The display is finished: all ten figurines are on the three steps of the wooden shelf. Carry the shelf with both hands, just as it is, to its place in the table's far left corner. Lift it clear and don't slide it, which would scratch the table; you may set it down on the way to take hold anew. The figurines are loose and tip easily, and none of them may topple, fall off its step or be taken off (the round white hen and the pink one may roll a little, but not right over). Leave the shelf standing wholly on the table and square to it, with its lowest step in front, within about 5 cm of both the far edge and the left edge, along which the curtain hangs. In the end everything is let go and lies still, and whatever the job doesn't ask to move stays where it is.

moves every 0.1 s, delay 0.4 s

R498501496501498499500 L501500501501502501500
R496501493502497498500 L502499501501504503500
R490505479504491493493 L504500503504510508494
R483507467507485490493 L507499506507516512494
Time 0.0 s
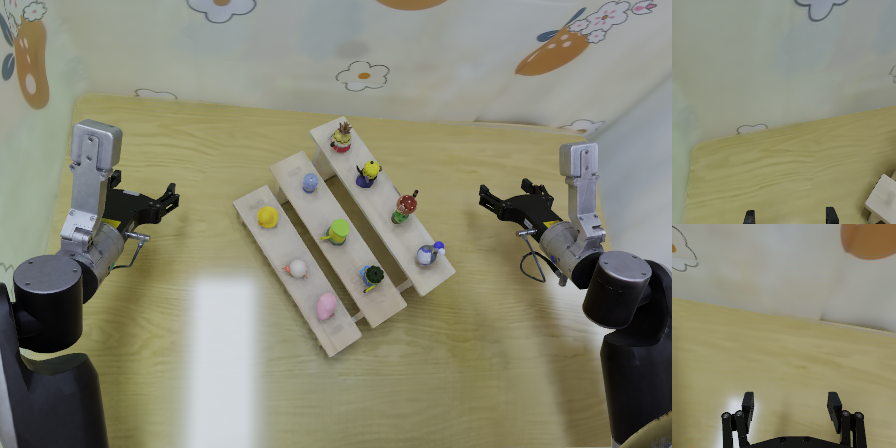C568 R600683338483559579598499522070e633672215 L459680329516559579598499481069e462668205

R480513457508482487490e546461460 L509501506507519514490
R478515454509480486493e544455464 L509500507509521515493
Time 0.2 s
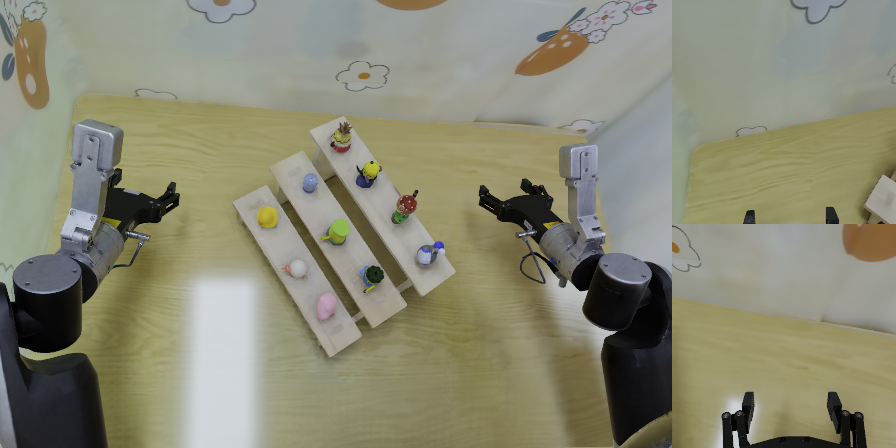C568 R599683338483558580597498523070e635671214 L459680329516559579598501479069e461667205

R477515453509480486490 L510500507510522516490
R477515455510481486493 L511501507511521516493
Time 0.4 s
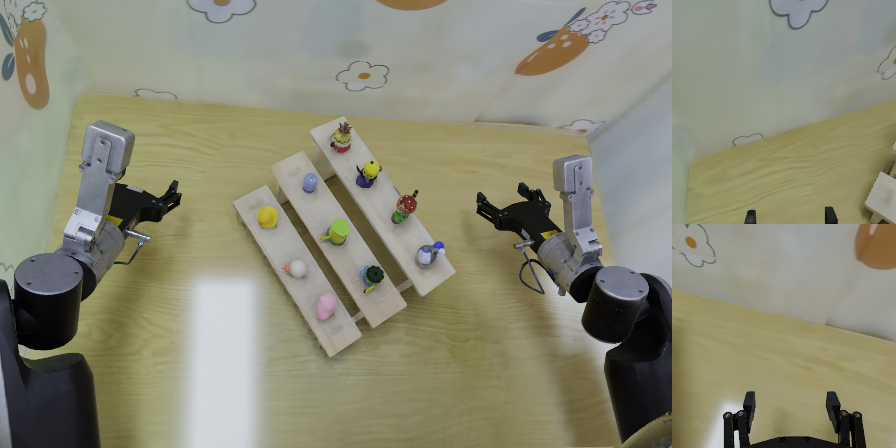C568 R597683333479554581595491530066e640667209 L461679330520556580595509470066e458665204

R477513458511481487490 L512499509512520515490
R477513459511481487493 L513499510513520515493
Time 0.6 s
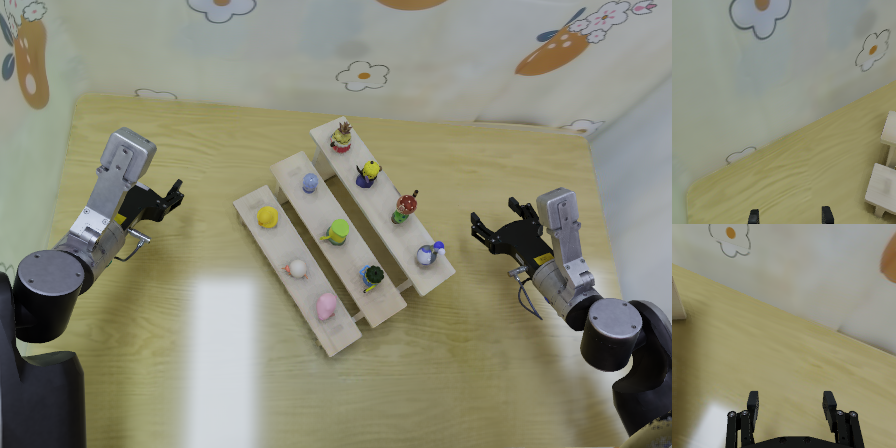C568 R593684325473549583589479541060e649660202 L463678332526554580588521457060e453662204

R478512462512482487490 L514498510514520514490
R478511464513482488493 L515498510515520513493
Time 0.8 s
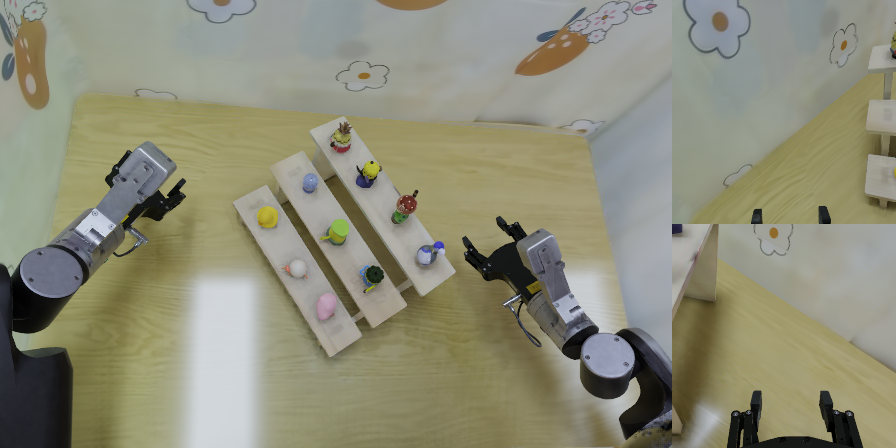C568 R588686317466544583580466550054e656651197 L465678334533551580577535446054e449659204

R479509467514483488490 L516498512516519513490
R479509469514484488493 L518497513517518512493
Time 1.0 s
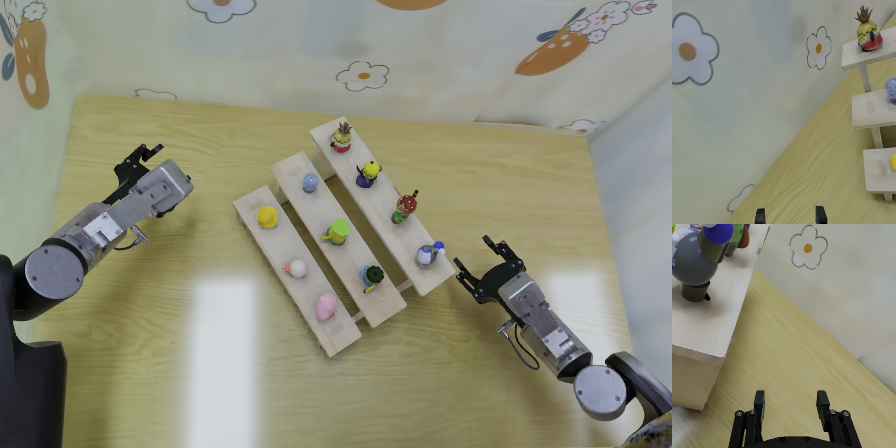C568 R584687309459539582568454556048e661644195 L468678336539548579563549439048e446657206

R478507472515484489490 L521496514518518511490
R478505475517484490493 L522497514519518511493
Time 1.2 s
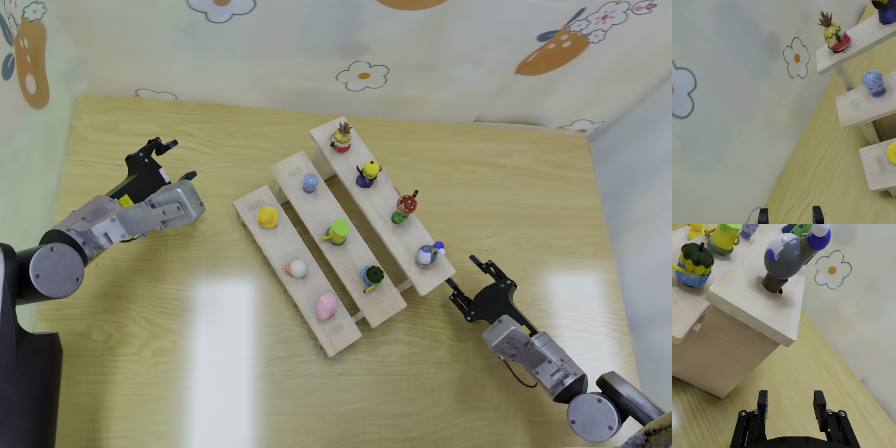C568 R579688301451534580556441559042e665639195 L472677338546544577547561437042e444656208

R479503479518484491495 L527497516521517509500
R480503481518485491500 L531496517521516507500
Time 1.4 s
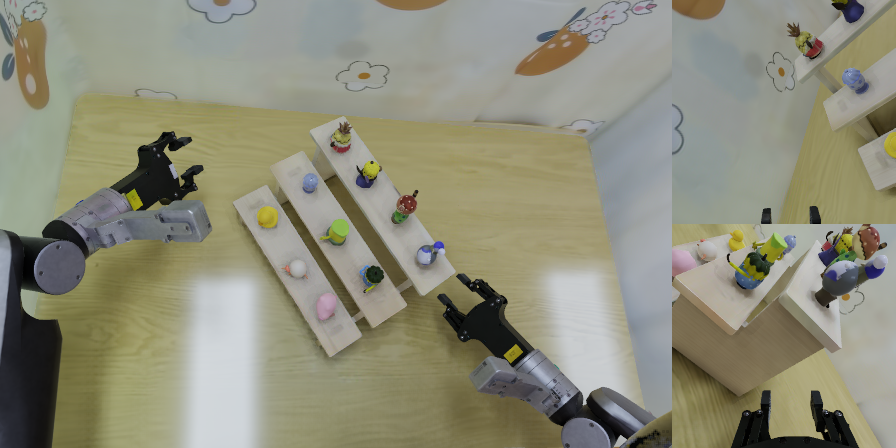C568 R575689295444529578543430557037e667636196 L475677340553540575532573439036e443655212

R480501485519486492500 L540496519522515504500
R479500487520486493500 L545496522524514502500
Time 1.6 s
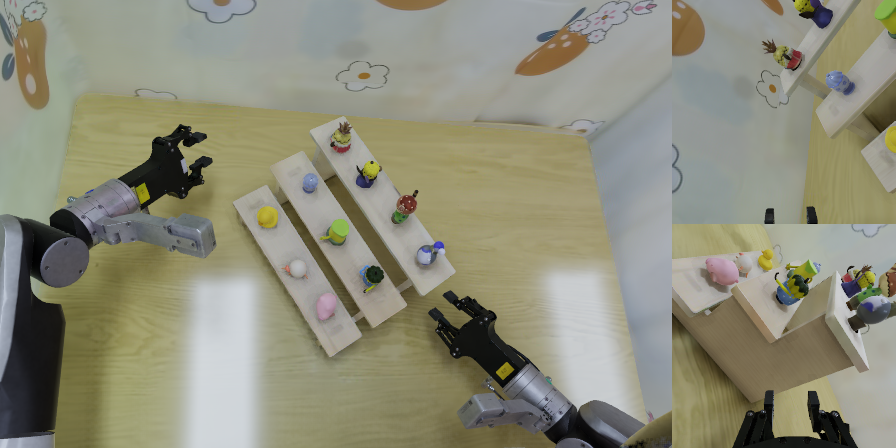C568 R571690289437524574530420552031e668636198 L480676343560535572516583447030e443655217

R480498491520488493500 L550498521520511498500
R481498494520489494500 L551497520516507495500
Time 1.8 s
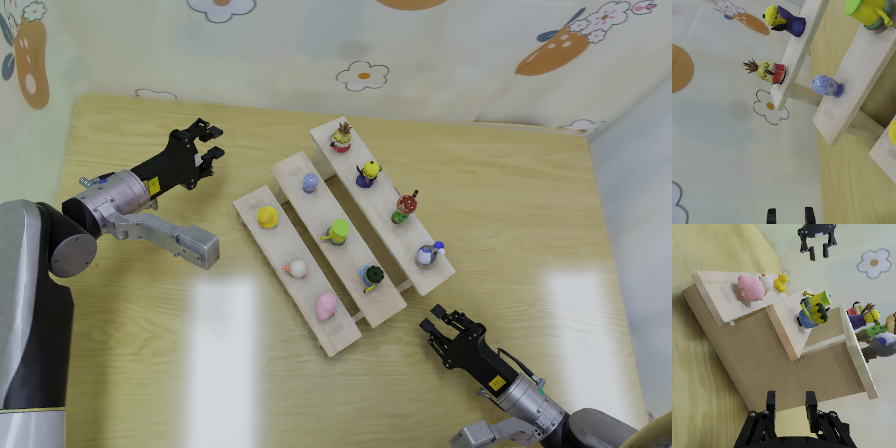C568 R566691284430518569519412543028e668637199 L485676346566529569503591459028e445656223

R485497497516491497500 L542498516511504495500e518500524
R489498499512494498500 L533499511507502495500e511497518
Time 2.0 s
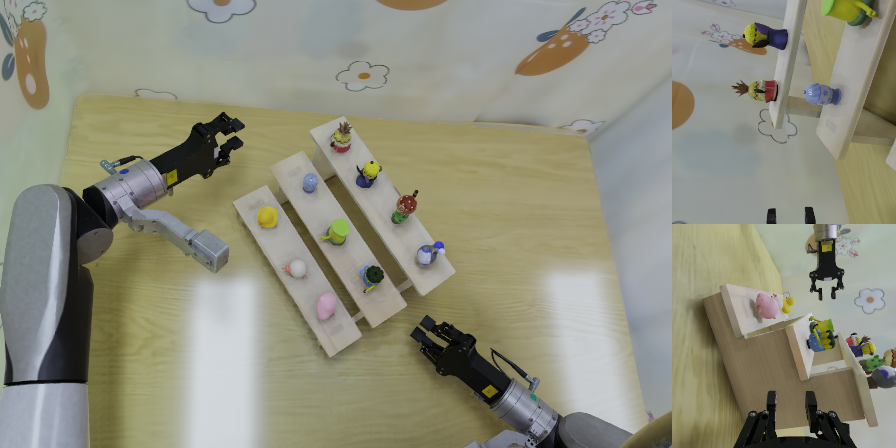C568 R562691280423512563510405530028e667638200 L493676351573520566495597476028e450659229

R493498500507497499500 L518501507503501498500
R496499502503499500500 L511500503
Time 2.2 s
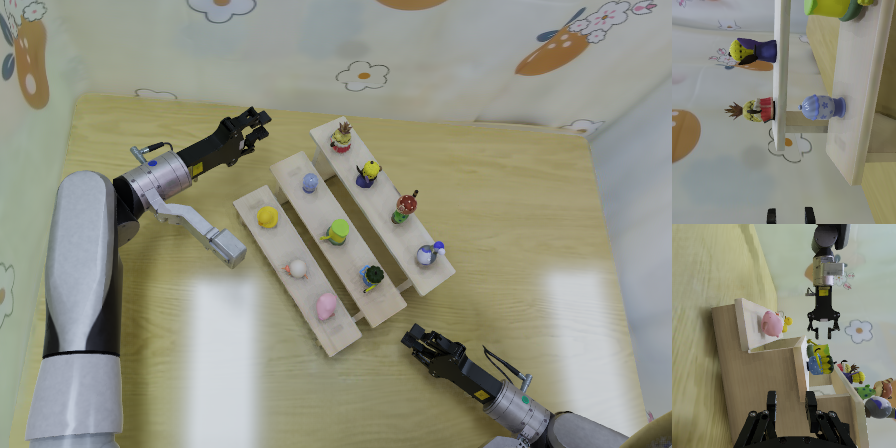C568 R558691278418507557503401516028e666641202 L503676355577510563495599490028e456660236

R498499501 L504499502
L502500501
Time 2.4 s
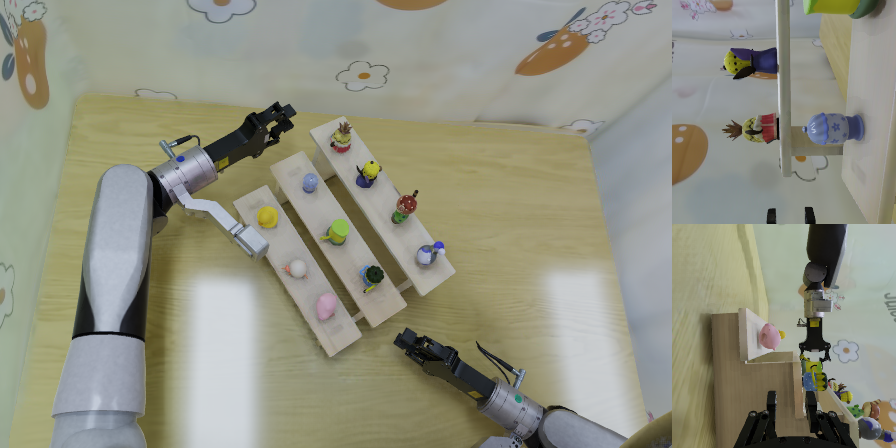C568 R555690277415502553501400505028e665644203 L511675358579503562498600498028e460661241

hold
hold
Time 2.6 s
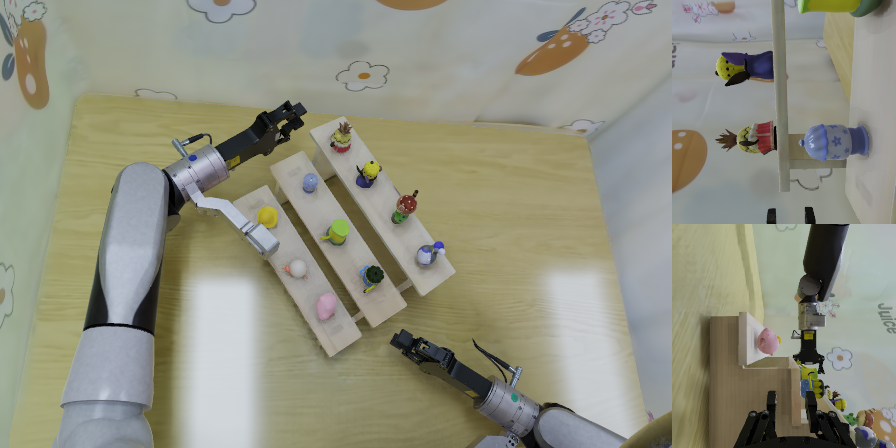C568 R554690277414501551500400501028e664645203 L514675360579501561499600499028e461661243

hold
hold
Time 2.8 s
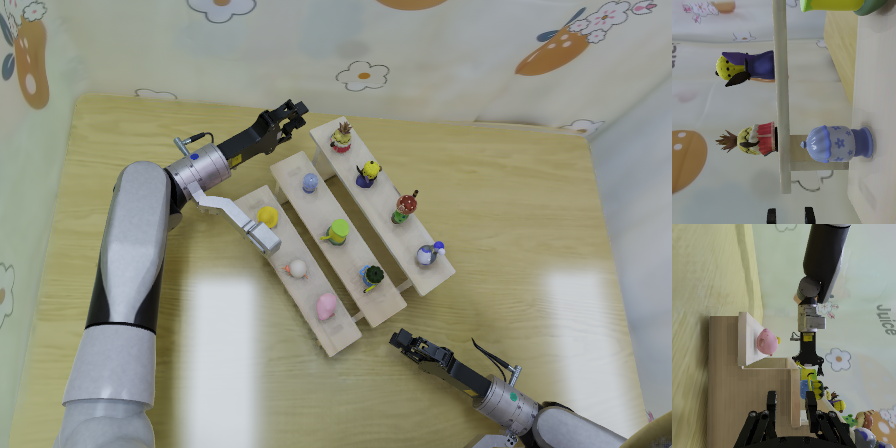C568 R554690277414500551500400501028e664645204 L514675360579501561499600499028e461660243

R496498505 L504498497501499499500
R492497509 L507498495501497499500
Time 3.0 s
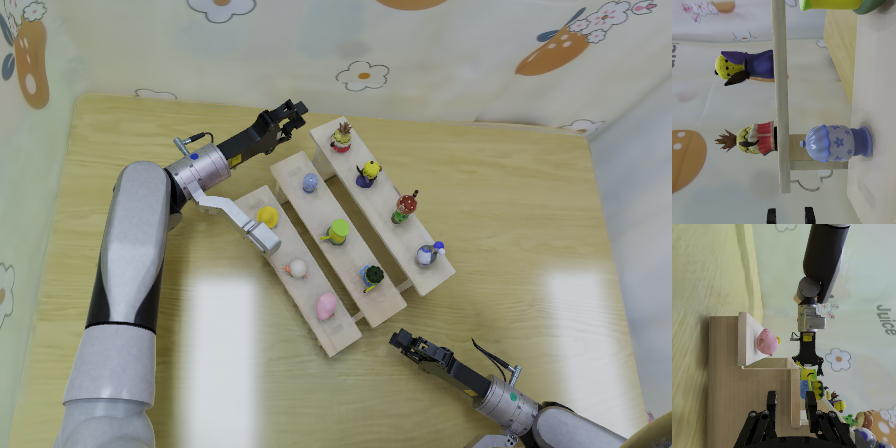C568 R554690277414500551500400500028e664645204 L514675360579501561499600499028e461661243

R489496511 L509499491500494500500
R488496512 L510499489500493500500
R488496512 L510500488500494499500
R489498511 L509501489499496499500
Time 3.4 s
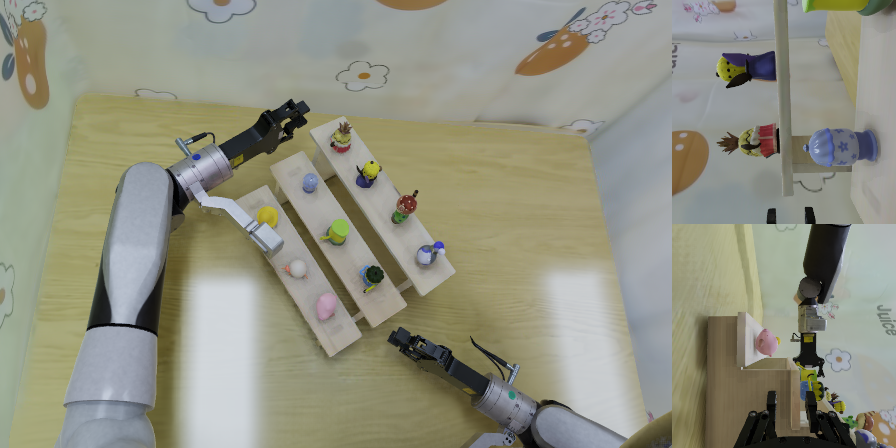C568 R553690278414500551500400500028e663646204 L515675360578500562500600500028e462661242

R494499507 L506500493
R495499505 L504499495
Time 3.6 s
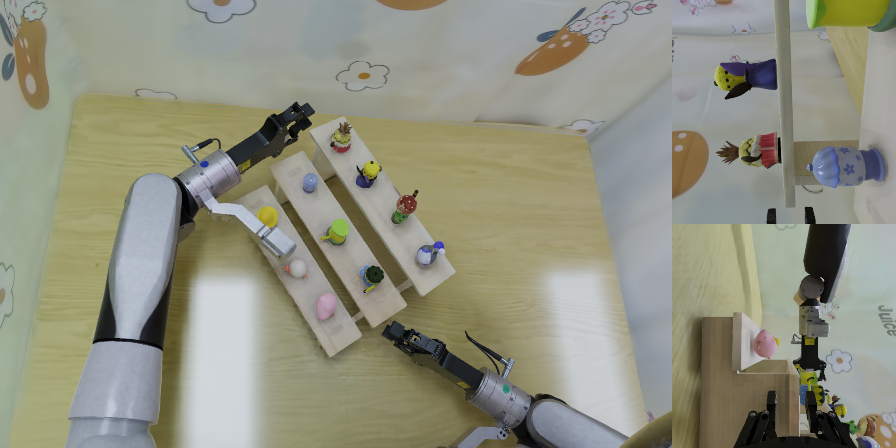C568 R550689280414500551500400500028e662648205 L517674358575500566499600501028e462664238

R495500505 L504499495
R496500504 L503501496
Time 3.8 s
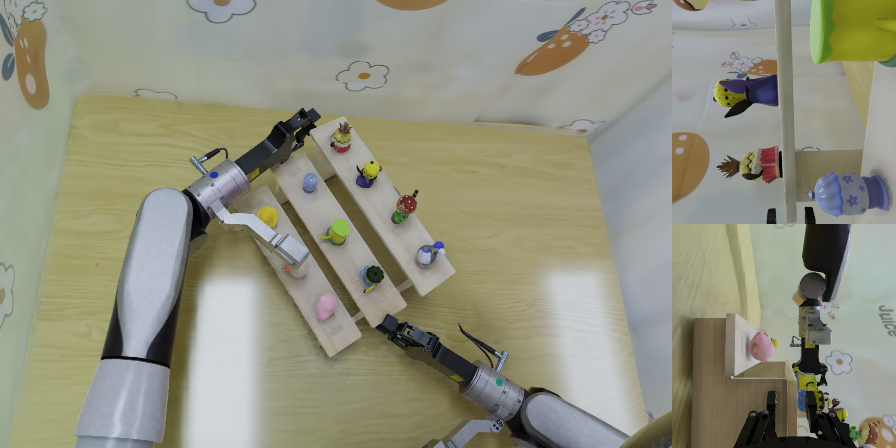C568 R548689282414500551500400500028e660650205 L519674356572500569500600500028e463666234

R498500502500500500494 L502501497500499500494
R498501502500500500494 L501500497500499500494
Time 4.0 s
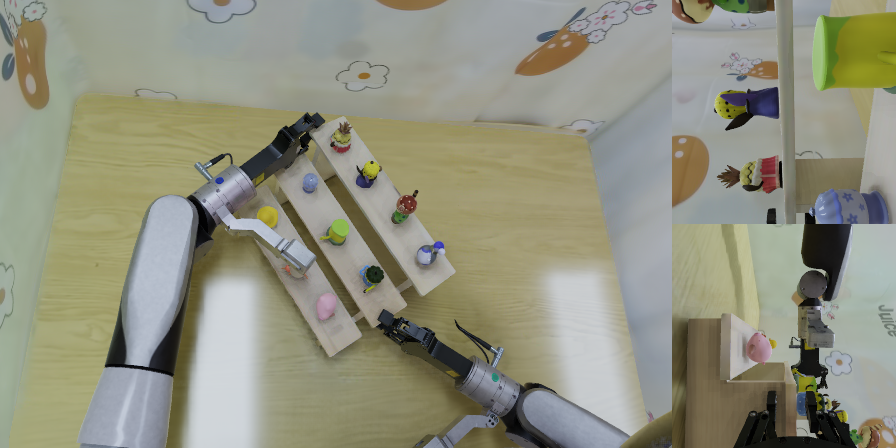C568 R547688284414500551500400500028e659652206 L520674355572500569500600500028e464666232

R498501501500500500488 L501500498500500500488
R499500500500499499491 L500500500500500500491
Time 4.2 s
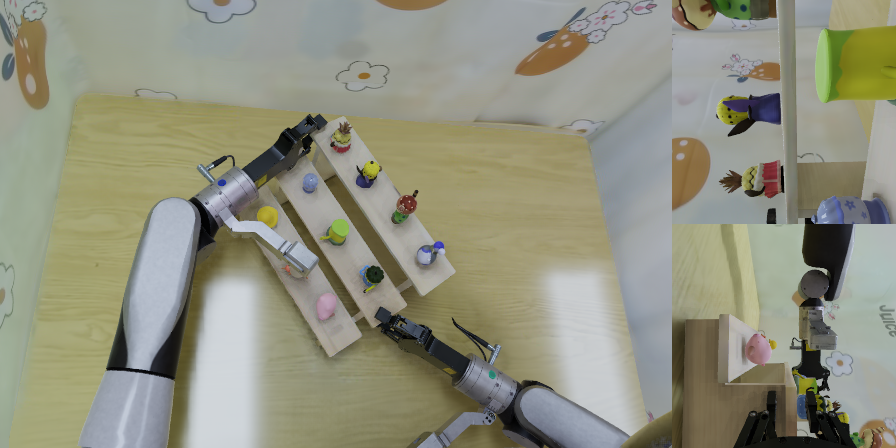C568 R546688284414500551500400500028e658653206 L521674354572500570500600500028e464667231

R500500500500499499490 L499500500500500500490
R501500500500500500494 L499500500500500500494
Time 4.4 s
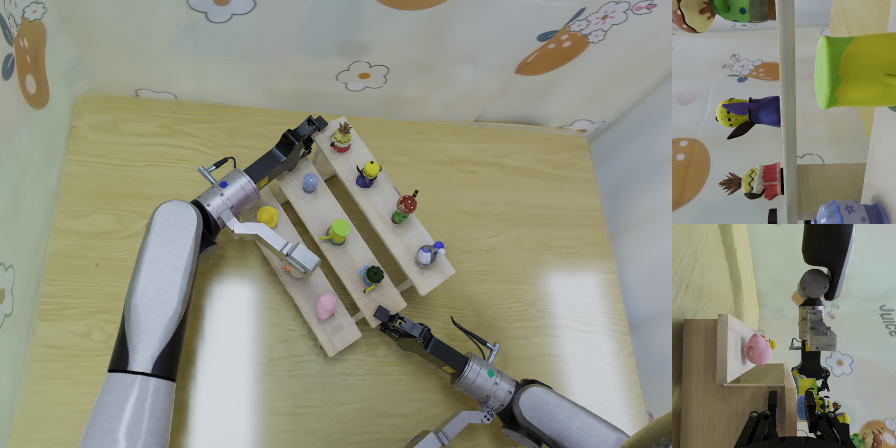C568 R545688285414500551500400500024e658653206 L522674354571500570500600500024e464667230

R501501500500500500494 L499500500500500500494
hold
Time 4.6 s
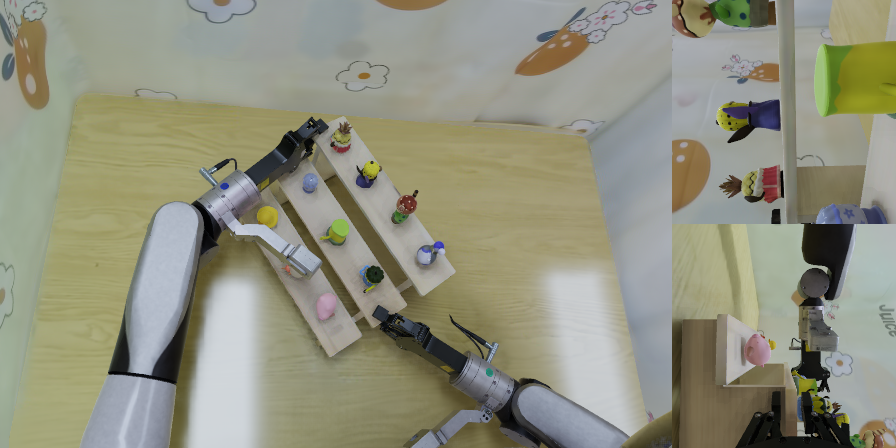C568 R545688285414500551500400500017e658654206 L522674353571500570500600500017e464667230

R500500500500500500490 L500500500500500500491
R500500500500500500490 L500500500500500500491
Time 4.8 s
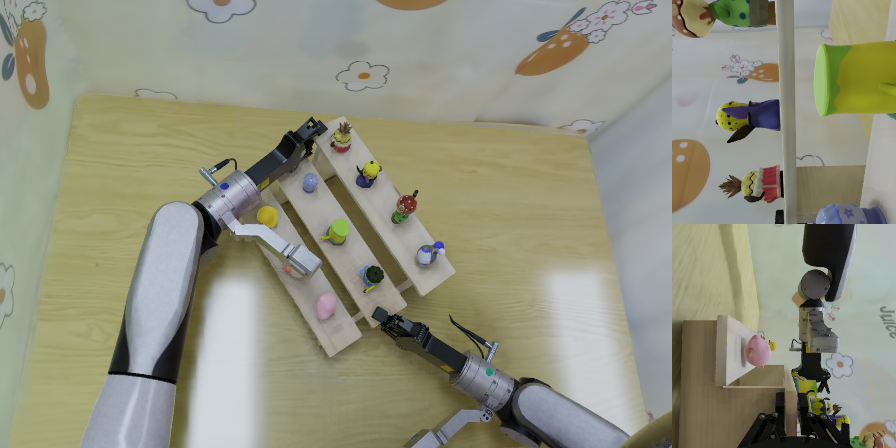C568 R545688285414500551500400500011e658654207 L522674353571500570500600500011e464667230

R500499500500500500491 L500498500500500500491
R500497500 L500497500
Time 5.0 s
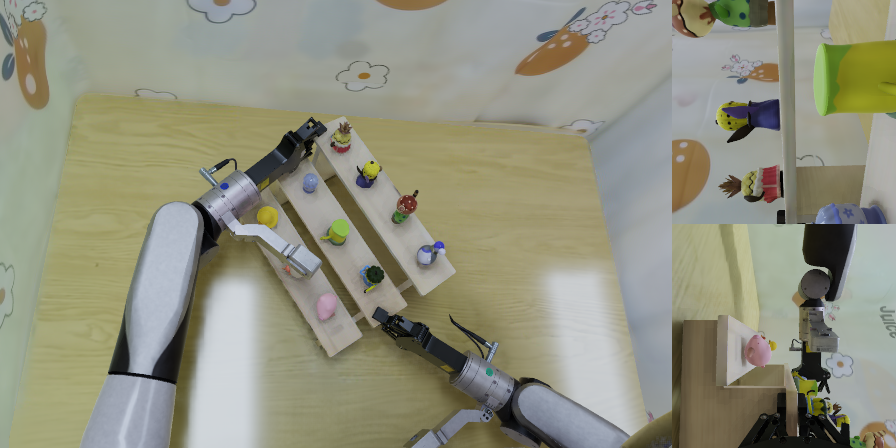C568 R545688285414500551500400500010e658654207 L522674353571500570500600500010e464667230

R500495500 L500495500
R500494500 L500493500
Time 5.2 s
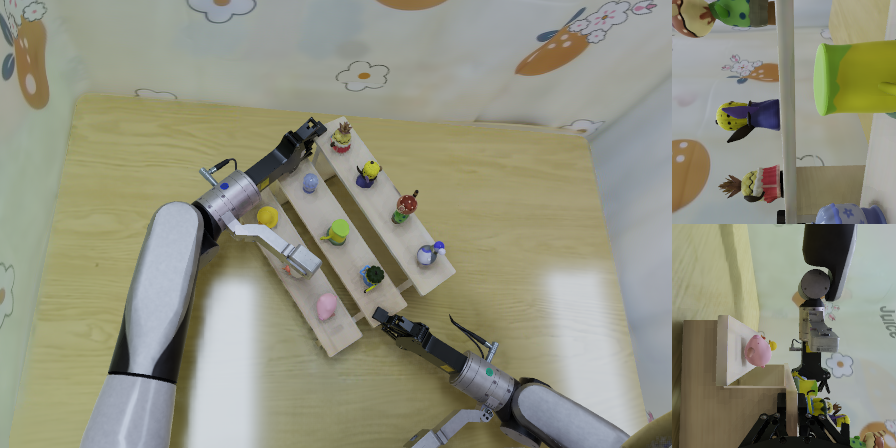C568 R545688285414500551500400500010e658654207 L522674353571500570500600500010e464667230

R500494500 L500493500
R500494500 L500493500
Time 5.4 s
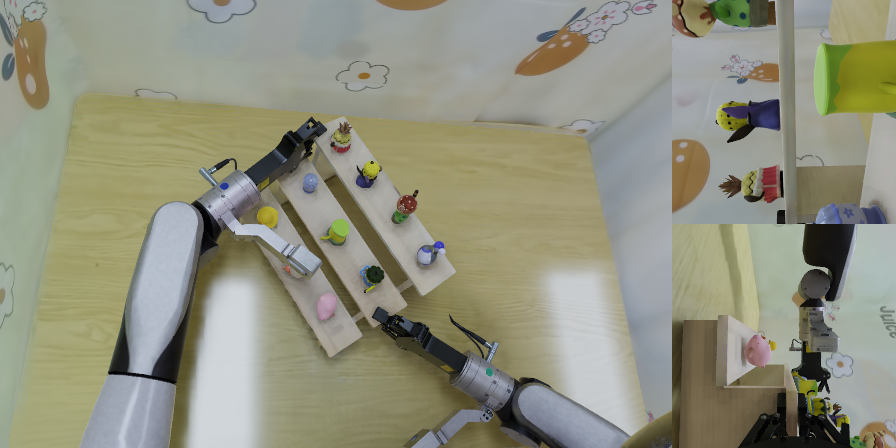C568 R545688285414500551500400500010e658653207 L522674353571500570500600500010e464667230

R500496500 L500495500
R500498500 L500497500
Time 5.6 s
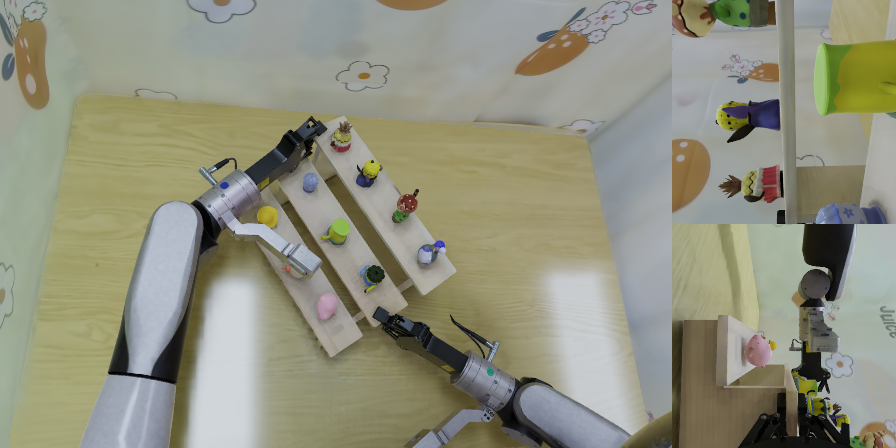C568 R545687285414500551500400500010e658653207 L522674353571500570500600500010e464667230

L500498500
L500497500
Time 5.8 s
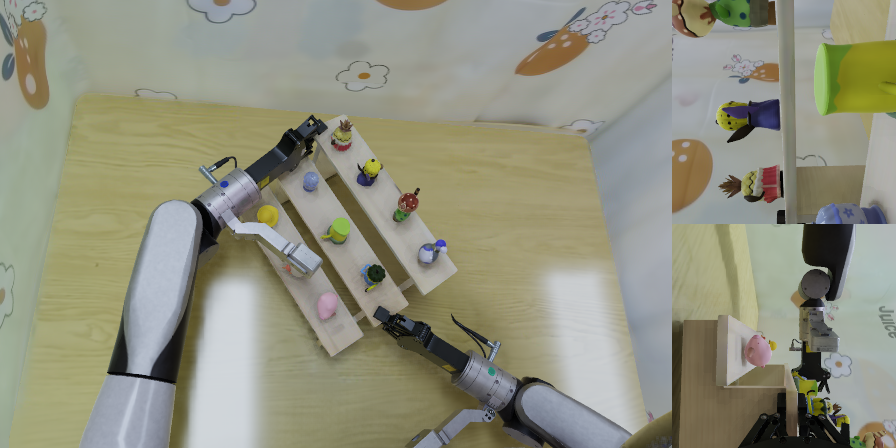C568 R545687285414500551500400500010e659653207 L522673353572500570500600500010e464667230

L500497500
L499498500
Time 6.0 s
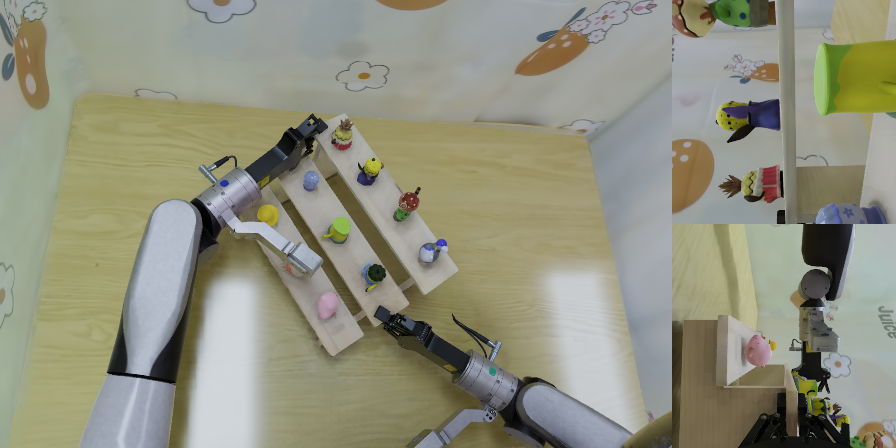C568 R545686285414500551500400500010e659653207 L522672353572500570500600500010e464667230

hold
hold
R500499500 L500498500
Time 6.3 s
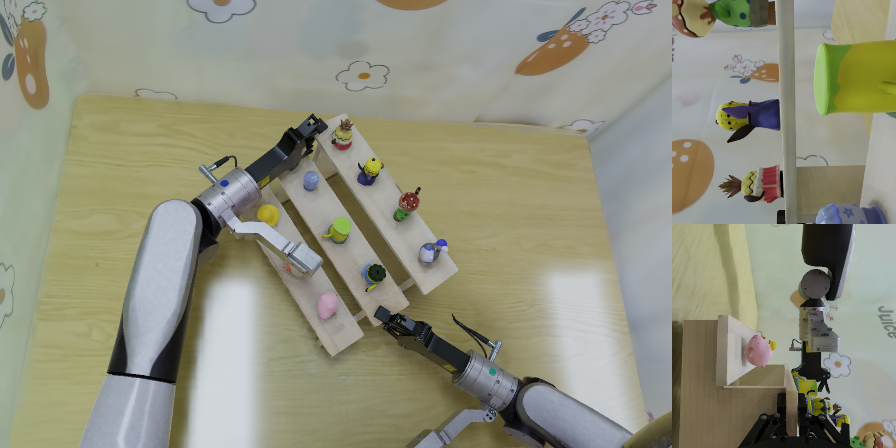C568 R545686285414500551500400500010e659652207 L522672353572500570500600500010e464667230

R500498500 L499497500
R500496501 L498496501
R499495502 L496495502500499500491
R498494504 L493494503500498500491
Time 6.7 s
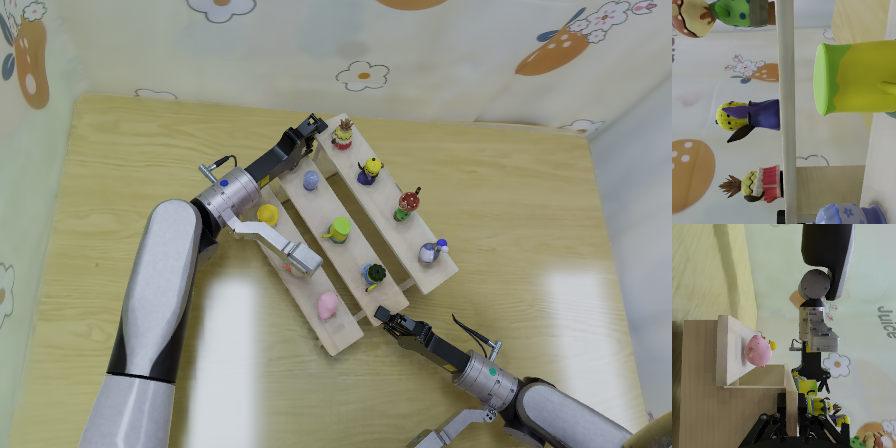C568 R545686285414500551500400500010e659652207 L522672353572500570500600500010e464667230

R497494506 L490493503500497500491
R496494508 L486493505500496500491
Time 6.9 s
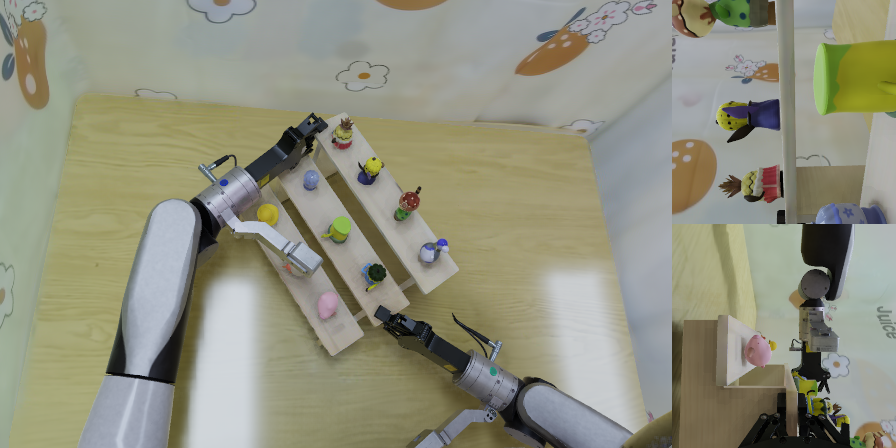C568 R545685285414500551500400500010e659652207 L522671353572500570500600500010e464667230

R495495510 L484494506500495500491
R493496512 L479495507500494500491
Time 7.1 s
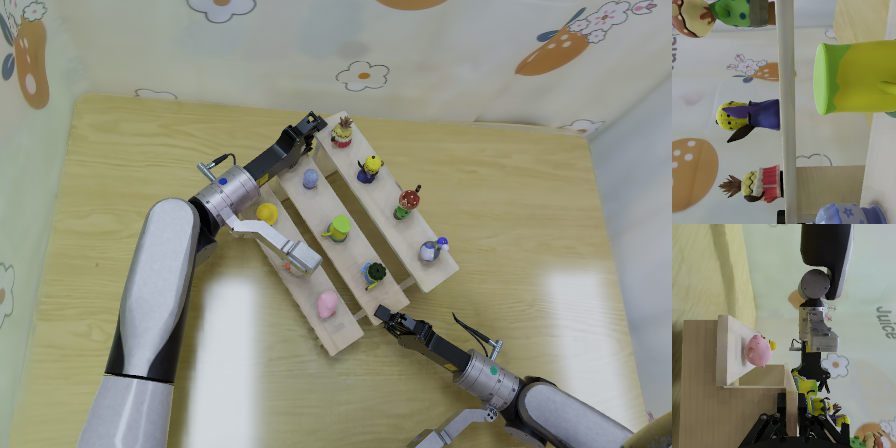C568 R544684285414500551500400500010e659652207 L521670354571500570500600500010e464667230

R492497514 L476496508500494500491
R490499516 L473498508500493500491
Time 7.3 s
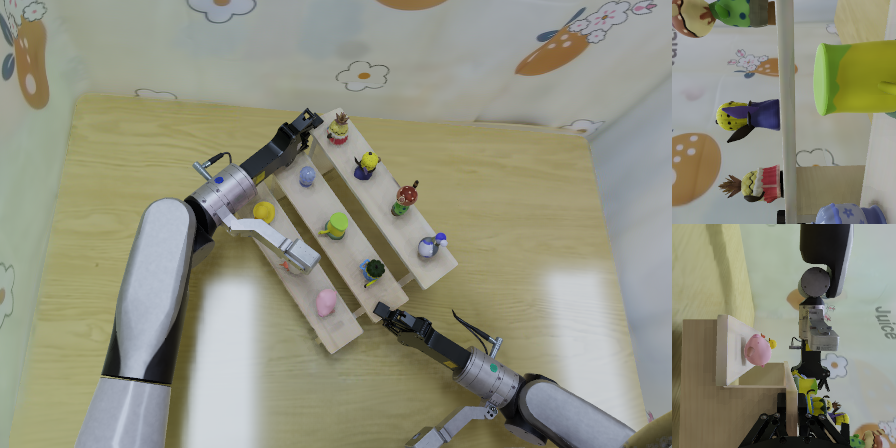C568 R544683286414500550500400500010e659653207 L519669354570500572500600500010e463667229

R489500518 L469499509500491500491
R488501520 L467500510500491500491
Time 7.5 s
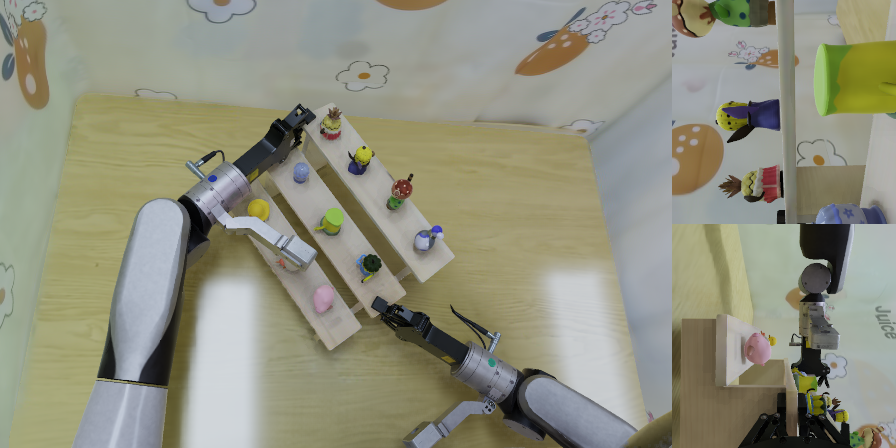C568 R542682288414500550500400500010e658654208 L516668355567500574500600500010e463667228

R487500521 L466499510501491500491
R486500523 L463499510501490500491
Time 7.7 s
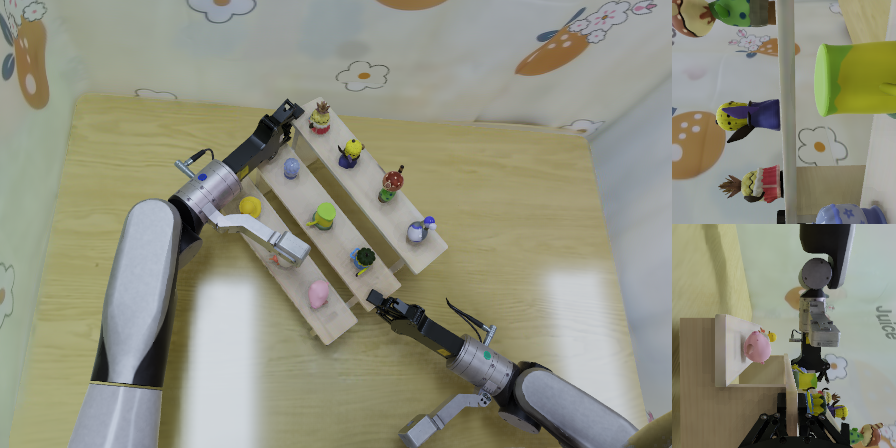C568 R541681291414500550500400500010e656656210 L511668356564500577500600500010e462666227

R485500523500499500491 L462500509500490500491
R485499524 L462500509500490500491
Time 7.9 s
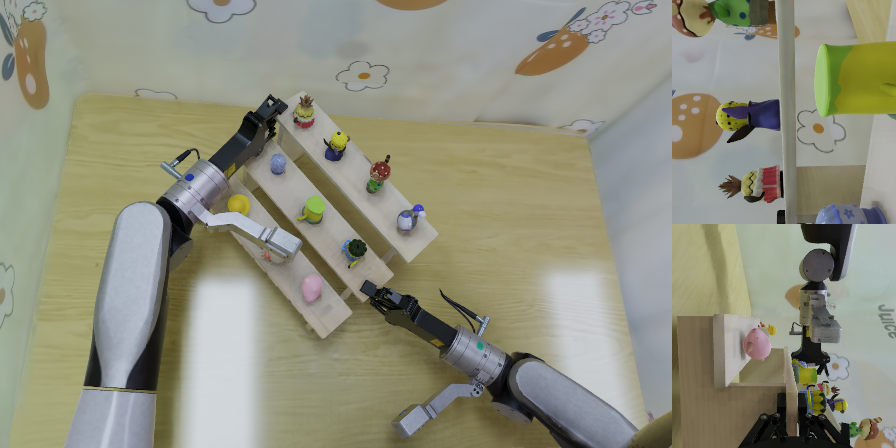C568 R538681294414500550500400500010e654658212 L505668358559501581500600499010e461666226

R485499525 L463499509500490500491
R485499525 L463499508500490500491
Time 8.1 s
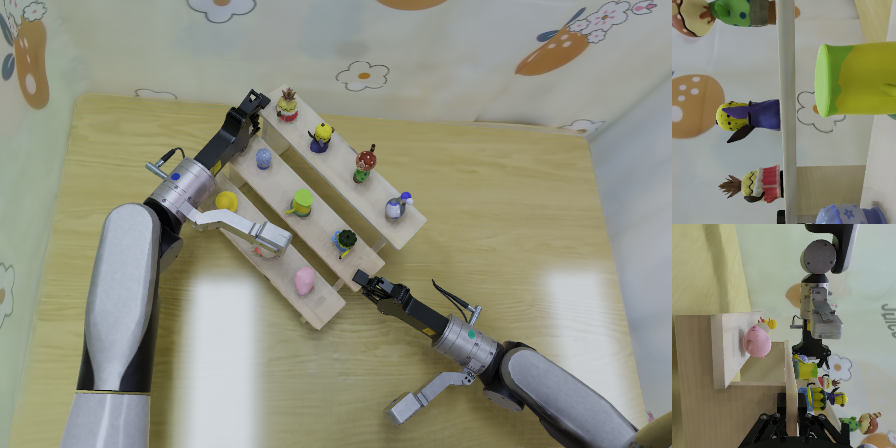C568 R535681298414500550500400500010e651661214 L498667359554500584500600500010e460666225

R484499525 L463499508500490500491
R484500525 L464500507500490500491
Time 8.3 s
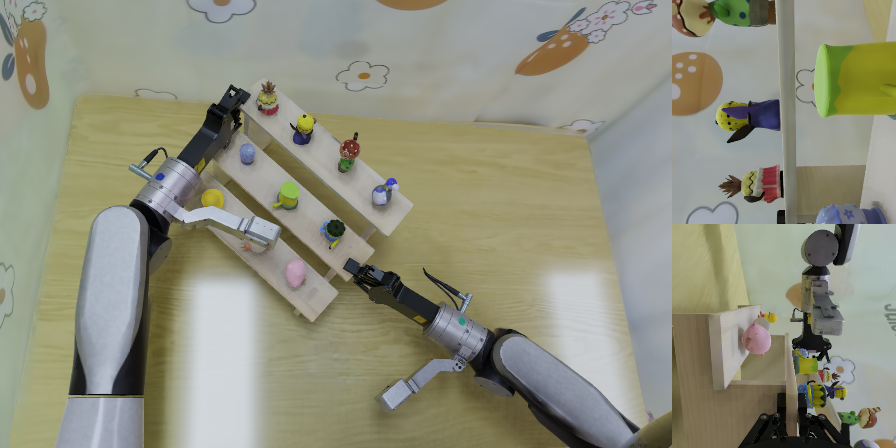C568 R532682302413500550500400500010e648664218 L490668361548500588500600500010e460666224

R483500526 L464500507500489500491
R483500526 L464500507500490500491
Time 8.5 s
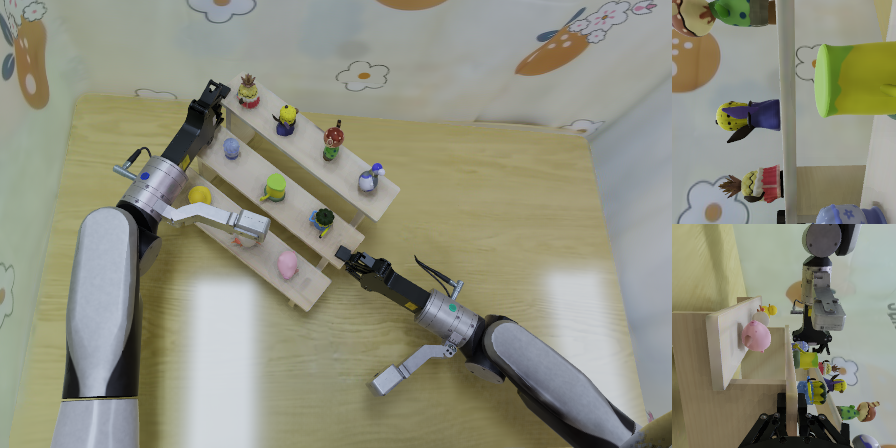C568 R529681307413500549500400500010e644666221 L483668362542500591500600500010e459666224

R483499525 L465499506500490500491e494497500
R483499526 L466498506501490500491e494496500
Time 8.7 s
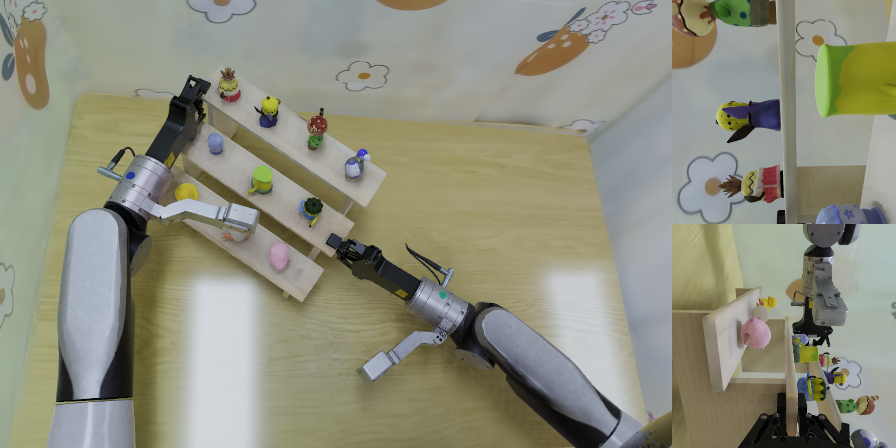C568 R526681311413500549500400500010e640668225 L476668364536500593500600500010e459666223

R482499526500499500491 L466498506501490500491
R481499527 L466499505500490500491
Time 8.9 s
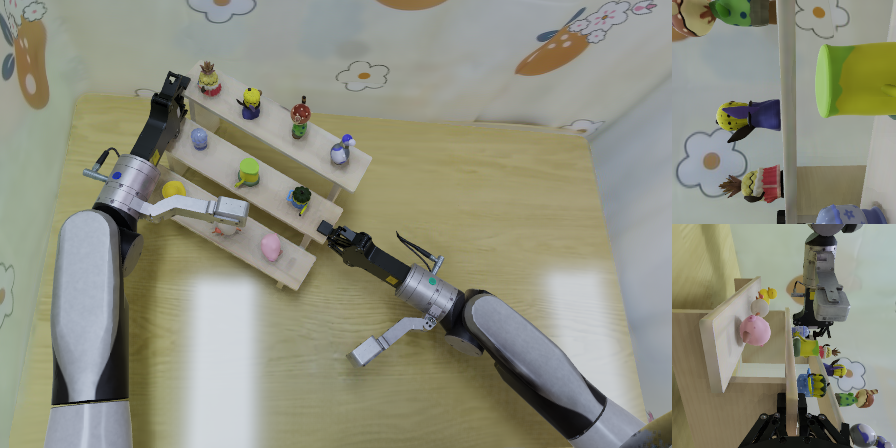C568 R522682316413500550500400500010e636670229 L469668365528500596500600500010e459666223

R480498527 L466497505500490500491
R481498527 L468497505500491500491
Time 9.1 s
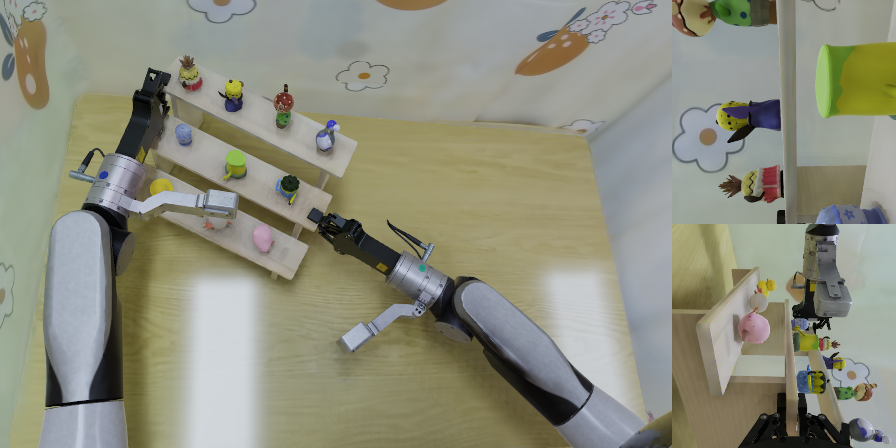C568 R519682321413500550500400500010e632671233 L462668365522500598500600500010e458665223

R481498526 L470497505501491500491
R482498526 L471497505501491500491
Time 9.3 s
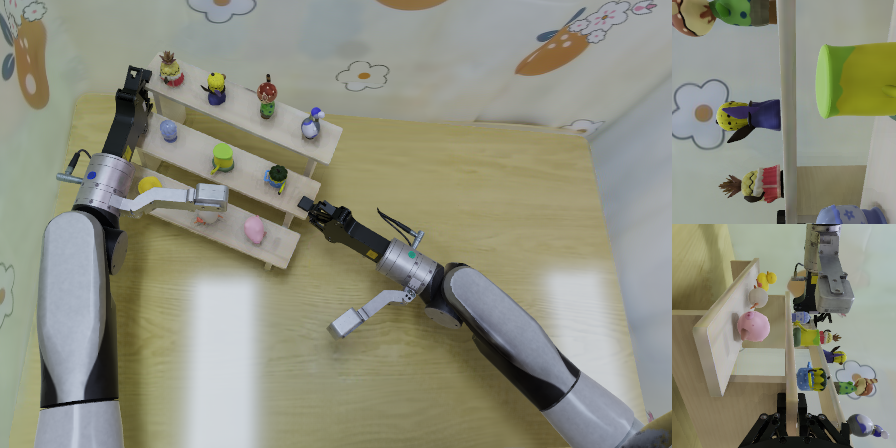C568 R515682326413500549500400500010e628672237 L455668366515500599500600500010e457665223

R483498525 L473498504501492500491
R483498523 L475497503501492500491
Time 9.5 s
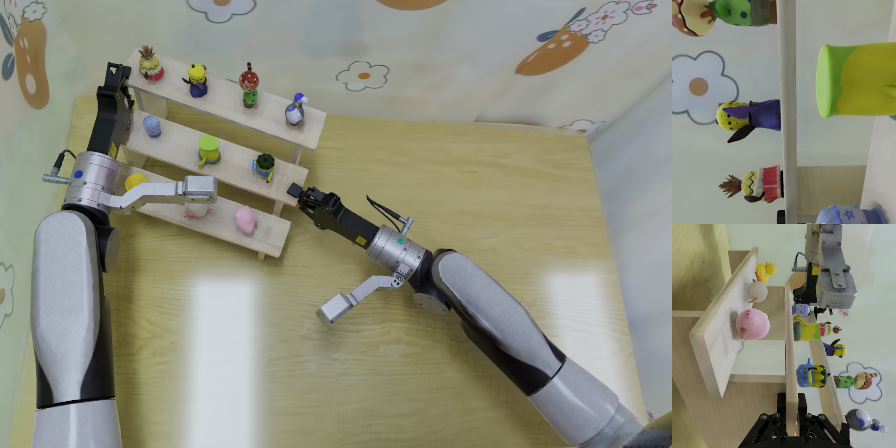C568 R511682331413500549500400500010e623672242 L448668367508501600500600499010e457665223

R485498522 L477497503500493500491
R486498519 L481498503500494500491
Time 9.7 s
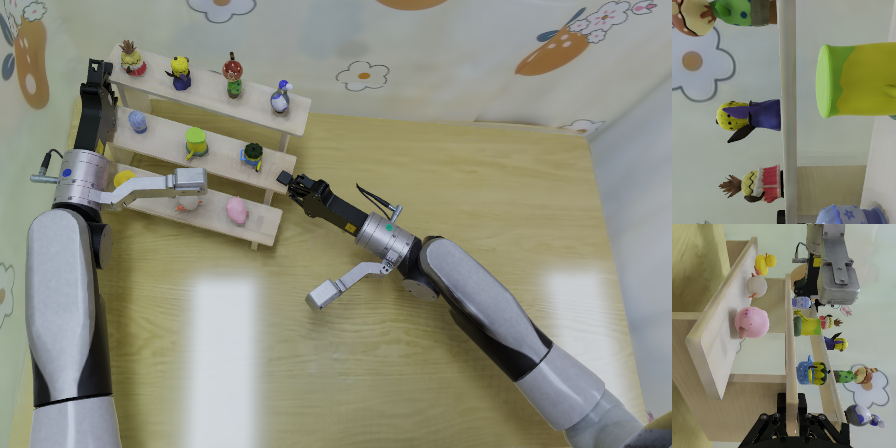C568 R507682335413500549500400500010e619671246 L442668367501501600500600499010e457665224

R488499517 L484499503501494500491
R490501514500499500490e491490518 L487501502501495500491
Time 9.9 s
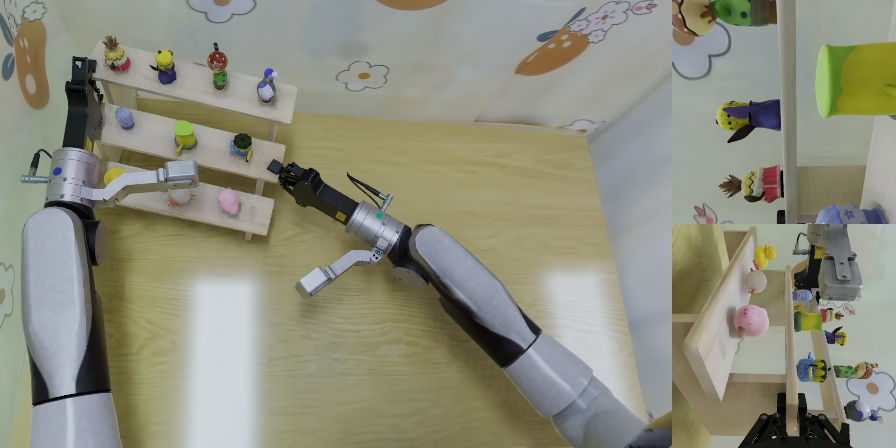C568 R503682340413500549500400500010e615670250 L437668368495500600500600500010e458665225

R491502512e493490518 L488501502500496500491
R492502510 L491502502
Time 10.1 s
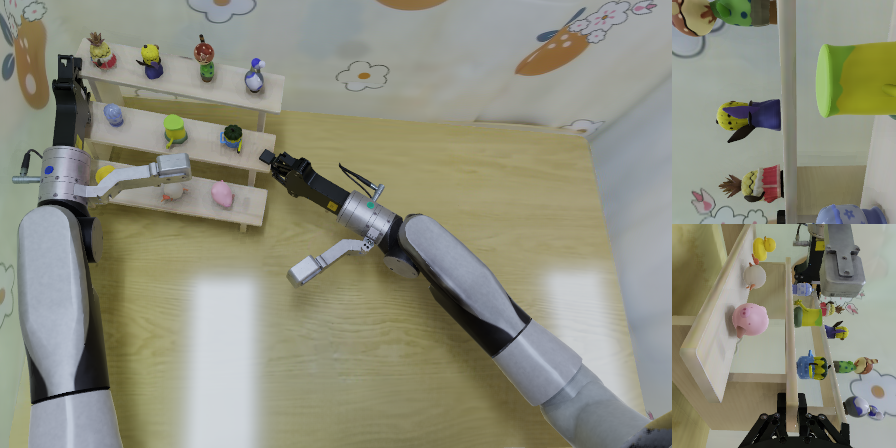C568 R500682343413500549500400500010e611669253 L432668368491501600500600499010e458665226

R494504508 L493503501501498500491
R496505506 L495504501
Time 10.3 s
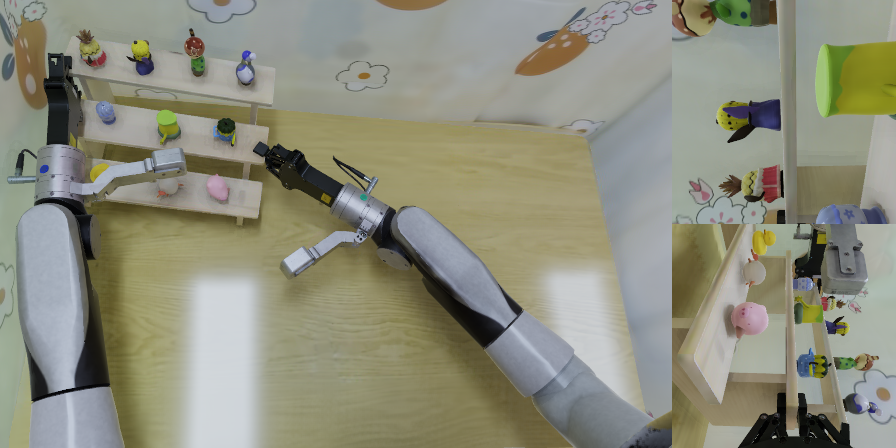C568 R498682346413500549500400500010e608668256 L429668368487501599500600499010e458665226

R497505505 L497505501
R498505503 L499504501500499500491
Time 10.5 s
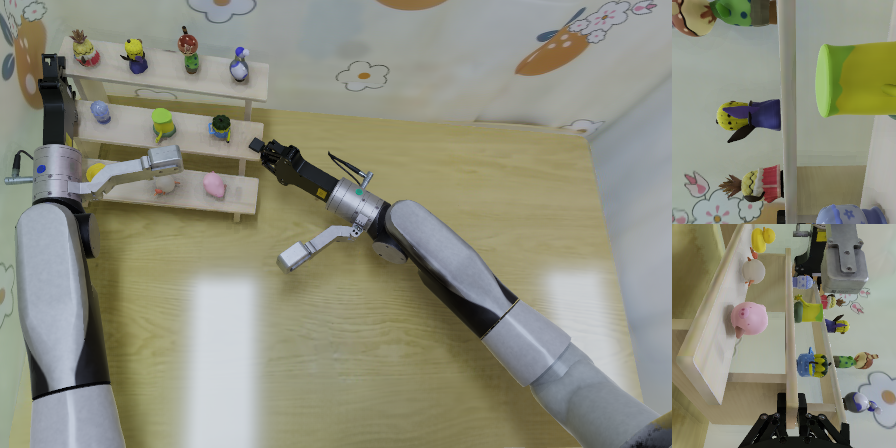C568 R496683348412500548501400500010e607666259 L427669368484501599500600499010e458665227

R500506503e501495507 L500505501
R500506502e502495507 L500505501
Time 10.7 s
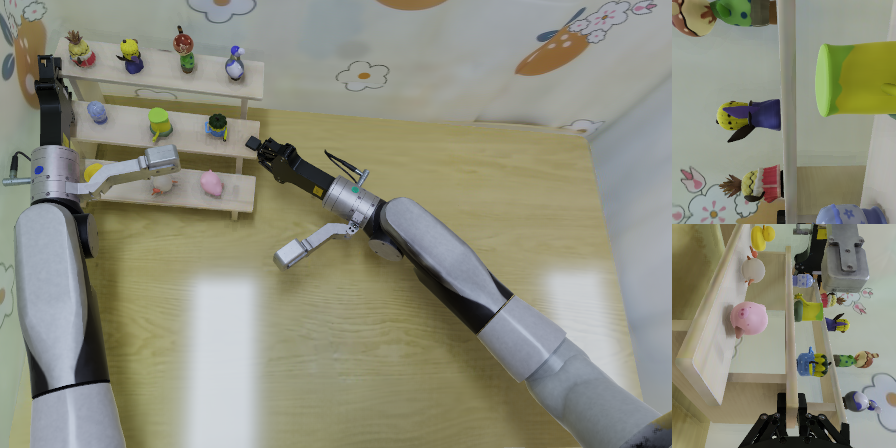C568 R495684349412500548500400500010e605665260 L425670368483500599500600500010e458665227

R500505502 L501504501
R500505501 L501504501
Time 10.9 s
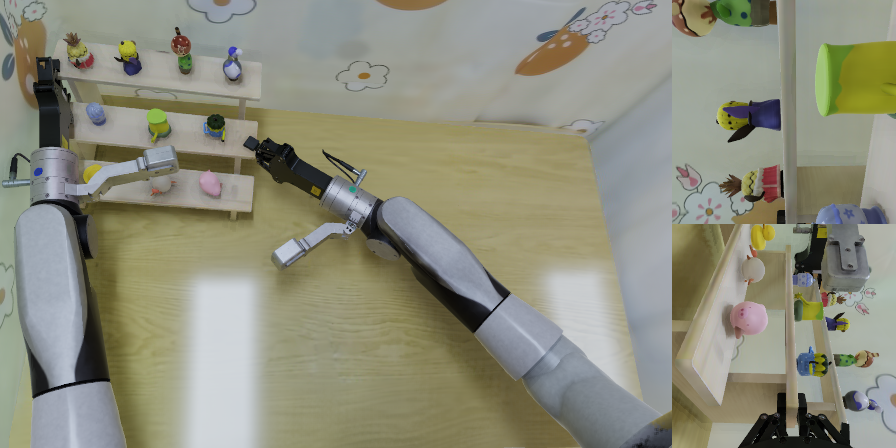C568 R494685349412500548500400500010e604665261 L425671368483500598500600500010e458665228

R500504501 L501503501
R500503501 L501501502
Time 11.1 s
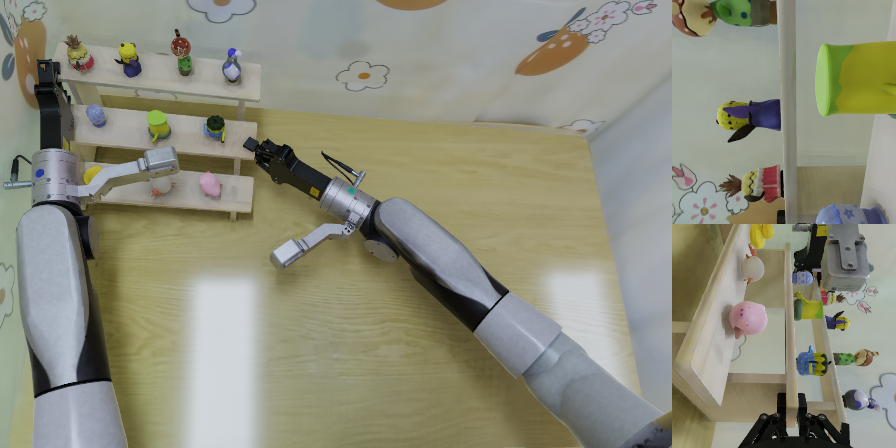C568 R494687350412499548501400501010e604664262 L424673368482501598500600499010e459665228

R500503501 L501502501
R499503501
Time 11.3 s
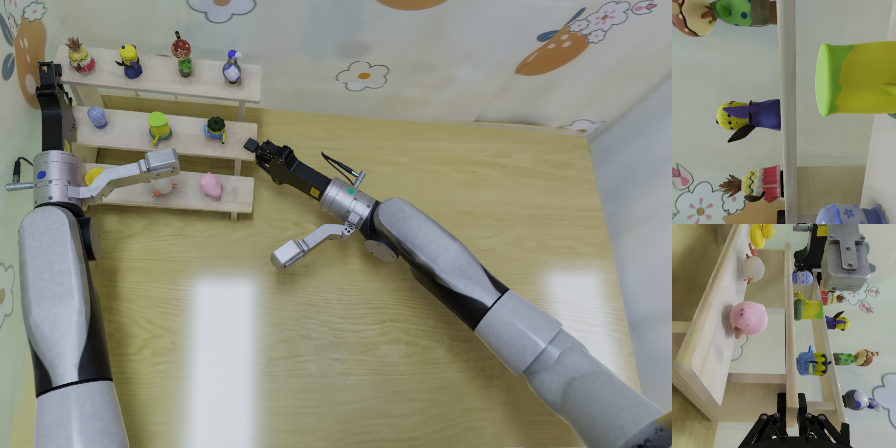C568 R494688350412500548501400500010e604664263 L425674368482501598500600499010e459665228

R499502500e503497504
R500502500e503497504
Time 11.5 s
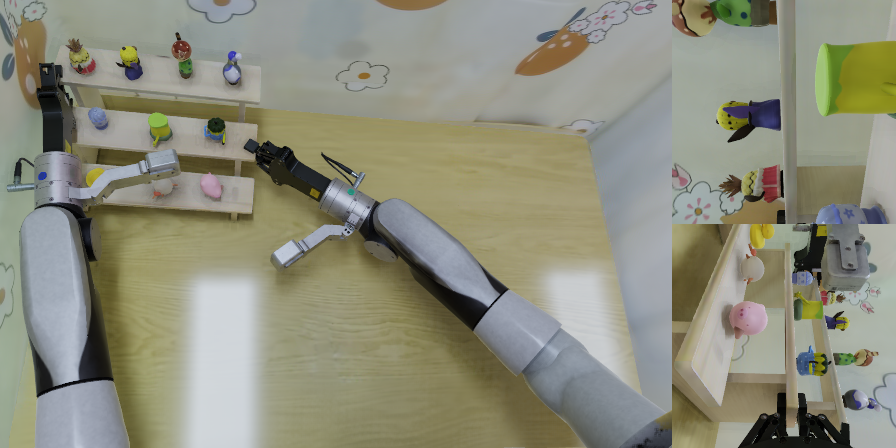C568 R495688350412499548501400500010e604664263 L425674368482500598500600500010e459665228

R500502500 L501501501
R500502500
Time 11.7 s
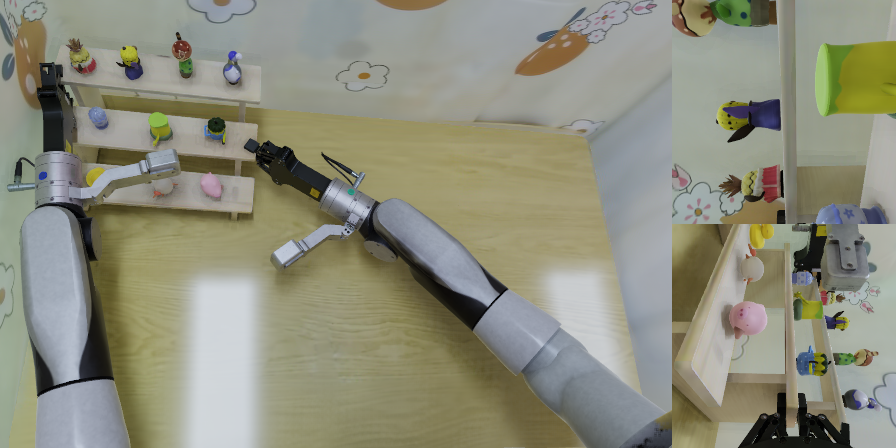C568 R495688350412499548501400500010e604663263 L425674368482500598500600500010e459665228

R500502500
R500502500
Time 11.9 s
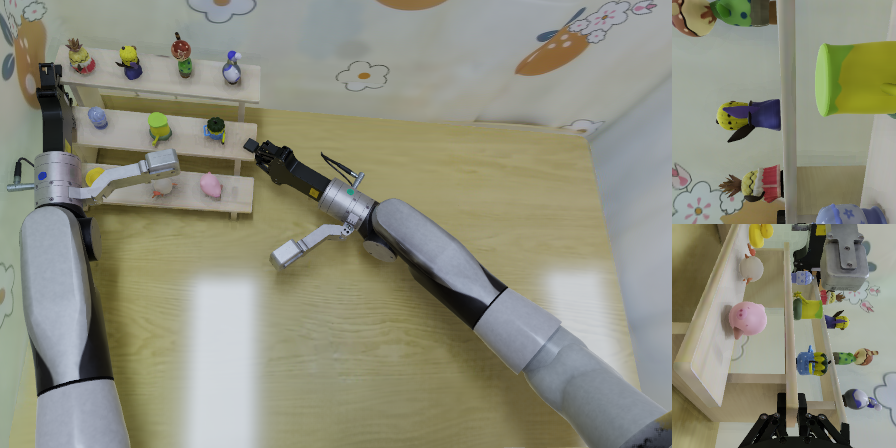C568 R494688350412499548501400500010e604663263 L424674368482500598500600500010e459665228

R500502499
R500502499
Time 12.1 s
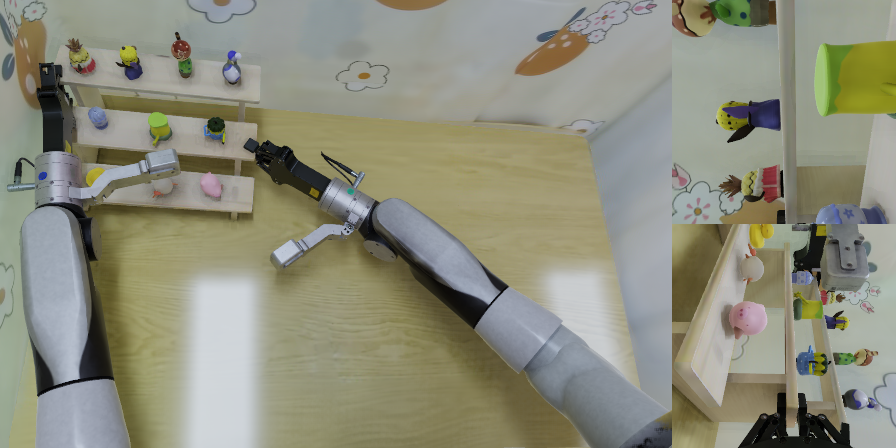C568 R494688350412499548501400500010e604663264 L425674368482500598500600500010e459665228

hold
R500502499500500499507 L501501500500500500507
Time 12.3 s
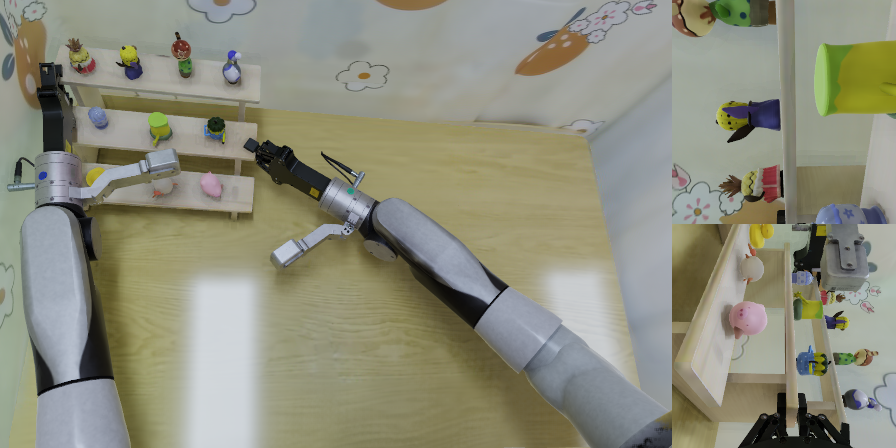C568 R494688350412499548501400500010e604663264 L425674368482500598500600500010e459665228

hold
R500501499500500500514 L501500500500500500514
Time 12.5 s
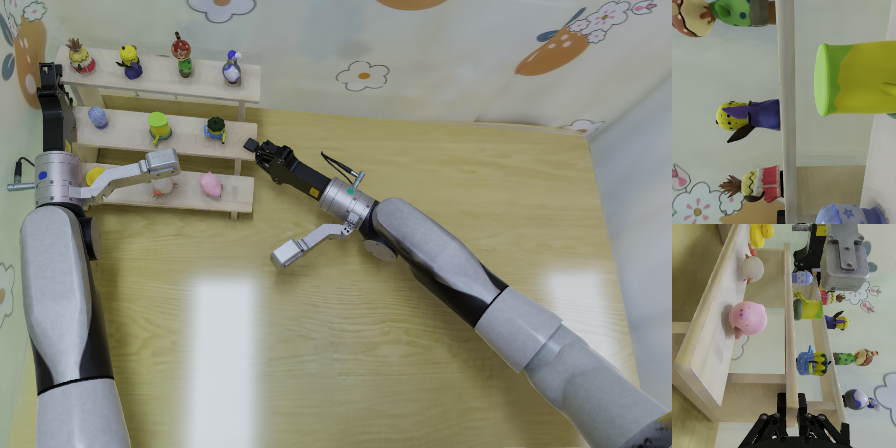C568 R494688350412499548501400500010e604663264 L424674369482500598500600500010e459665229

hold
R500500500500500500512 L500500500500500499512
R500498501 L499501500500500499505
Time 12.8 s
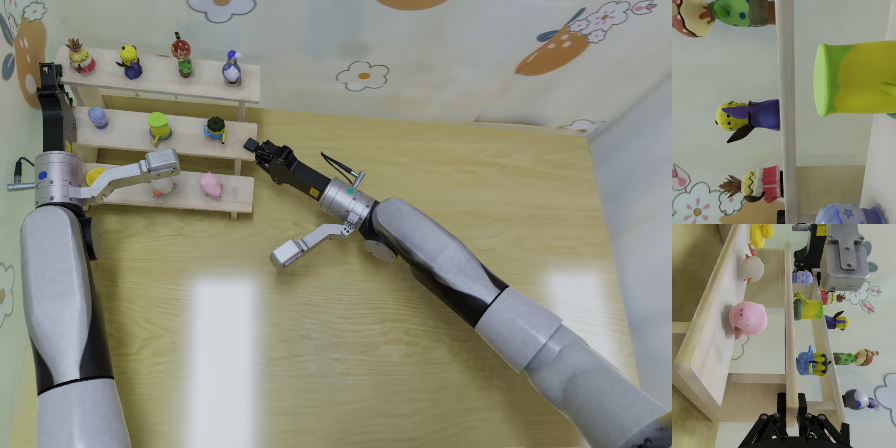C568 R494688350412499548501400500010e604663264 L424675369482500598499600500010e459665229

R500497501
R500498501
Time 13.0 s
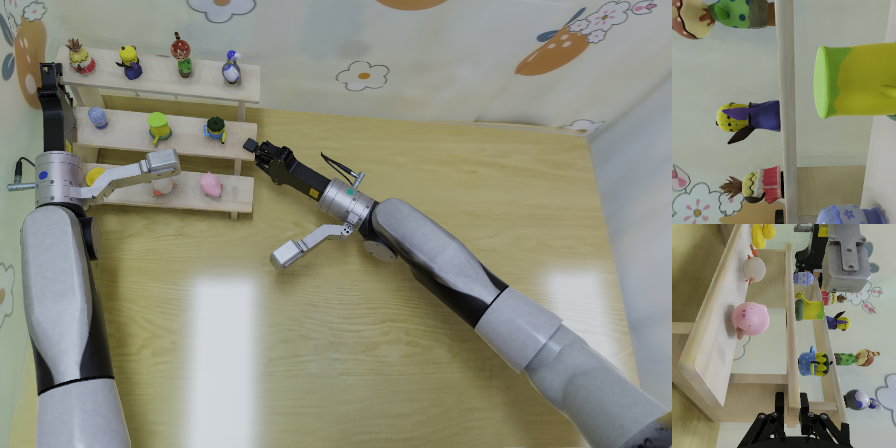C568 R494689350412500548500400500017e604663264 L425674369482500598499600500017e459665229

R500498501
hold
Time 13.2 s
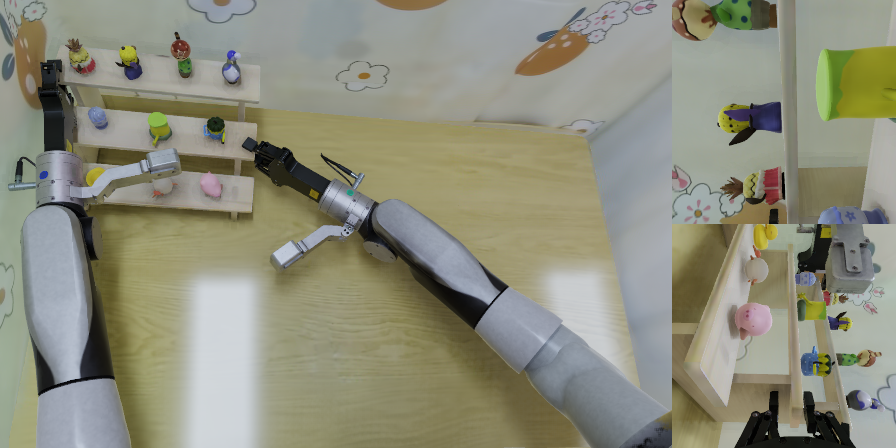C568 R494689350412500548500400500024e604663264 L425674369482500598500600500024e459665229

R502499499500500500507 L500500496500500500506
R504499496500500500507 L500500493500500500506
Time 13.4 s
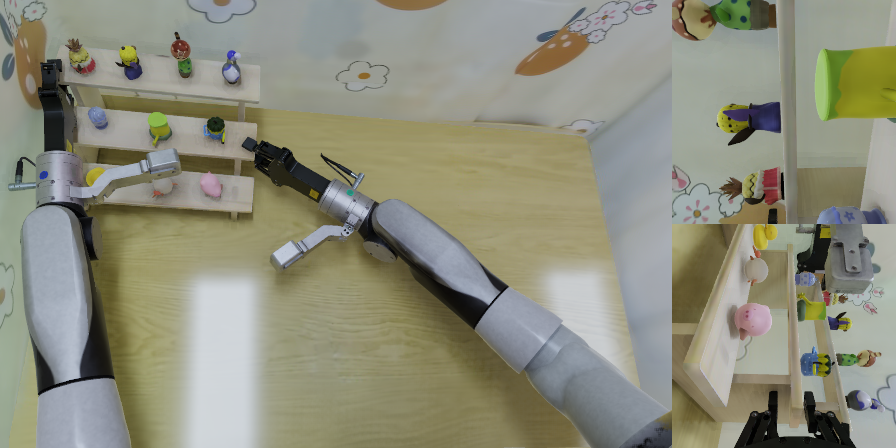C568 R494689350412500548500400500025e604663264 L425675369482500598500600500026e459665229

R510501491 L499502485
R515502488e522503493 L497502479
R521503484e529504490 L496501472
R523503479 L496500467
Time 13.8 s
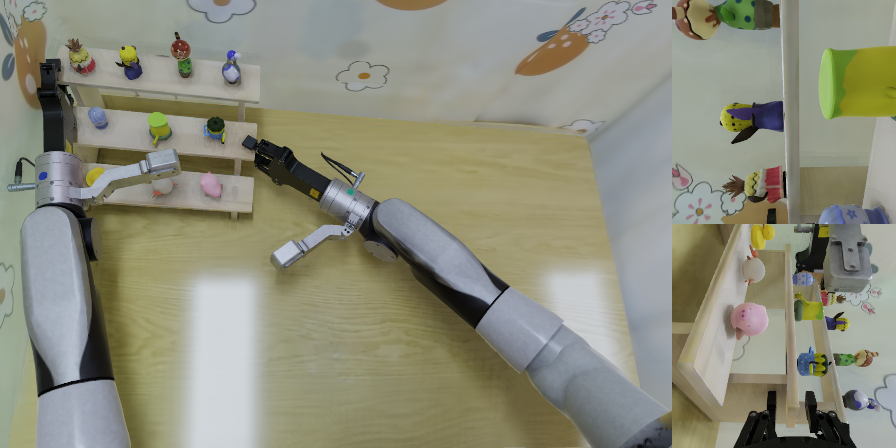C568 R495688350412500548500400500029e605663263 L425674368482500598500600500029e459665228

R526501478 L497498465
R528498478 L498497464
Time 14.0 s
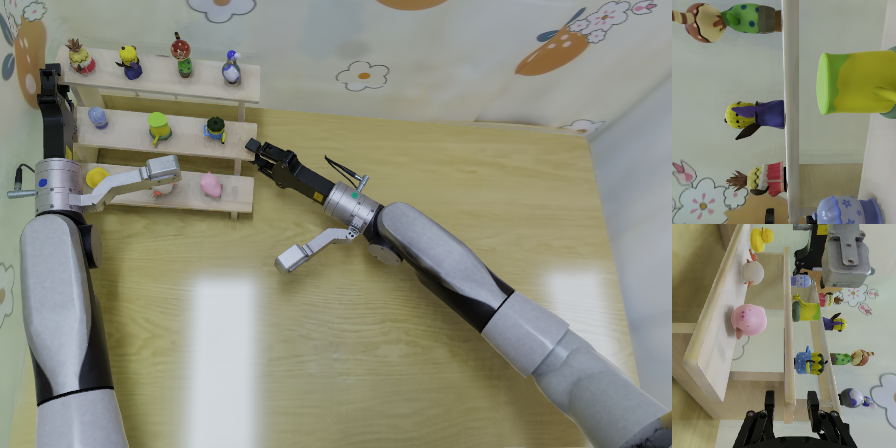C568 R497688348412499548500400500031e609664262 L425674365482500598501600500031e459666224

R527495481 L499494467
R525494483 L499493470
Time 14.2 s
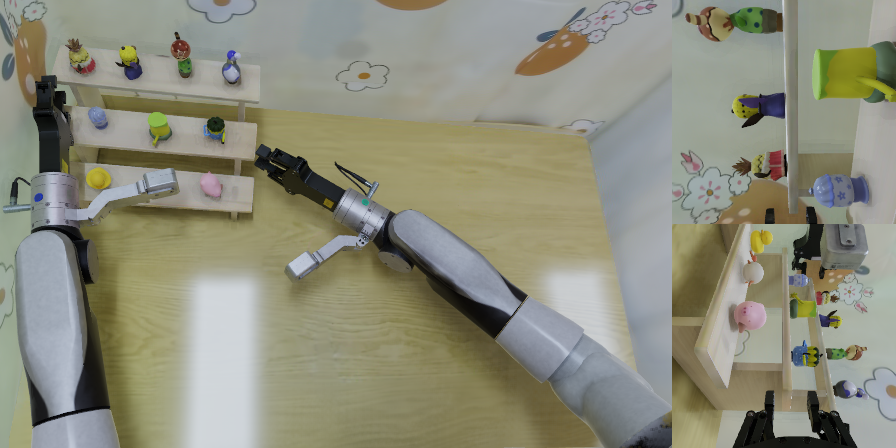C568 R501687345412499548500400499031e615665260 L425674359482500598501600501031e459666219

R519494487 L500493477
R515495490 L500494482
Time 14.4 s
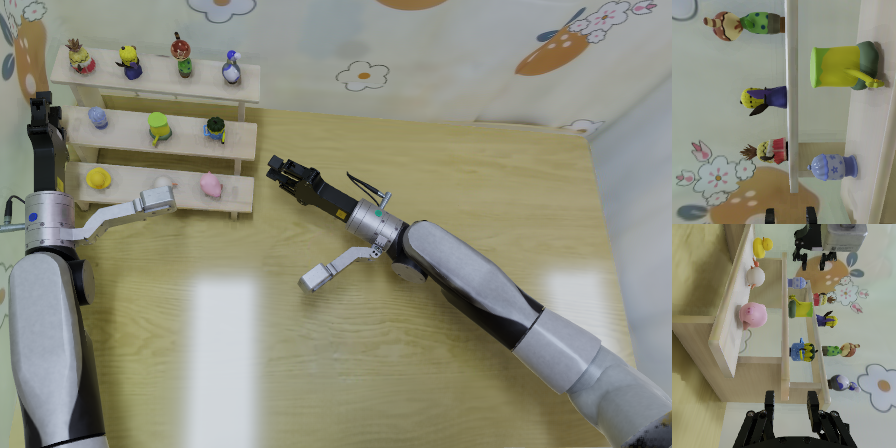C568 R506687340412500547500400500031e621665257 L425673352482500598501600501031e459666211

R508497495 L500497491
R504501499 L499500497
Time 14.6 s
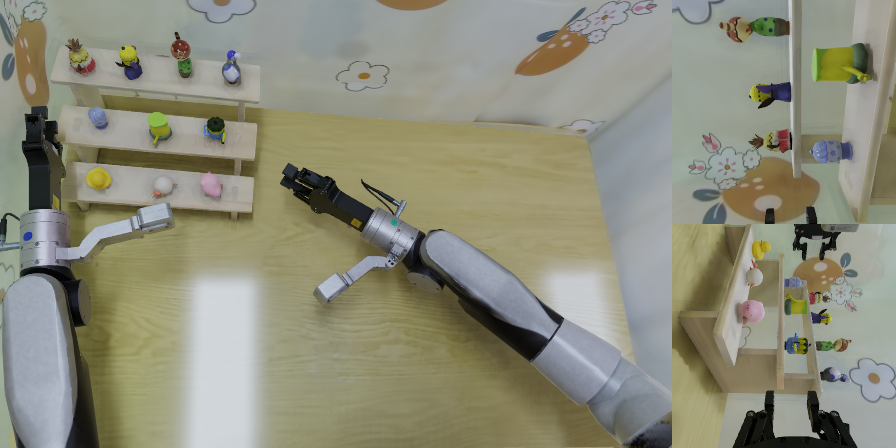C568 R512685337412500548500400500031e627665254 L425671346482500598501600500031e459666205

hold
hold
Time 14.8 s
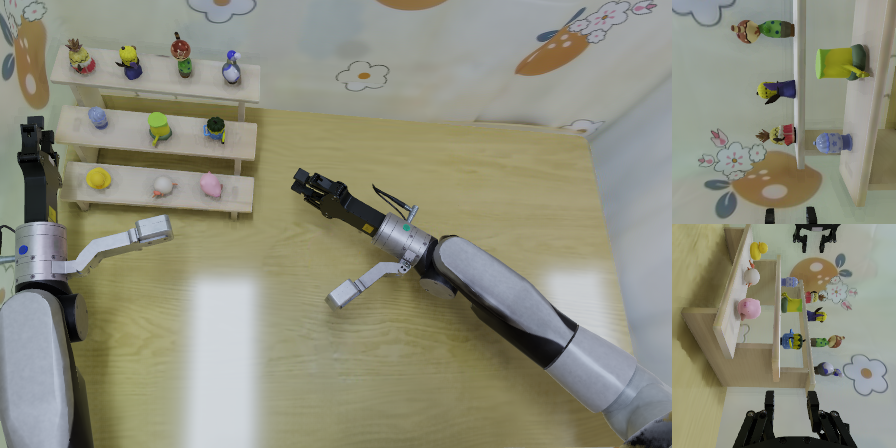C568 R515683334412500548500400500031e631665252 L426669341482500598501600500031e459665201

hold
hold
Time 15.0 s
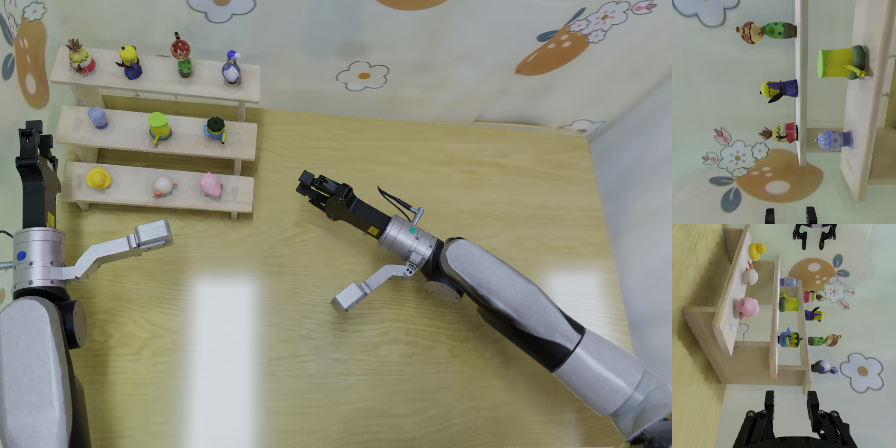C568 R516683334412500548500400500031e633665251 L426669340482500598500600500031e459665199

hold
hold
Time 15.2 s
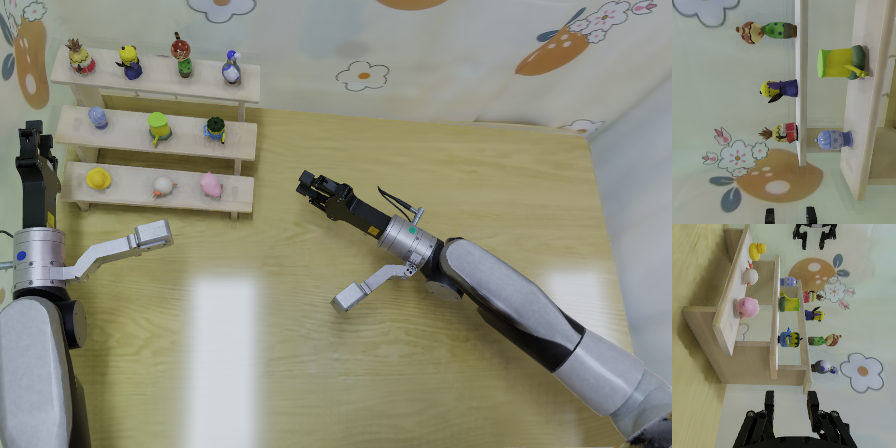C568 R516683334412500548500400500031e633665251 L426669340482500598500600500031e459665199

hold
hold
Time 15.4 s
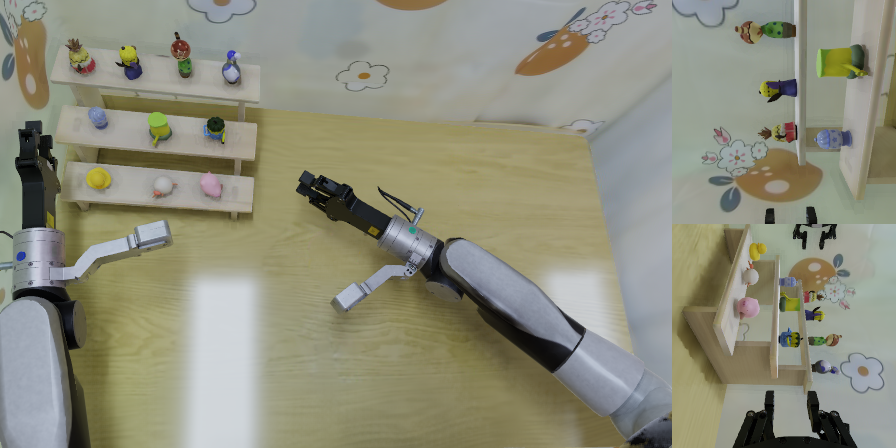C568 R517683334412500548500400500031e633665251 L426669340482500598500600500031e459665199

hold
hold
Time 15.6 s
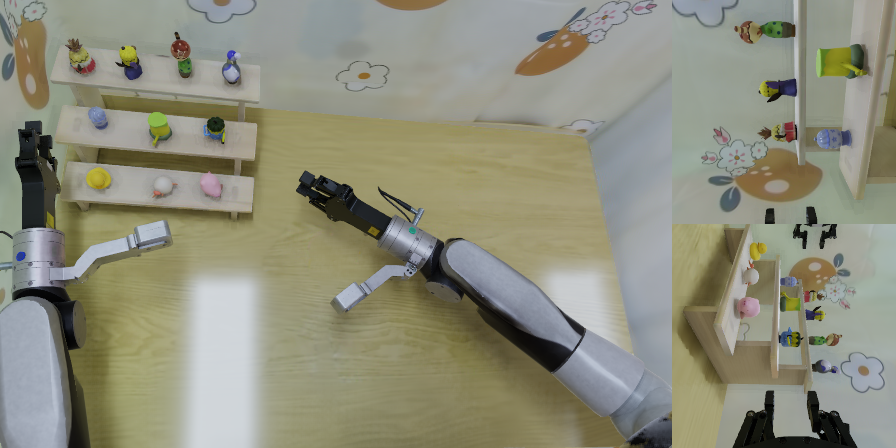C568 R517683334412500548500400500031e633665251 L425669340482500598500600500031e459665199

hold
hold
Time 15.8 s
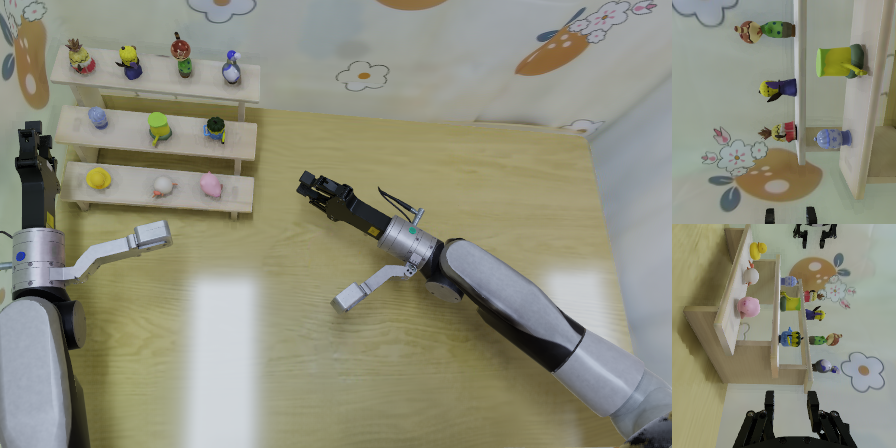C568 R517683334412500548500400500031e633665251 L425669340482500598500600500031e459665199

done
